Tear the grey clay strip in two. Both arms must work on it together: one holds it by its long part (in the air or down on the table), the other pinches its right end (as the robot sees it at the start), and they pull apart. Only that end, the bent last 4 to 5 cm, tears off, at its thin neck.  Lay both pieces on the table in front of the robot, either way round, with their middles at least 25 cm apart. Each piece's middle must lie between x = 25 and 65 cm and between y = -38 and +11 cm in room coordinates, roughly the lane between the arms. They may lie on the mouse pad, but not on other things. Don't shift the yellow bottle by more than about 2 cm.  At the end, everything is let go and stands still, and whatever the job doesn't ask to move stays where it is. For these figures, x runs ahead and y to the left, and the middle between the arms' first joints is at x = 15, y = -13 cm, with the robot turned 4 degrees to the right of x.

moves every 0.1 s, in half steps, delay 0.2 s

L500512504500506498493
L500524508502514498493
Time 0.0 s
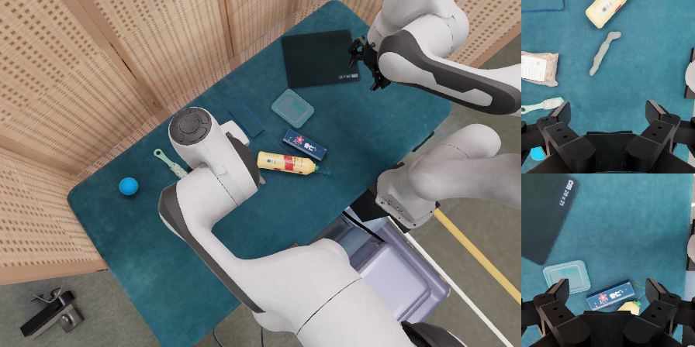C576 R575692371499600499558500419085e646607275 L474692298501600502561500421085e544607202

L498554516502520496488
L499582524502522496493
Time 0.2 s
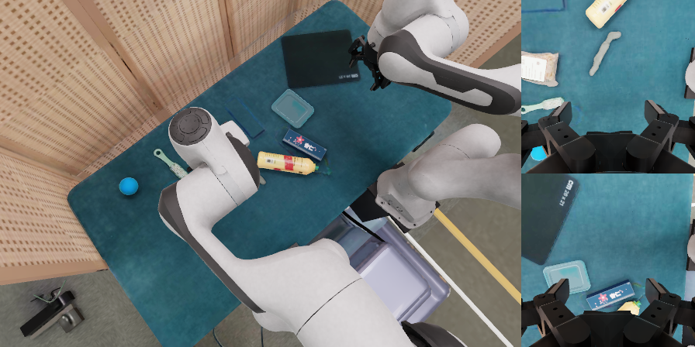C576 R575692371499600499558500419085e646607275 L474692298501600502560500420080e544607202

L499592526502520494495
L501604528500518494493
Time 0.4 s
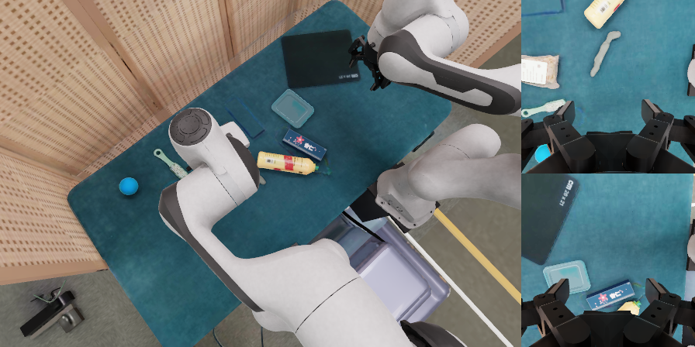C576 R575692371499600499558500419085e646607275 L473694299501600502557501418073e543607203

L501608530500518494493
L501610532502518494495
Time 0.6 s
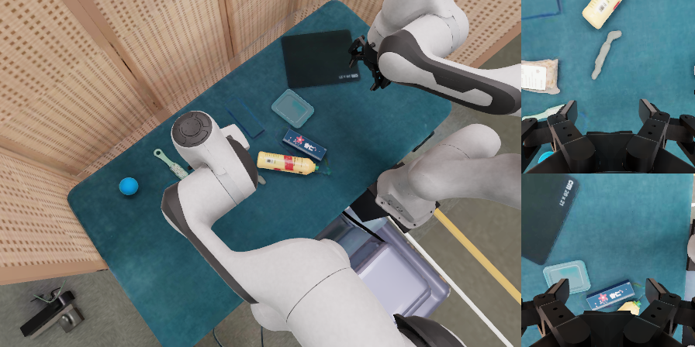C576 R575692371499600499558500419085e646607275 L473700300502600502553501415070e540605205

L503586524502514494500
L505588524502514494493
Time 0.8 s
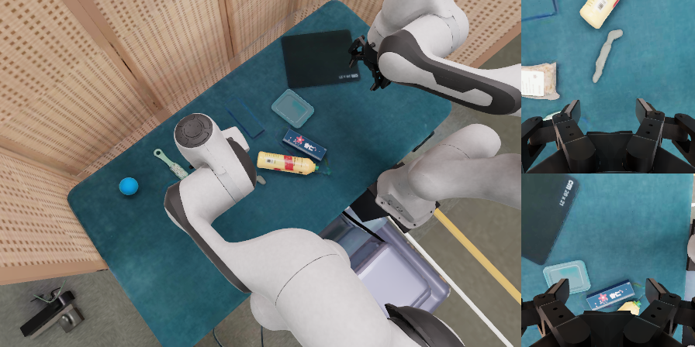C576 R575692371499600499558500419085e646607275 L473706302502600502550501413064e537604209

L505590524502516494493
L505602526504516494495
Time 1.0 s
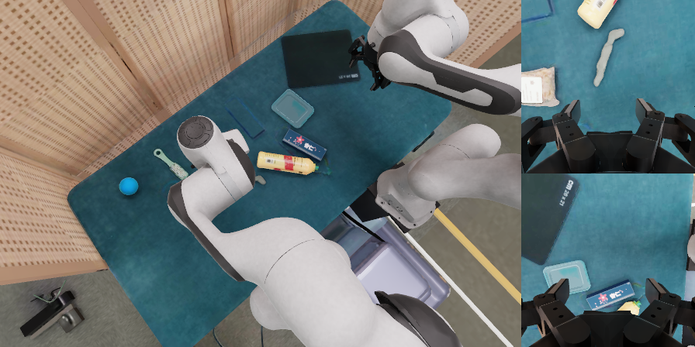C576 R575692371499600499558500419085e646607275 L473712304503600502547500411063e534602213

L505584520502512494500
L507590518502514494493
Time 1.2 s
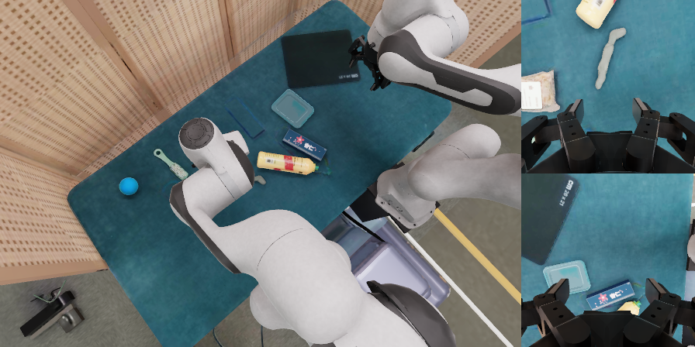C576 R575692371499600499558500419085e646607275 L473717305503600502543500410057e531601217

L505590518502514494493
L507592518502514494495
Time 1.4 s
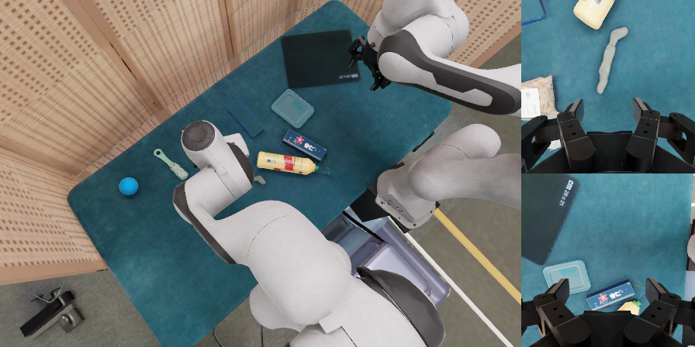C576 R575692371499600499558500419085e646607275 L473723307504600502540500409056e528600221

L506582514502512494500
L506576512502512494500
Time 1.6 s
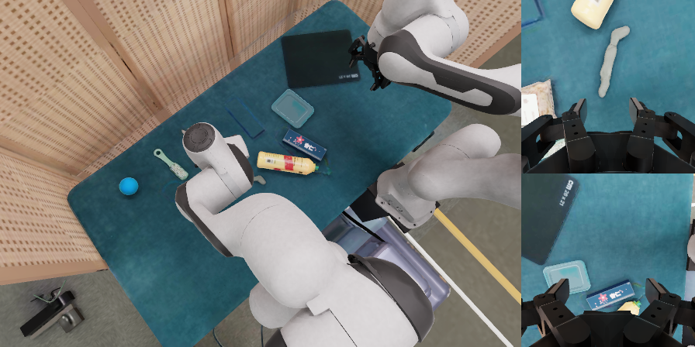C576 R575692371499600499558500419085e646607275 L473728308505600502537500407049e525600225

L504566510502512496500
L504558508502512496500
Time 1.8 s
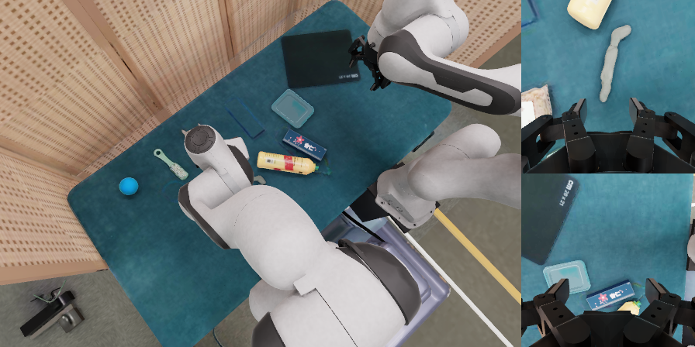C576 R575692371499600499558500419085e646607275 L473733309506600502535500406049e522600230

L502550506502510496500
L502542506502510498500
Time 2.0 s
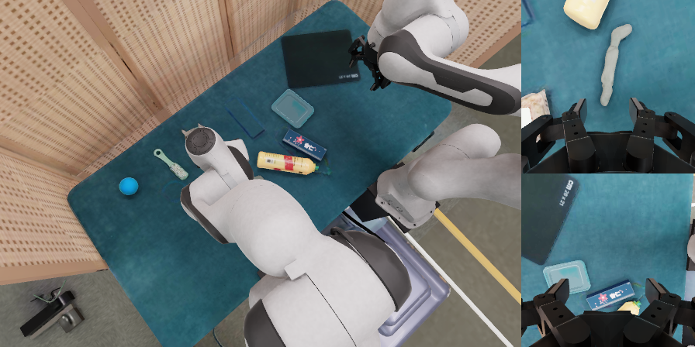C576 R575692371499600499558500419085e646607275 L474737309507600502532500405049e520600233

L502538506502508498500
L502534506502510498500
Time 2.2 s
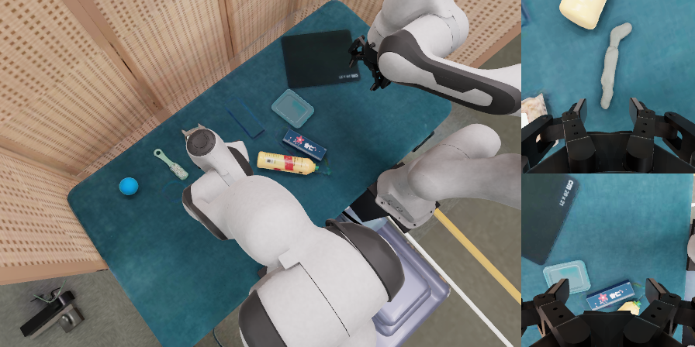C576 R575692371499600499558500419085e646607275 L474740309508600502530500405049e518600236

L502534504502510496500
L502534504502512496500
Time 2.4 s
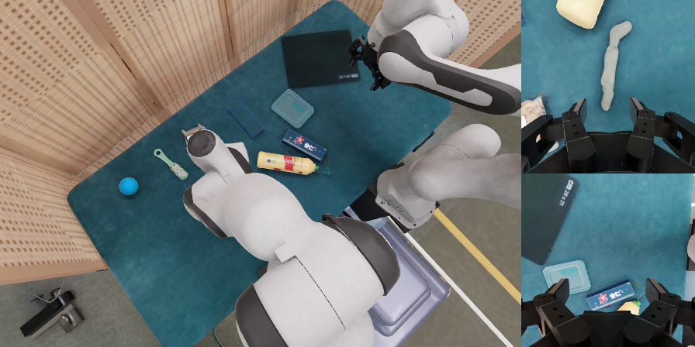C576 R575692371499600499558500419085e646607275 L474742310508600502528500404049e517600238

L500530504502510498500
L500524506502506498500
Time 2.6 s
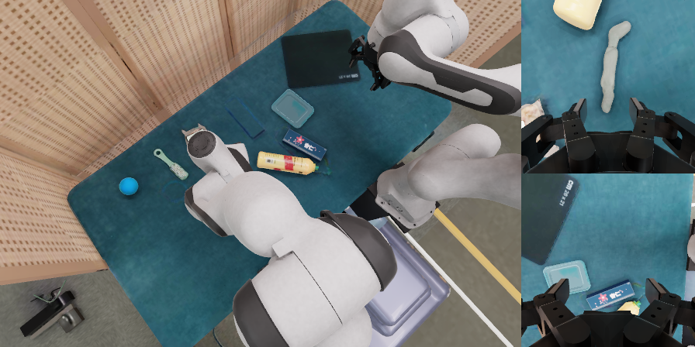C576 R575692371499600499558500419085e646607275 L474743310509600502525500403049e516600239

L500518506
L498514506
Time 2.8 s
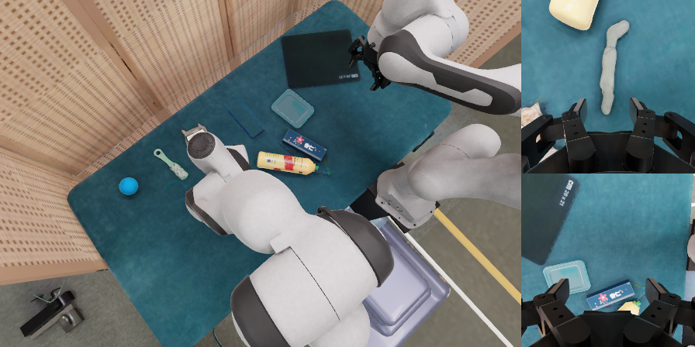C576 R575692371499600499558500419085e646607275 L474744310510600502523500403049e516600240

L498512506
L498512506
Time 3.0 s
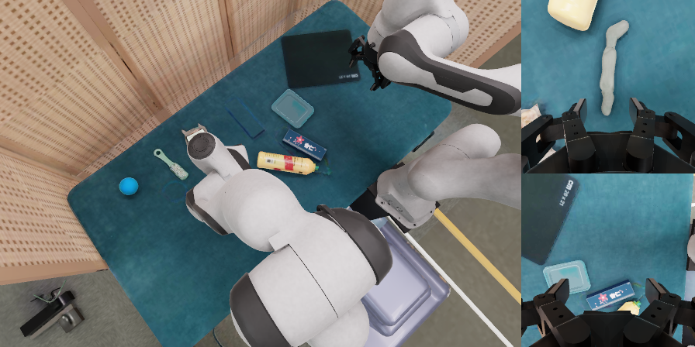C576 R575692371499600499558500419085e646607275 L475745310510599502523500403049e516600240

L498512506
L498512506
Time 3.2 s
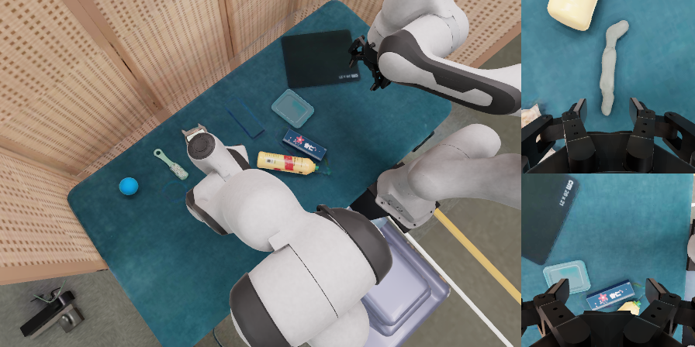C576 R575692371499600499558500419085e646607275 L475745309510599502523500403049e516600241

L498512506
L498512504
L498510504
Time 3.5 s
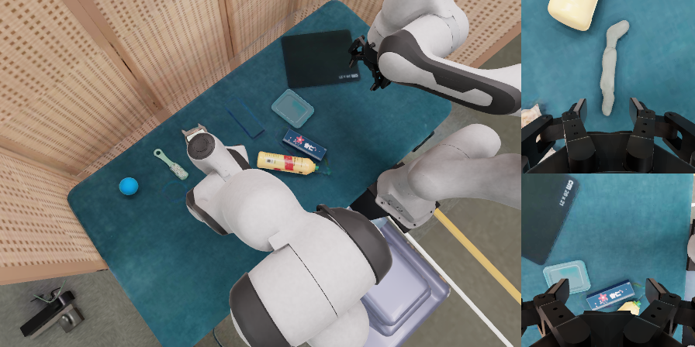C576 R575692371499600499558500419085e646607275 L475745310510599503523501403049e515601241

L498506502
hold
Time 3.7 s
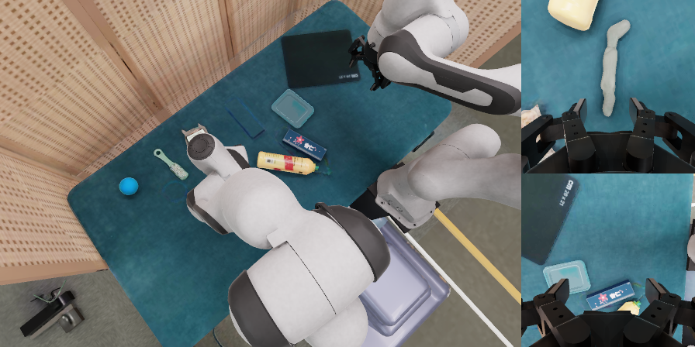C576 R575692371499600499558500419085e646607275 L474746310510599503522501403049e515601242

hold
hold
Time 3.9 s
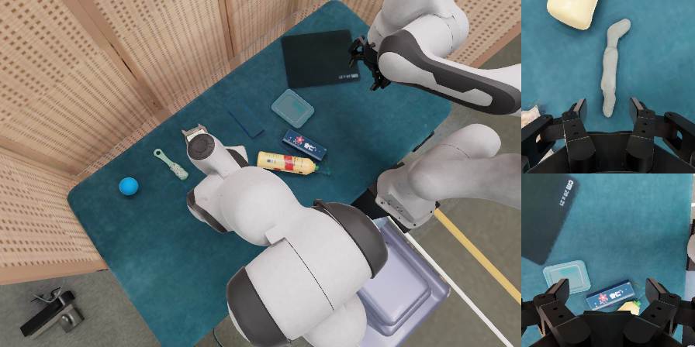C576 R575692371499600499558500419085e646607275 L474747310510599503522500403049e514601242

hold
hold
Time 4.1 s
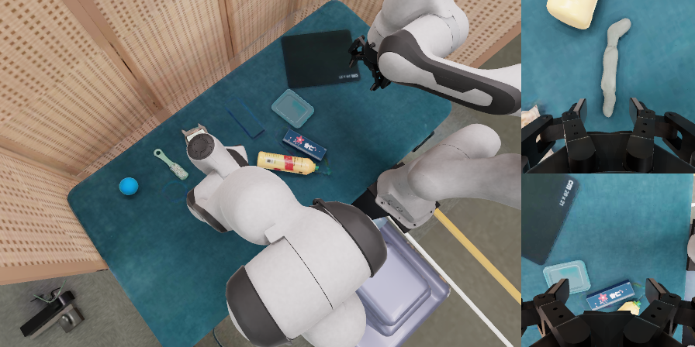C576 R575692371499600499558500419085e646607275 L474747310510599503522500402049e514601243

L506526504
L510552508
L510552506
L510564502
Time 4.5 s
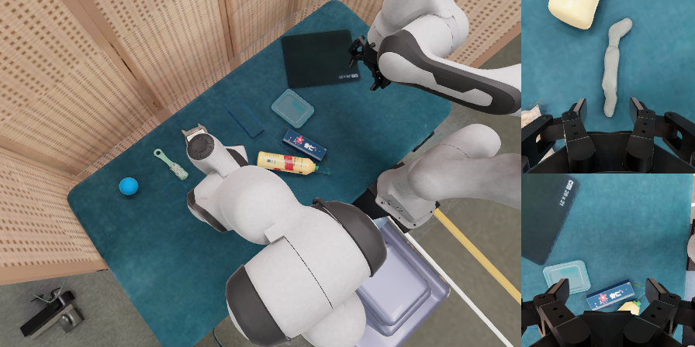C576 R575692371499600499558500419085e646607275 L474747311510599504522501403049e514601244

L508564500
L508560502
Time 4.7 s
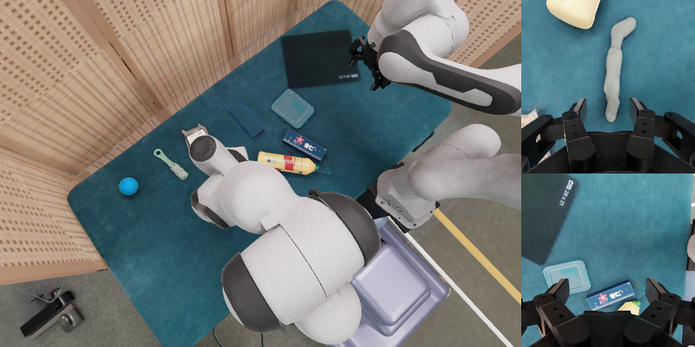C576 R575692371499600499558500419085e646607275 L475751311510599504523501403049e512602247

L508554504
L506544506
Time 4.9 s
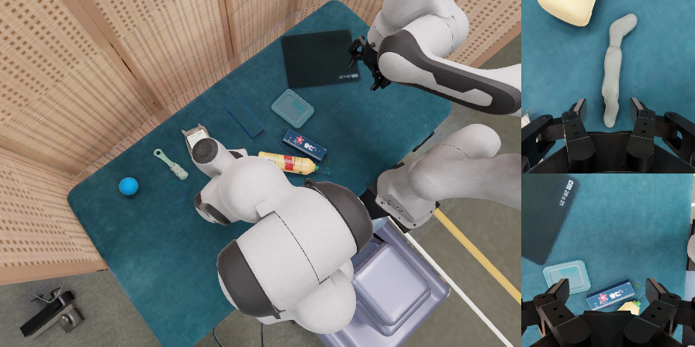C576 R575692371499600499558500419085e646607275 L475755311510599504523501403049e511603252

L504530508
L504524508
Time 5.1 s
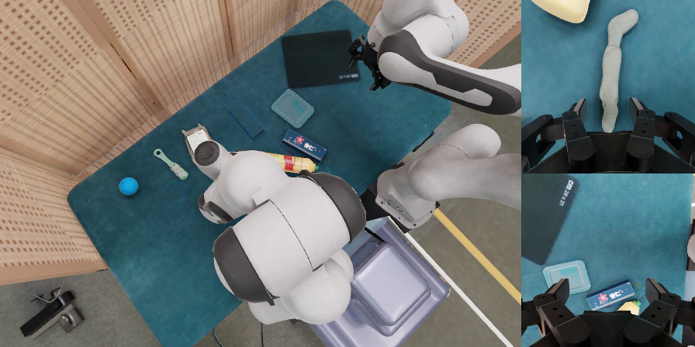C576 R575692371499600499558500419085e646607275 L476759310510599503523501403049e510605255

L504520508
L504520508
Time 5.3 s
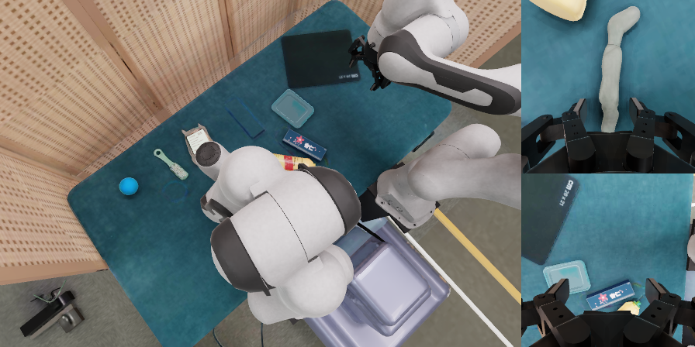C576 R575692371499600499558500419085e646607275 L476762310510599503523500403049e509606258

L504522506
L504518506
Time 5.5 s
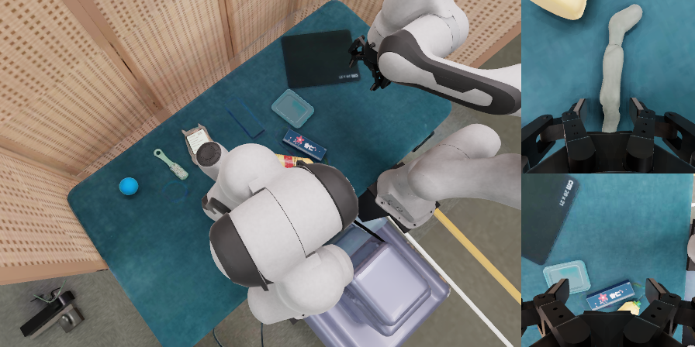C576 R575692371499600499558500419085e646607275 L476763311510599503523501403049e508606260

L504512500
L506506498
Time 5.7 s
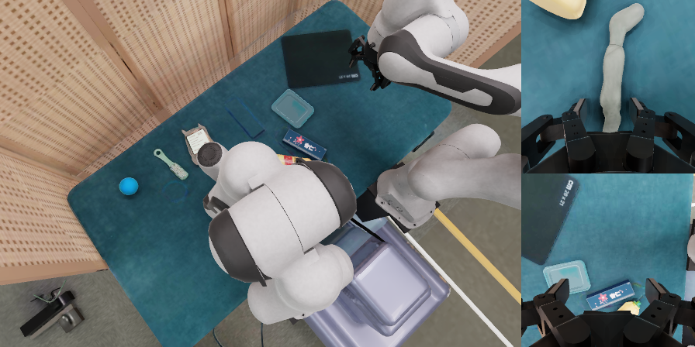C576 R575692371499600499558500419085e646607275 L476764311510599503522501403049e508607261

L504502498
L504502498
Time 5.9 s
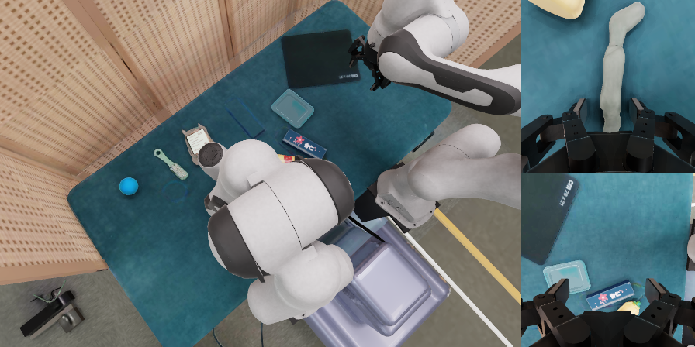C576 R575692371499600499558500419085e646607275 L477765311510599503522500403049e507607262

L504502498
L504502498
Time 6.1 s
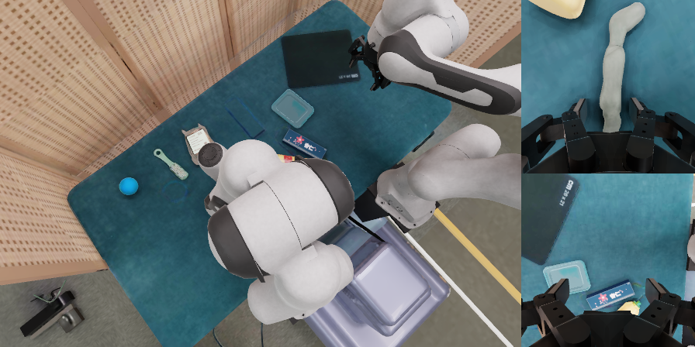C576 R575692371499600499558500419085e646607275 L477765311510599503523500403049e507607262

L504502498
L504502498
L504502498
L504502498
L504502498
L504502498
L504502498
L504502498
L504502498
R496502496500508504500 L504502498500502500460
R492502492498518508500 L504502498500502500460
R477506481498526512500 L504500498500502500460
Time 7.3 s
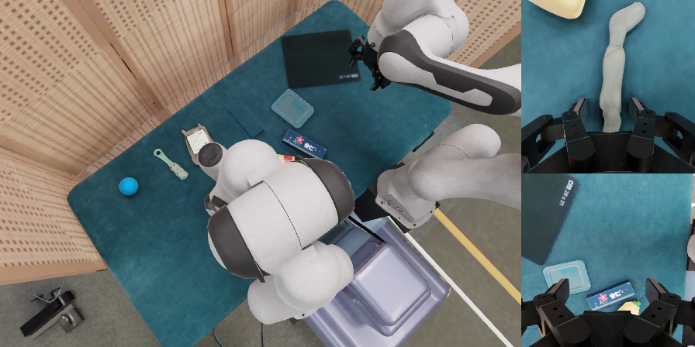C576 R575692371499600499558500419085e646607275 L477765311510599503523500403048e507607262

R467510469496532516500 L506496498500502500462e502498494
R451518454499536518494 L506500500500502500471
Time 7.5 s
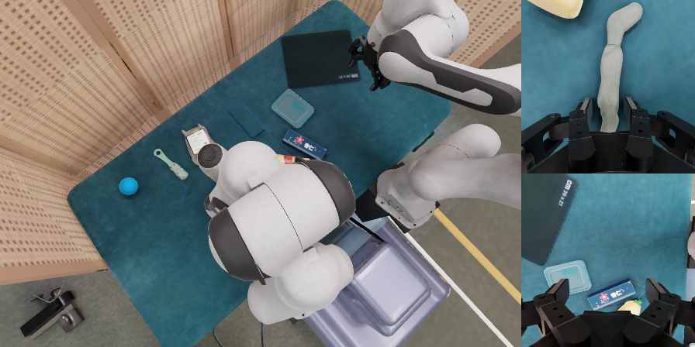C576 R575692371498600499555500417085e646607275 L477764310510599503523500403033e508607261

R440524440499536518494 L506500502500502500480
R432528430500534516495 L506492502500502500483
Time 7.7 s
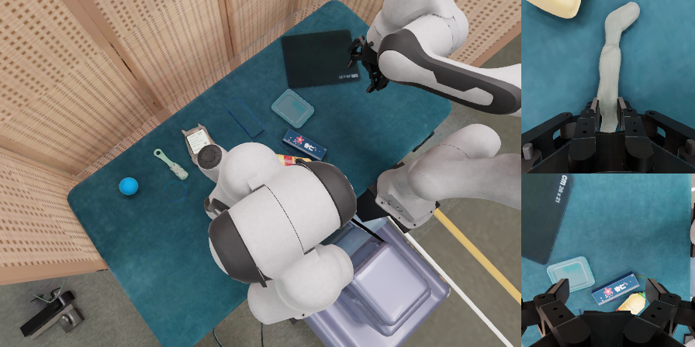C576 R572692370495600498549500413084e646608275 L477764310510599503523501403019e508607260

R428530424500532516500 L506484502500502500483
R434528432500528514500 L506478502500502500483
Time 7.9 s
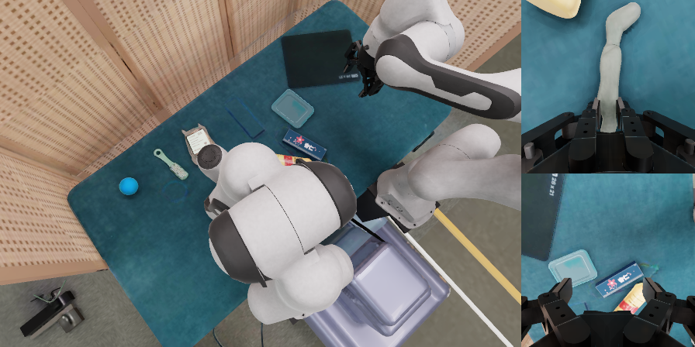C576 R568693366491600497541501409079e646608274 L477764310510599503523501403017e508607260

R434530434500526514500 L506456502
R434532434500526514500 L508434502
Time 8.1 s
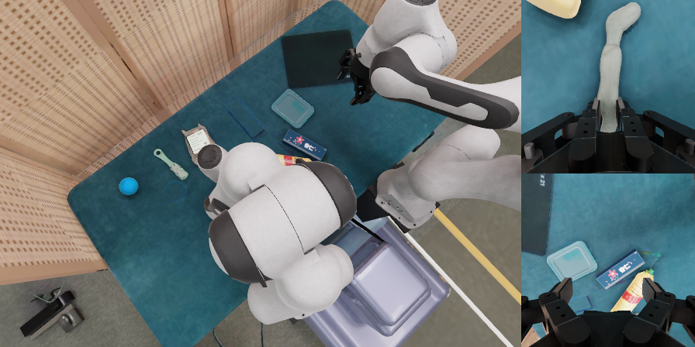C576 R562695361487599497534502406078e647609272 L477764310510599503523501403017e508607260

R438534438500526512500 L510422500
R436538438500526512500 L516408498
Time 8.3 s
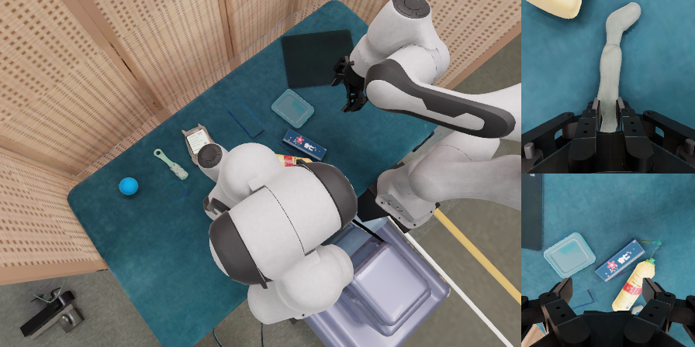C576 R557697357484599498529503404078e647610272 L476763310509599503521501402017e508606259

R434540438500528512500 L522398493
R436540442500526512500 L524400489
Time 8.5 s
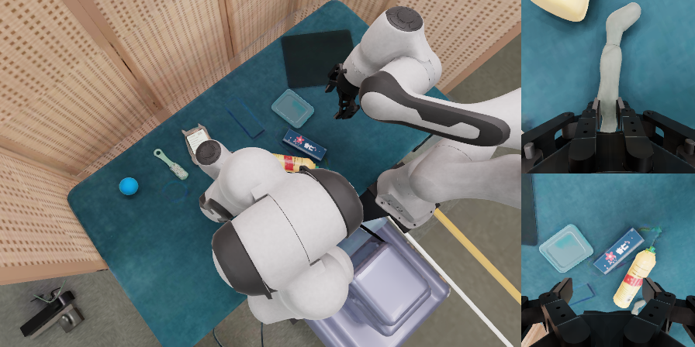C576 R552699353482598499523503403078e648610271 L475759311509600503521501402017e510605255

R436548444498526512494 L540408495498486498490
R434554448498526512494 L552420500496474500490
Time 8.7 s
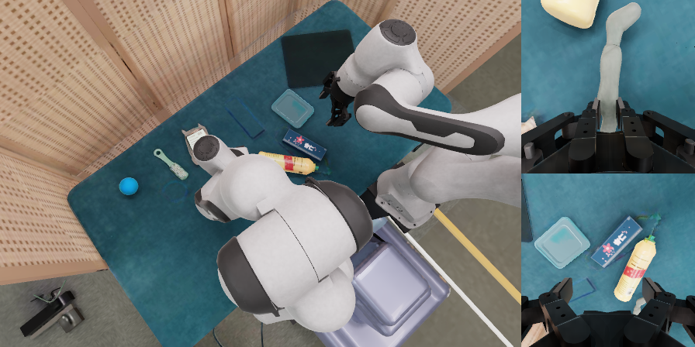C576 R547701348479598500517504401078e648610271 L476753313510599504521502402017e512603250

R436556452496526512500 L558432502496470500490
R437566456496526510500 L570456510496466500490
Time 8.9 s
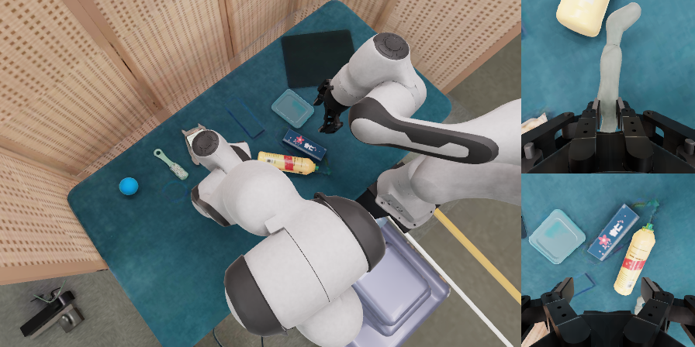C576 R543703345476597502511504401073e647609272 L477746314510599505523502403017e515601244

R437572460496526510500 L574474514496462500490
R441572466496526510500 L572488512494462500490
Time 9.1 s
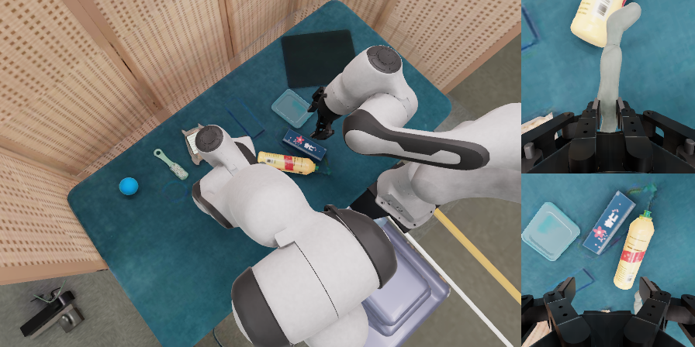C576 R538707341473596503505504400071e645608273 L480742316510599506530502405017e517600240

R443580472496526510500 L566498510494460500490
R445586476494528512500 L558504510496456500490
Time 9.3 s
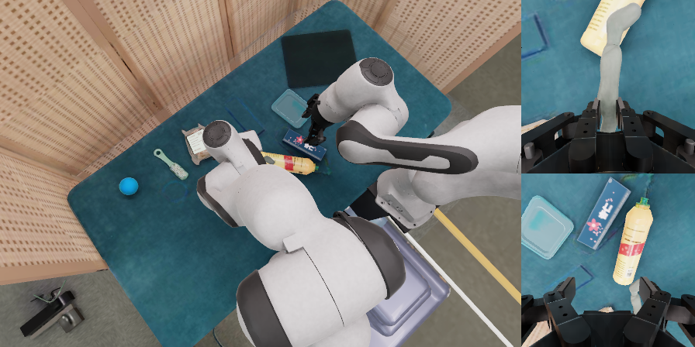C576 R534711339471596504499504400071e642606276 L485741319510599506538502408017e519600239

R453578481494524510500 L544506507498460500490
R458584485494524508494e396476573 L534508503500458502490
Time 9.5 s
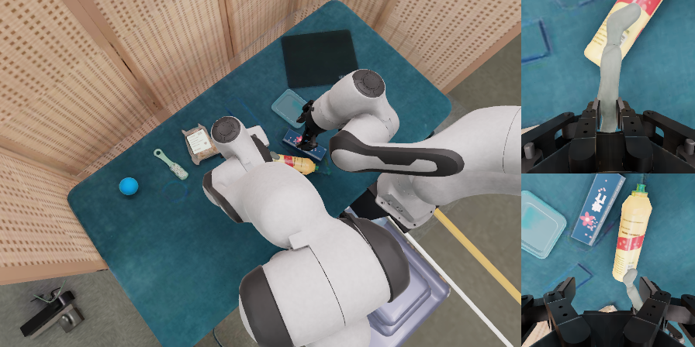C576 R529716337468595506493504400071e637604279 L490741321509599506546501411017e520600239

R460586491496522508494e386482582 L524510501500456502490
R466568493496518506500 L518510497500464502490
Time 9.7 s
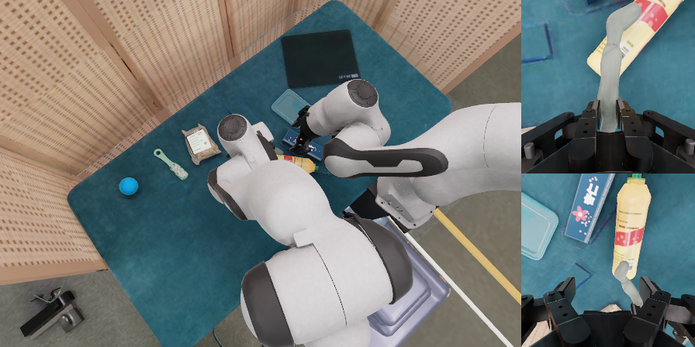C576 R526721336466594507487502401070e632602284 L493741322509599506554500416017e520600240

R468566497496512504500 L512508494498476502490
R468560499496508502500 L508506492498486502490
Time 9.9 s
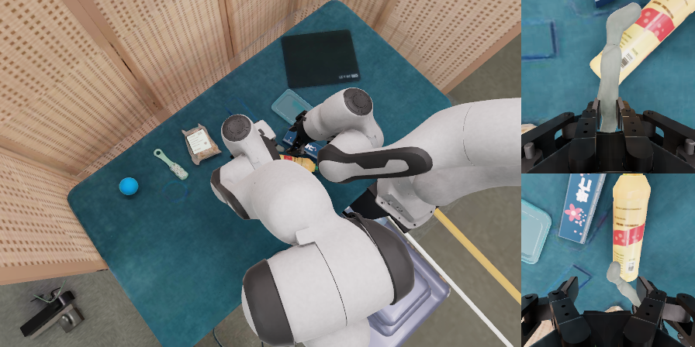C576 R524726336464593508482502402065e625601288 L494741323509599507562500421017e521600240

R468550501496504502500 L506504492498492502490
R472548499 L504502492500494502490
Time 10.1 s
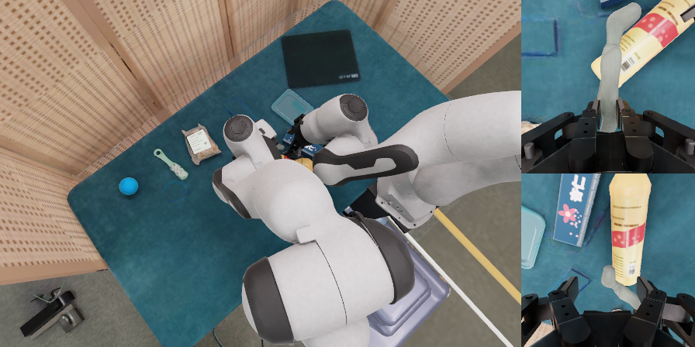C576 R523731336464593509479501402065e620600293 L495741323508599507565500424017e521600240

R474544497 L504502492500494502490
R478538499 L504502492
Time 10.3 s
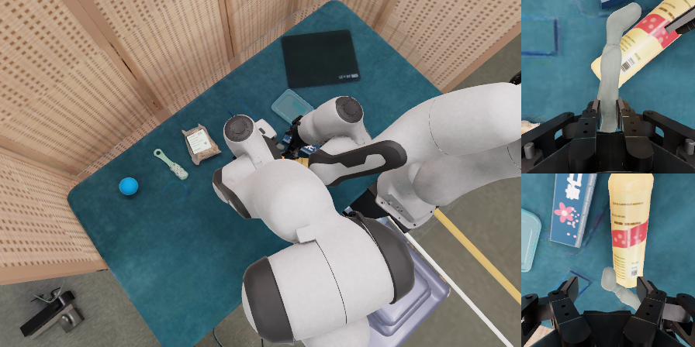C576 R521734336464593509478500403065e615600297 L495742323508599507566500425017e521600240

R482532499 L504502490
R484528500 L504502490
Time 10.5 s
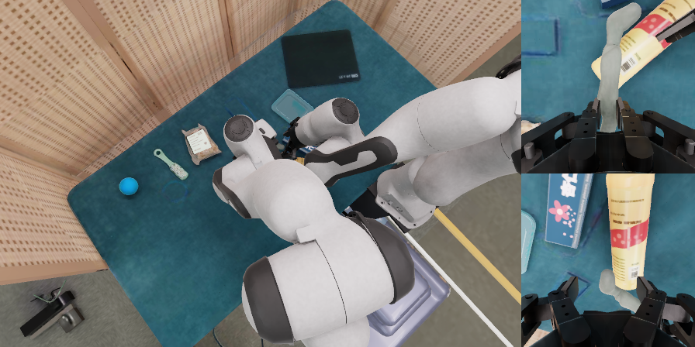C576 R520737336464593508477500403065e611601300 L495742323508599508566500425017e521600240

R486526502 L504502490
R486524502 L504504490
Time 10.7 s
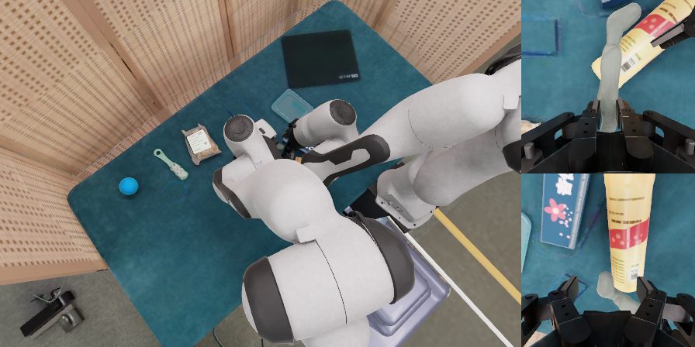C576 R519739336464593508477499403065e608601302 L495742323508599508566500425017e521600240

R488522502 L504502490
R488520502 L504502490
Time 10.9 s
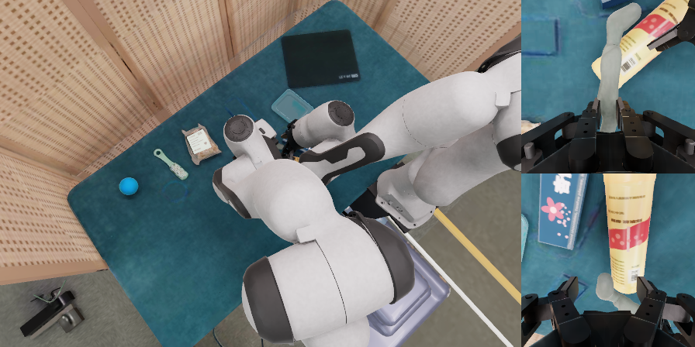C576 R518740336464593508477499403065e606602304 L495742323508599508566500425017e521600240

R490518502 L504502492
R492514502 L504500494
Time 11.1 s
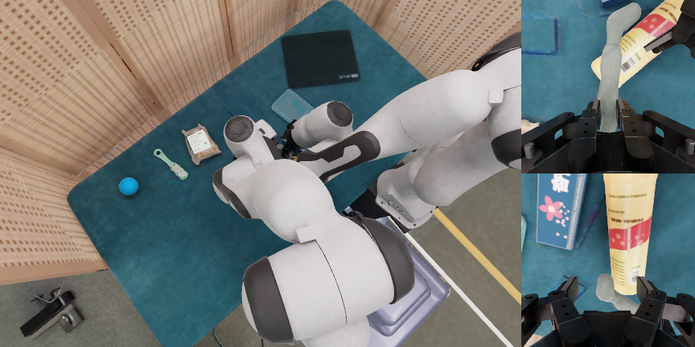C576 R518741336464593508477499403065e605602305 L495742323508599508567500426017e521600240

R494510500 L504500494
R494506500 L504500494
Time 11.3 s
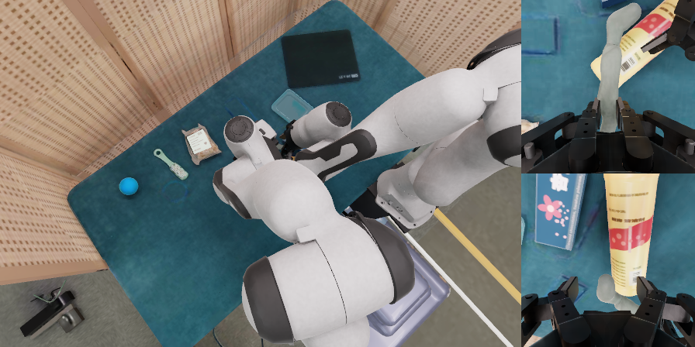C576 R517742336464593507477499403065e603602306 L495742323508599508567500426017e521600240

R496504498 L504500494
R496504498 L502500494
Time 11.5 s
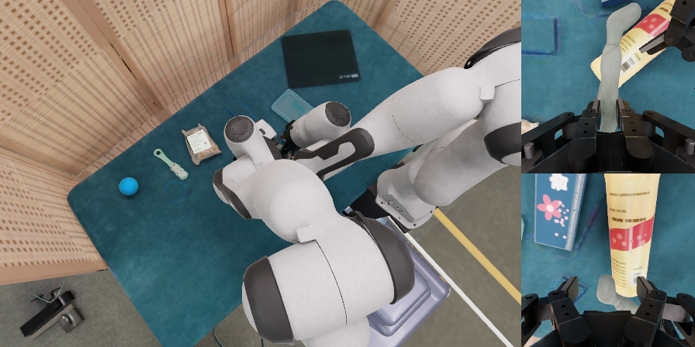C576 R517742336464593507477499403065e603603307 L495742323508599508567500426017e521600240

R496504500 L502500492
R496504498 L500498494
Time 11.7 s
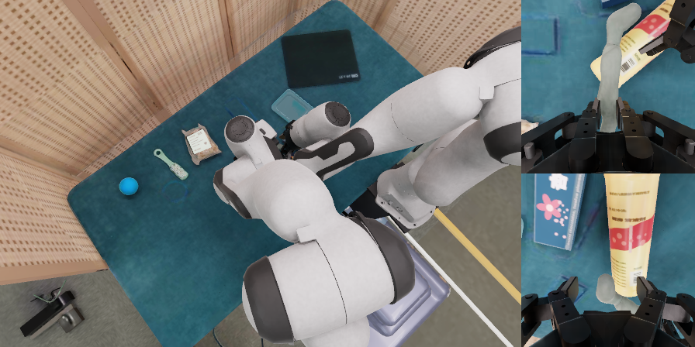C576 R517742336464593507477499403065e603603307 L496742323508599508567500426017e521600240

R496504500 L498498494
R496504498 L496496494
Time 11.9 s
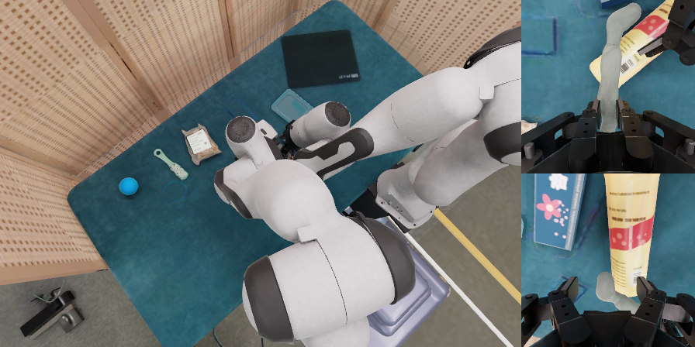C576 R517742336464593507477499403065e603603307 L496742323508599507568500426017e521600240

R498504498 L496496494
R498504498 L496496494
R498504498 L498496496
R498504498 L498496496
R498506498502500500460 L498496496
R498506500502500500460 L498496496
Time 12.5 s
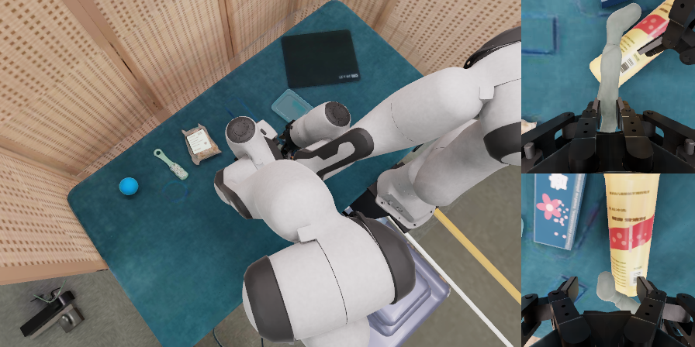C576 R517742336464593507477499403065e603603307 L496742323508599507568500426017e521600240

R498506500502500500460 L498496496
R498504502502500500460 L498496496
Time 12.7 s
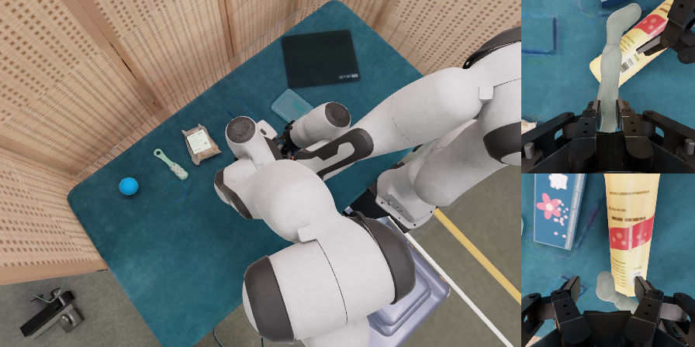C576 R517743336464593508478499403057e602603307 L496742322508599507568500427017e521600240

R498502502500500500460 L500496496
R498502502500500500467 L500496498
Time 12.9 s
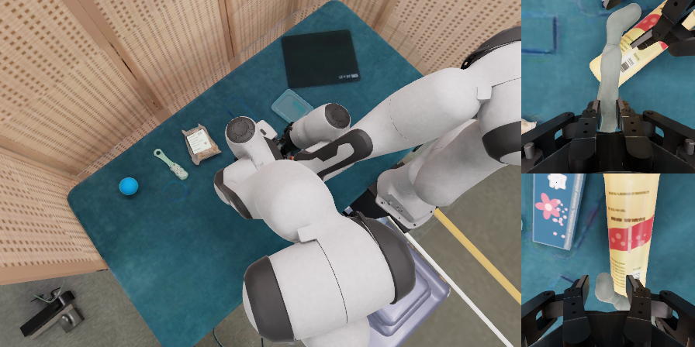C576 R517743336464593508478500402037e602603307 L496742322508599507568500427017e521600240

R498502500500500500476
R498502500500500500479
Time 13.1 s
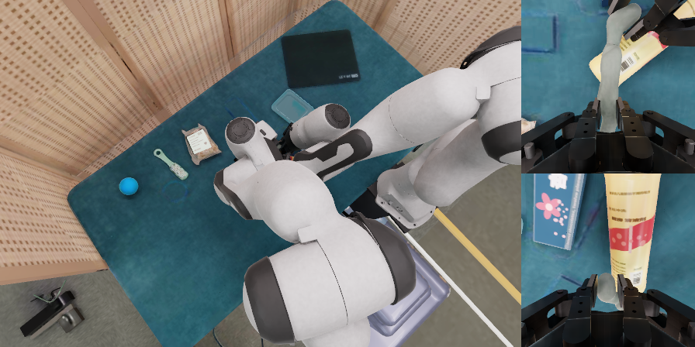C576 R517743336464593508478500402022e602603307 L495742322508599507568500427017e521600240

R502502504500500500479 L500496498
R506502508500500500479 L498498496
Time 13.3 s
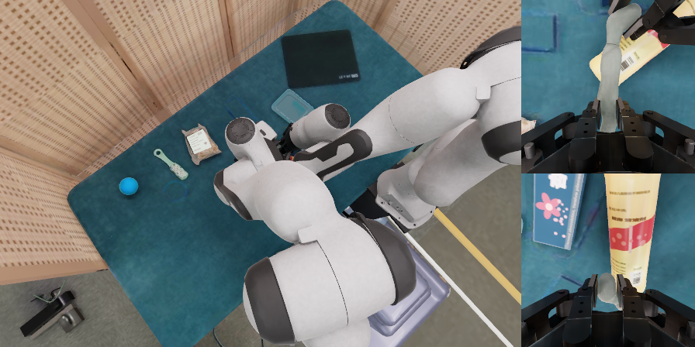C576 R517743336464593508478500402021e602603307 L495742322507599508568500427017e521600240

R518502515 L490498490
R529504525 L482500485
R545508537 L471502475
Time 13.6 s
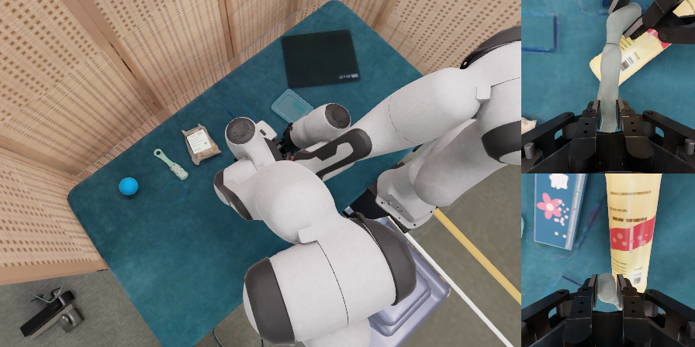C576 R517743336463593508478500402021e602603307 L495742322507599508568500427017e521600240

R554510548 L463506469
R560512554 L455514465
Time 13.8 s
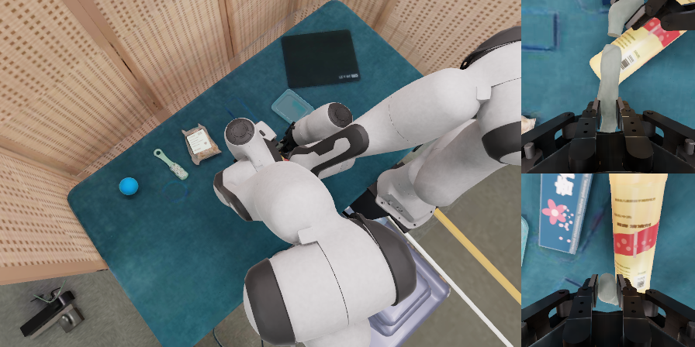C576 R520743338464593509477500403021e602603307 L495742321507599508569500428017e521600240

R562516558 L451520464
R547512547496496502490 L457520469500506500490
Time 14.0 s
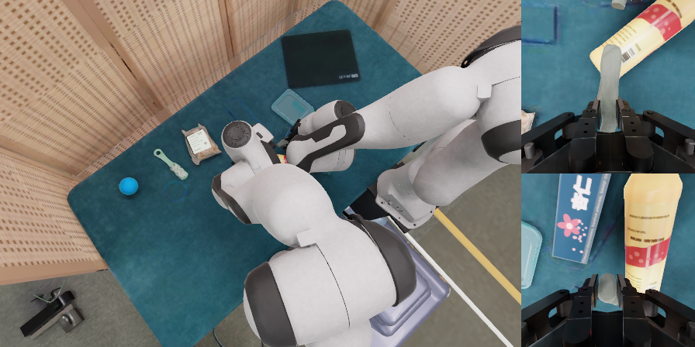C576 R525745341465593510476502403021e602603308 L492743319507599508570500428017e521600239

R548516549496496504490 L459528473500506500490
R550518552496498504490 L461536477500506500490
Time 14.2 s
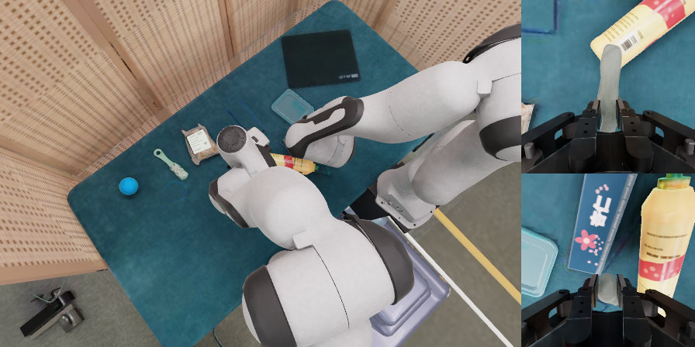C576 R530746345466593511476502403021e602603309 L489744317507599508570501428017e520600239

R550520548496498506490 L463542479498506498490
R554526554496498506490 L463552481498506498490
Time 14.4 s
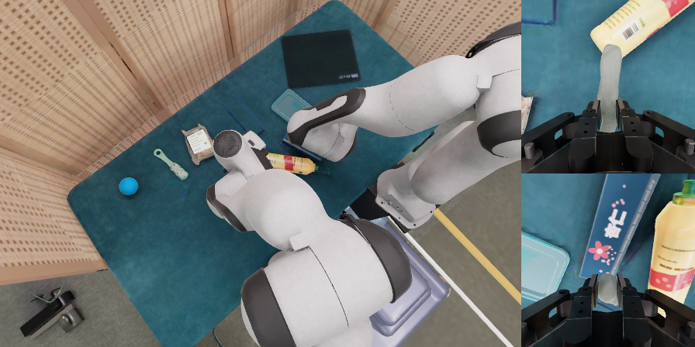C576 R535748349466593510477502403021e602603310 L487744315507599508570501428017e520600239

R556532556496498506490 L463560483
R541528547496498506490 L470552489
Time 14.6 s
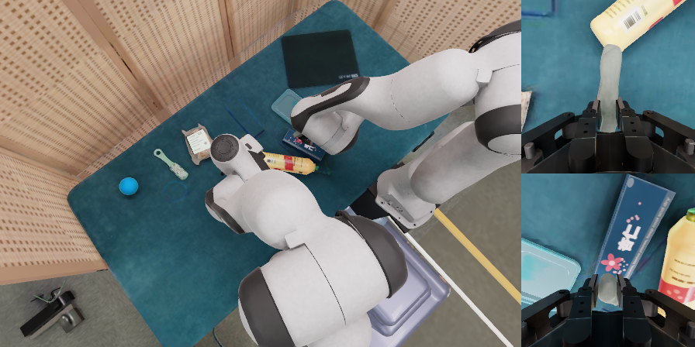C576 R539749352466593510477502403021e603603312 L485746313506599508569502428017e519600240

R539532545496498506490 L474556491
R537534545496498506490 L476556493
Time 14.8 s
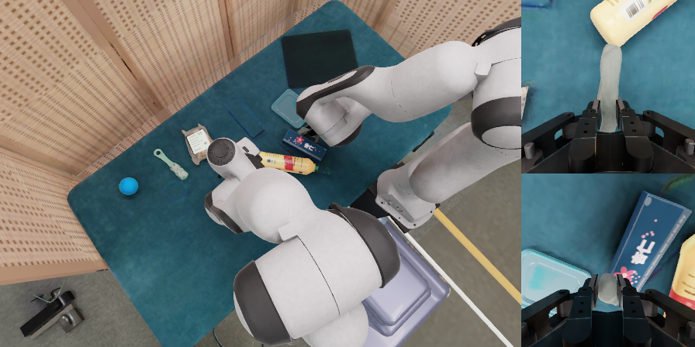C576 R544751356466594510477502403020e603603314 L483749312506599508569502428017e517601243

R533538541496498506490 L476556497
R531540541498500506490 L476556499
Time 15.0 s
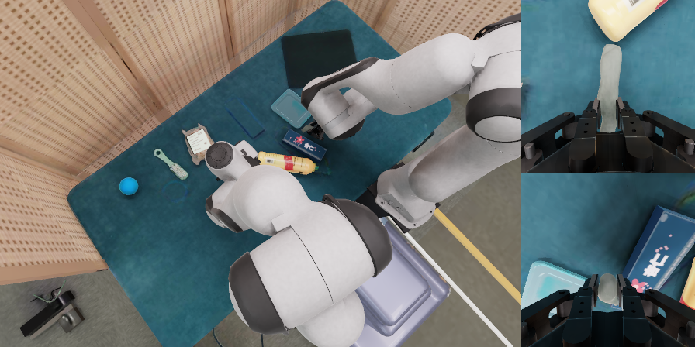C576 R548754358466594510477502403020e603604317 L481752311507599508569501428017e515601246

R521540535498500506490 L480552503
R513538530498500506490 L482546509
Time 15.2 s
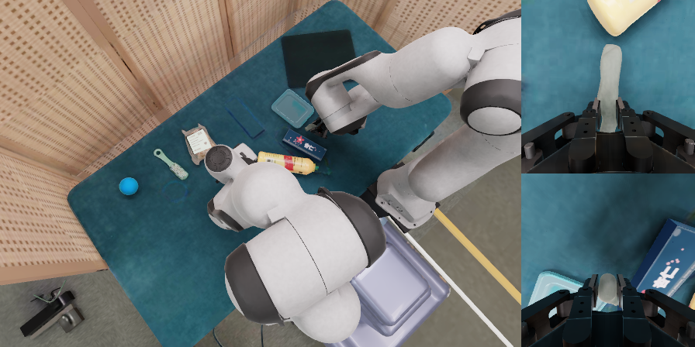C576 R552756361466594509478501403020e602604320 L481755309507599508569501428017e514602249

R503530524498500506490 L484538512
R497522518498500506490 L486532514
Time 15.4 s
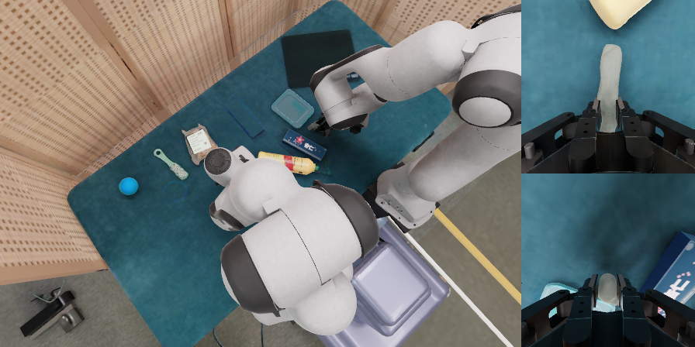C576 R554759363466594509478501403020e601606323 L480757309507599508569501428017e513603251

R492516514498500506490 L488528514
R490512512500500508490 L488528512
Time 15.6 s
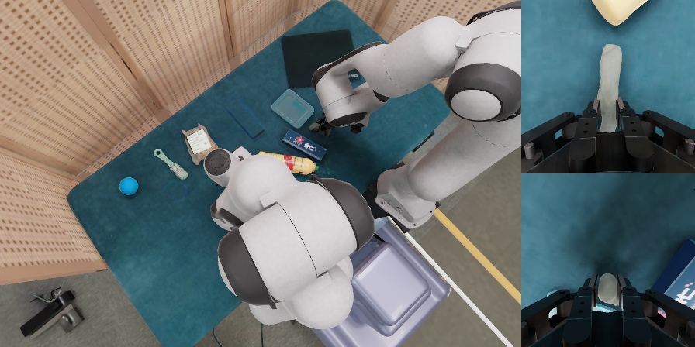C576 R556761364466594509478501403020e600607326 L480759308507599508569501428017e512604253

R490510512500500508490 L490526512
R492508512500500508490 L490524510
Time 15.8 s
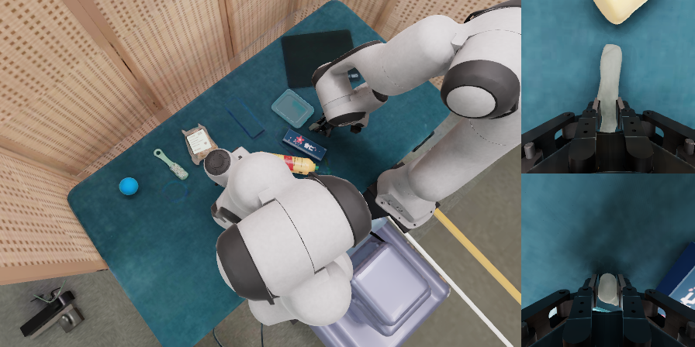C576 R556762364467594508478501402020e599607327 L479760309507599508569501428017e511604255

R492506512500500506527 L490522510498504498531
R492506512500500506527 L490518510500504498531
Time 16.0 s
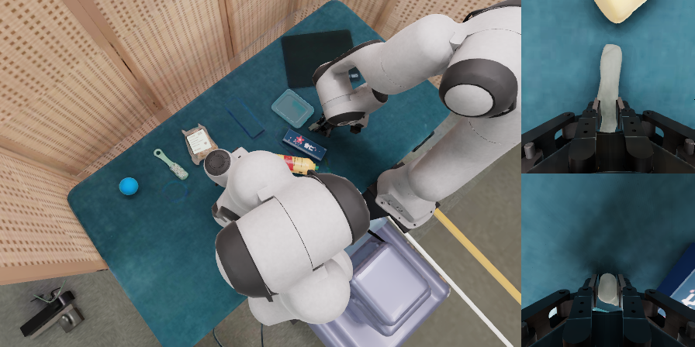C576 R556763364466594508478501402020e599608327 L479761309507599508569501428017e511604256

R492506512498500506527 L490516512500504498531
R492504510498500506518 L490516512500504498523
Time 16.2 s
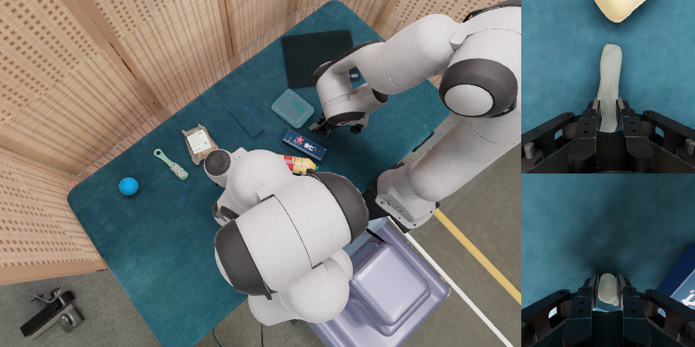C576 R556763364466594509478501402025e599608328 L479761309507599508569501428021e510605256

R494494508498500506509 L490506510498504498514
R498484508500500506500 L490498510498504498506
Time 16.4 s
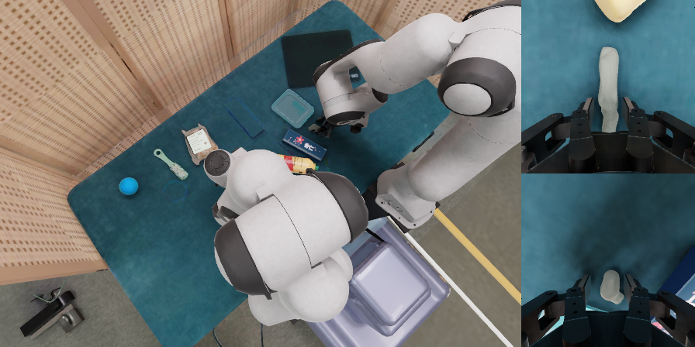C576 R556763364466594509478501402043e598608328 L479761309507599508569501428038e510605256

R508456506500500506500 L488468506
R520430501500502506500 L486440504
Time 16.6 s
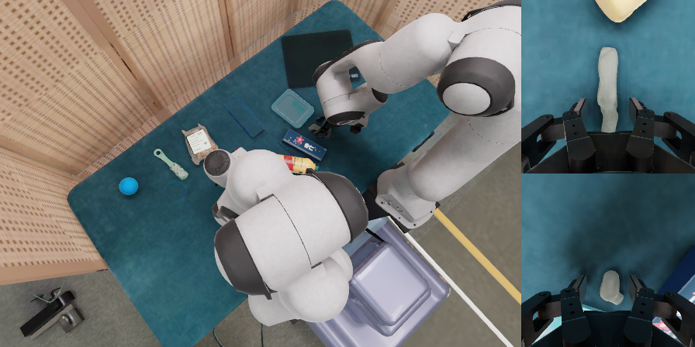C576 R556763364466594508478501402048e598608328 L479761309507599508569501427048e510605256

R532400497500502506500 L488408500
R542378489500502508500 L494384496
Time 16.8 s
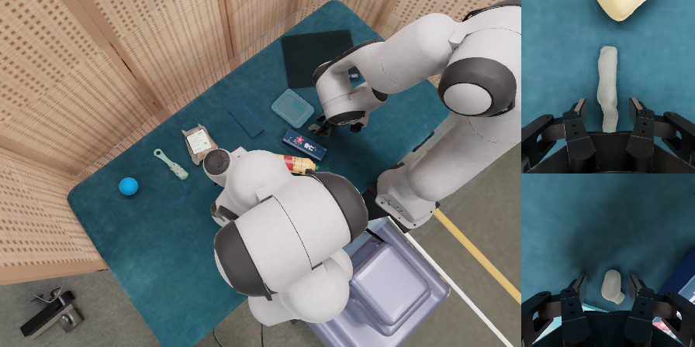C576 R556762365466594508479501402048e599607327 L478760309506600508568501427048e511604255

R543378481500502508537 L498386492500500496537
R545388475500502508537 L500396488500500498537
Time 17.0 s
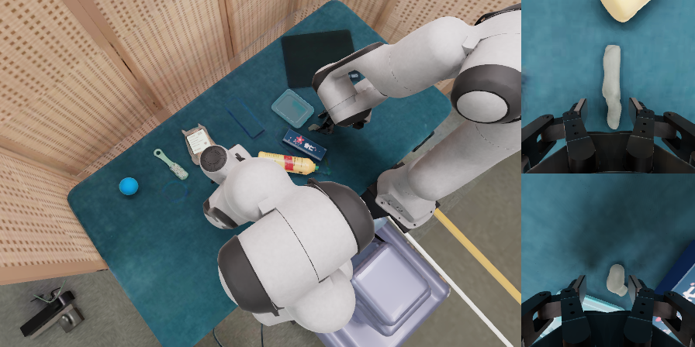C576 R557757366467594508479501402048e604604321 L477755310506600507568501426048e513602249

R541422473498502506533 L501432482498500498534
R533452475498502504524 L505464480498500496526
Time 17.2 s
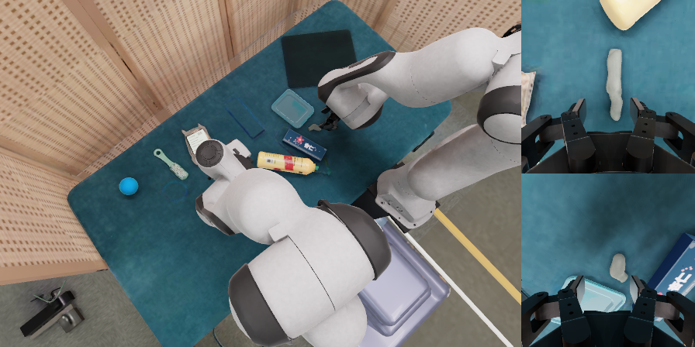C576 R559749367465593508479501402056e611601311 L476746311506599508568502427055e516601241

R525478479496502502515 L505488482496500496517
R517492483496502500506 L505502484494500496509
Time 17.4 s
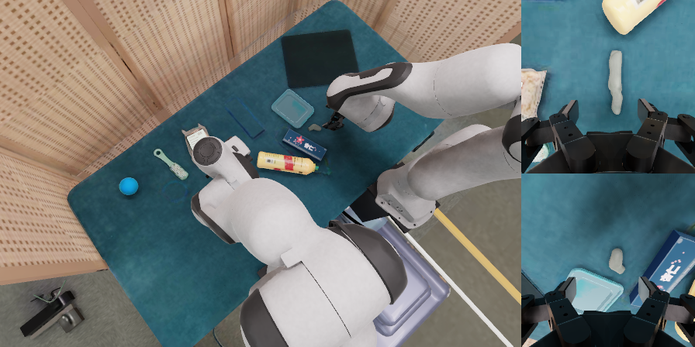C576 R561743366464593509479502402074e617600302 L476740311506599509568503427072e519600235

R512496486 L504504486494500496500
R510498488 L502502490494502496500
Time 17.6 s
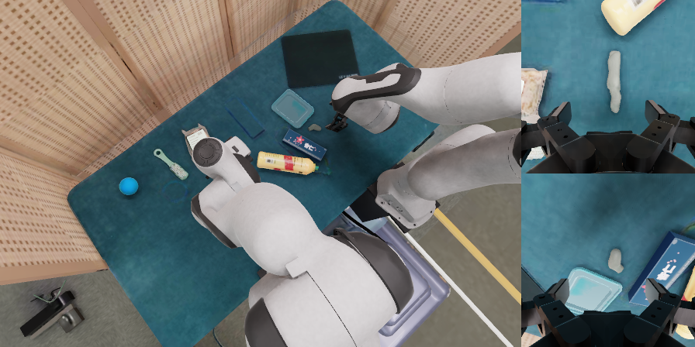C576 R562742365464593510478502402085e620600298 L476739310506599510568503427085e520600233

R508496490 L502502490496502496500
R508496492 L502502492496502496500
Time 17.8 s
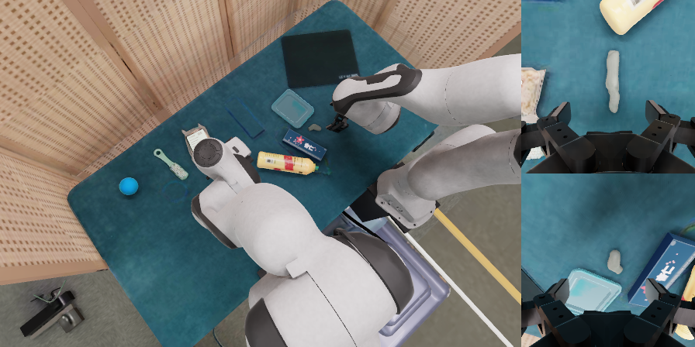C576 R562742365464593510478502402085e620600298 L476739310506599509568503427085e520600232

R508496492 L502502492496502496500
R508496492 L502502492496502496500
R508496492 L500500492496502496500
R508496492 L500500492496502496500
R508496492 L500500494
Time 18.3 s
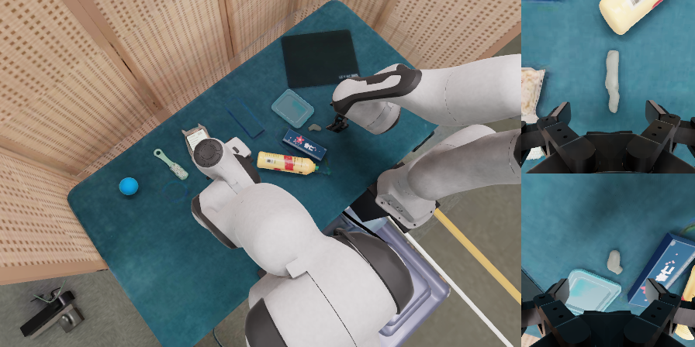C576 R562742364464593510478502402085e620600297 L476740309506599509568503427085e520600232

R506496494 L500500494
R504496496 L500500494
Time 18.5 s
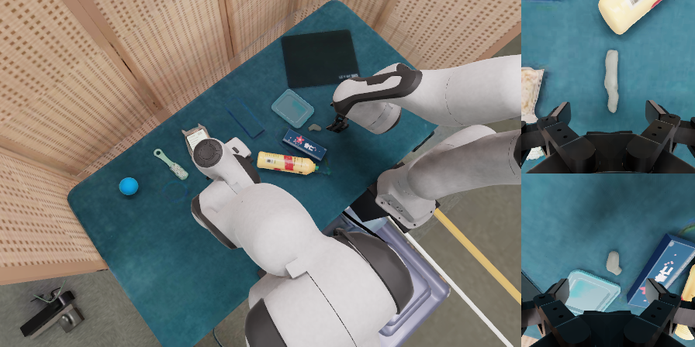C576 R563742364464593509478501402085e620600297 L476740309506599509568503427085e520600232

R500496496 L500500494
R500498498 L500500494
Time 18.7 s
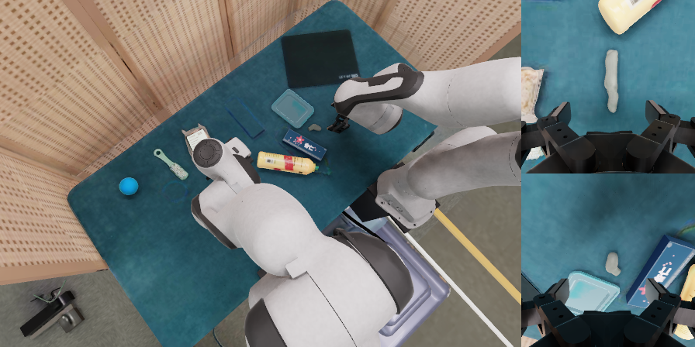C576 R563742364464593509478500402085e621600296 L476740309506599509568502427085e520600232

L500500494
hold
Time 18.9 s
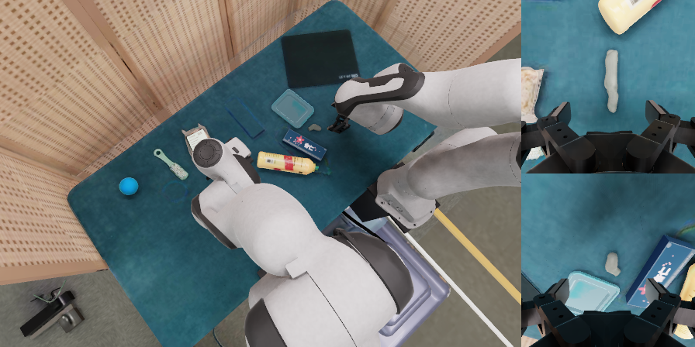C576 R563742364464593509478500402085e621600295 L476740309506599509568502427085e520600232

hold
L500496504
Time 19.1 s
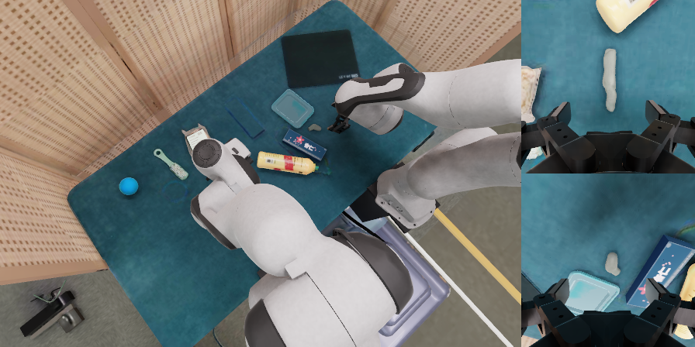C576 R563742364464593509478500403085e621600295 L476740308507599508568501427085e520600232

L500496506
L500496508
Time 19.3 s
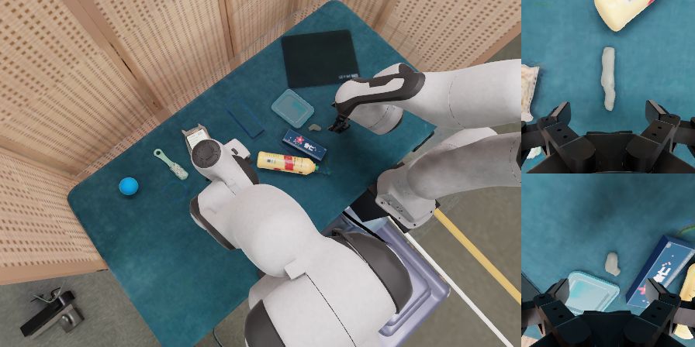C576 R563742363464593508478500402085e621600295 L476740308507599507568501427085e520600232

L500498506
L498498506
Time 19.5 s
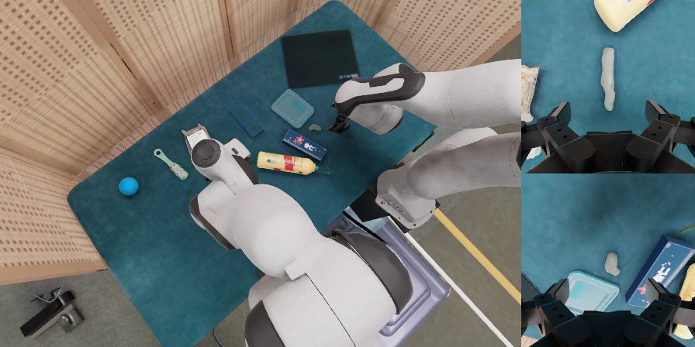C576 R563742363464593508478500402085e621600295 L476740308507599507568500427085e520600232

L498498504
L498498504
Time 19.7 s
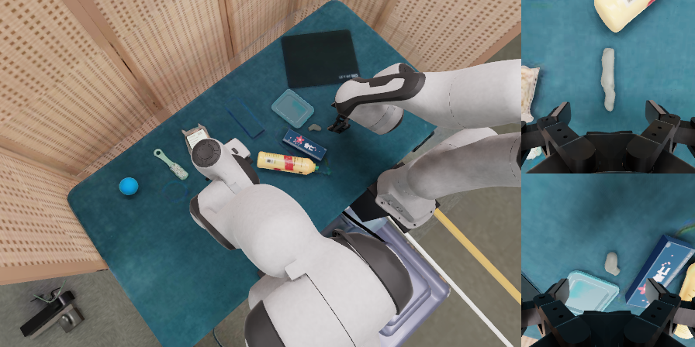C576 R563741363464593508478500402085e621600295 L476740308507599507568501427085e520600232

L498498504
L498498506
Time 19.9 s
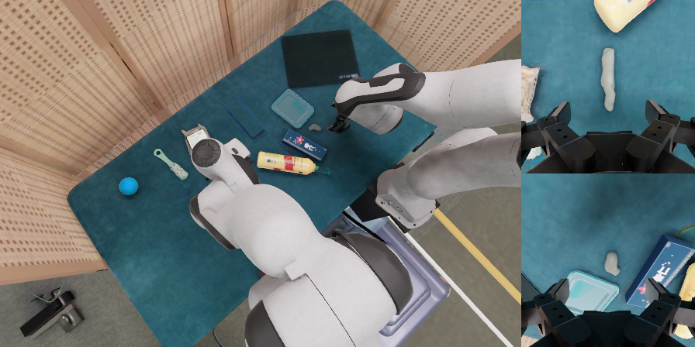C576 R563741363464593508478500402085e621600295 L476740308507599507568500427085e520600232

L498498506
L500500504
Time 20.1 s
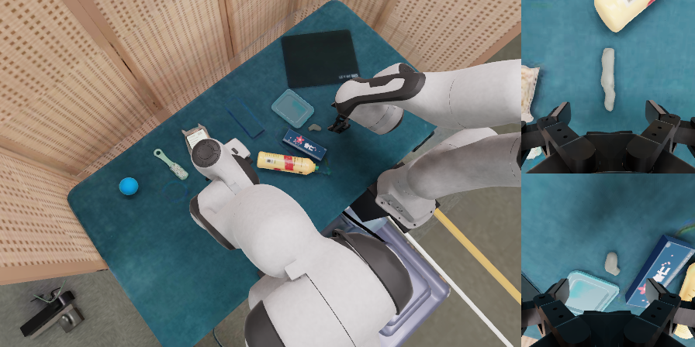C576 R563741363464593508478500402085e621600295 L476740308507599507568500427085e520600232

L500500504
hold
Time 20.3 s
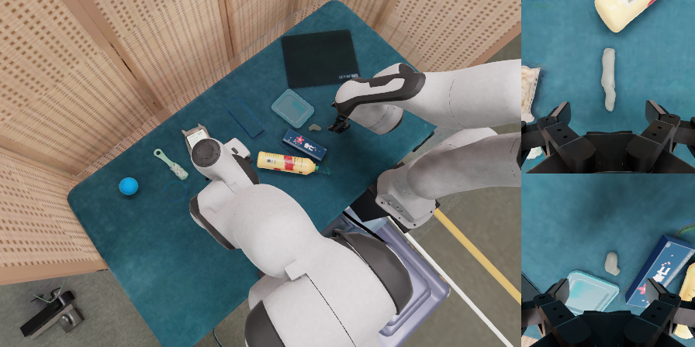C576 R563741363464593508478500402085e621600295 L476740308507599508568501427085e520600232

hold
hold
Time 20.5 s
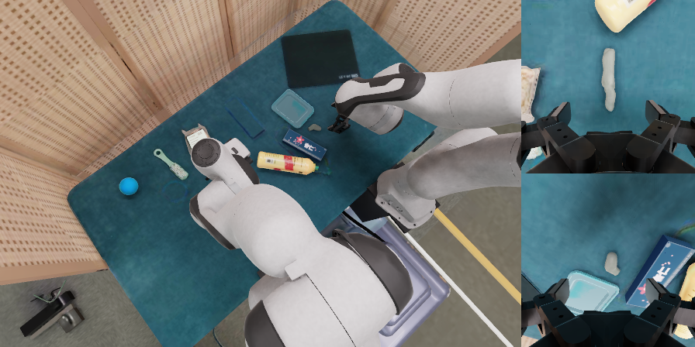C576 R563741363464593508478500402085e621600295 L476740308507599508568501427085e520600232

done
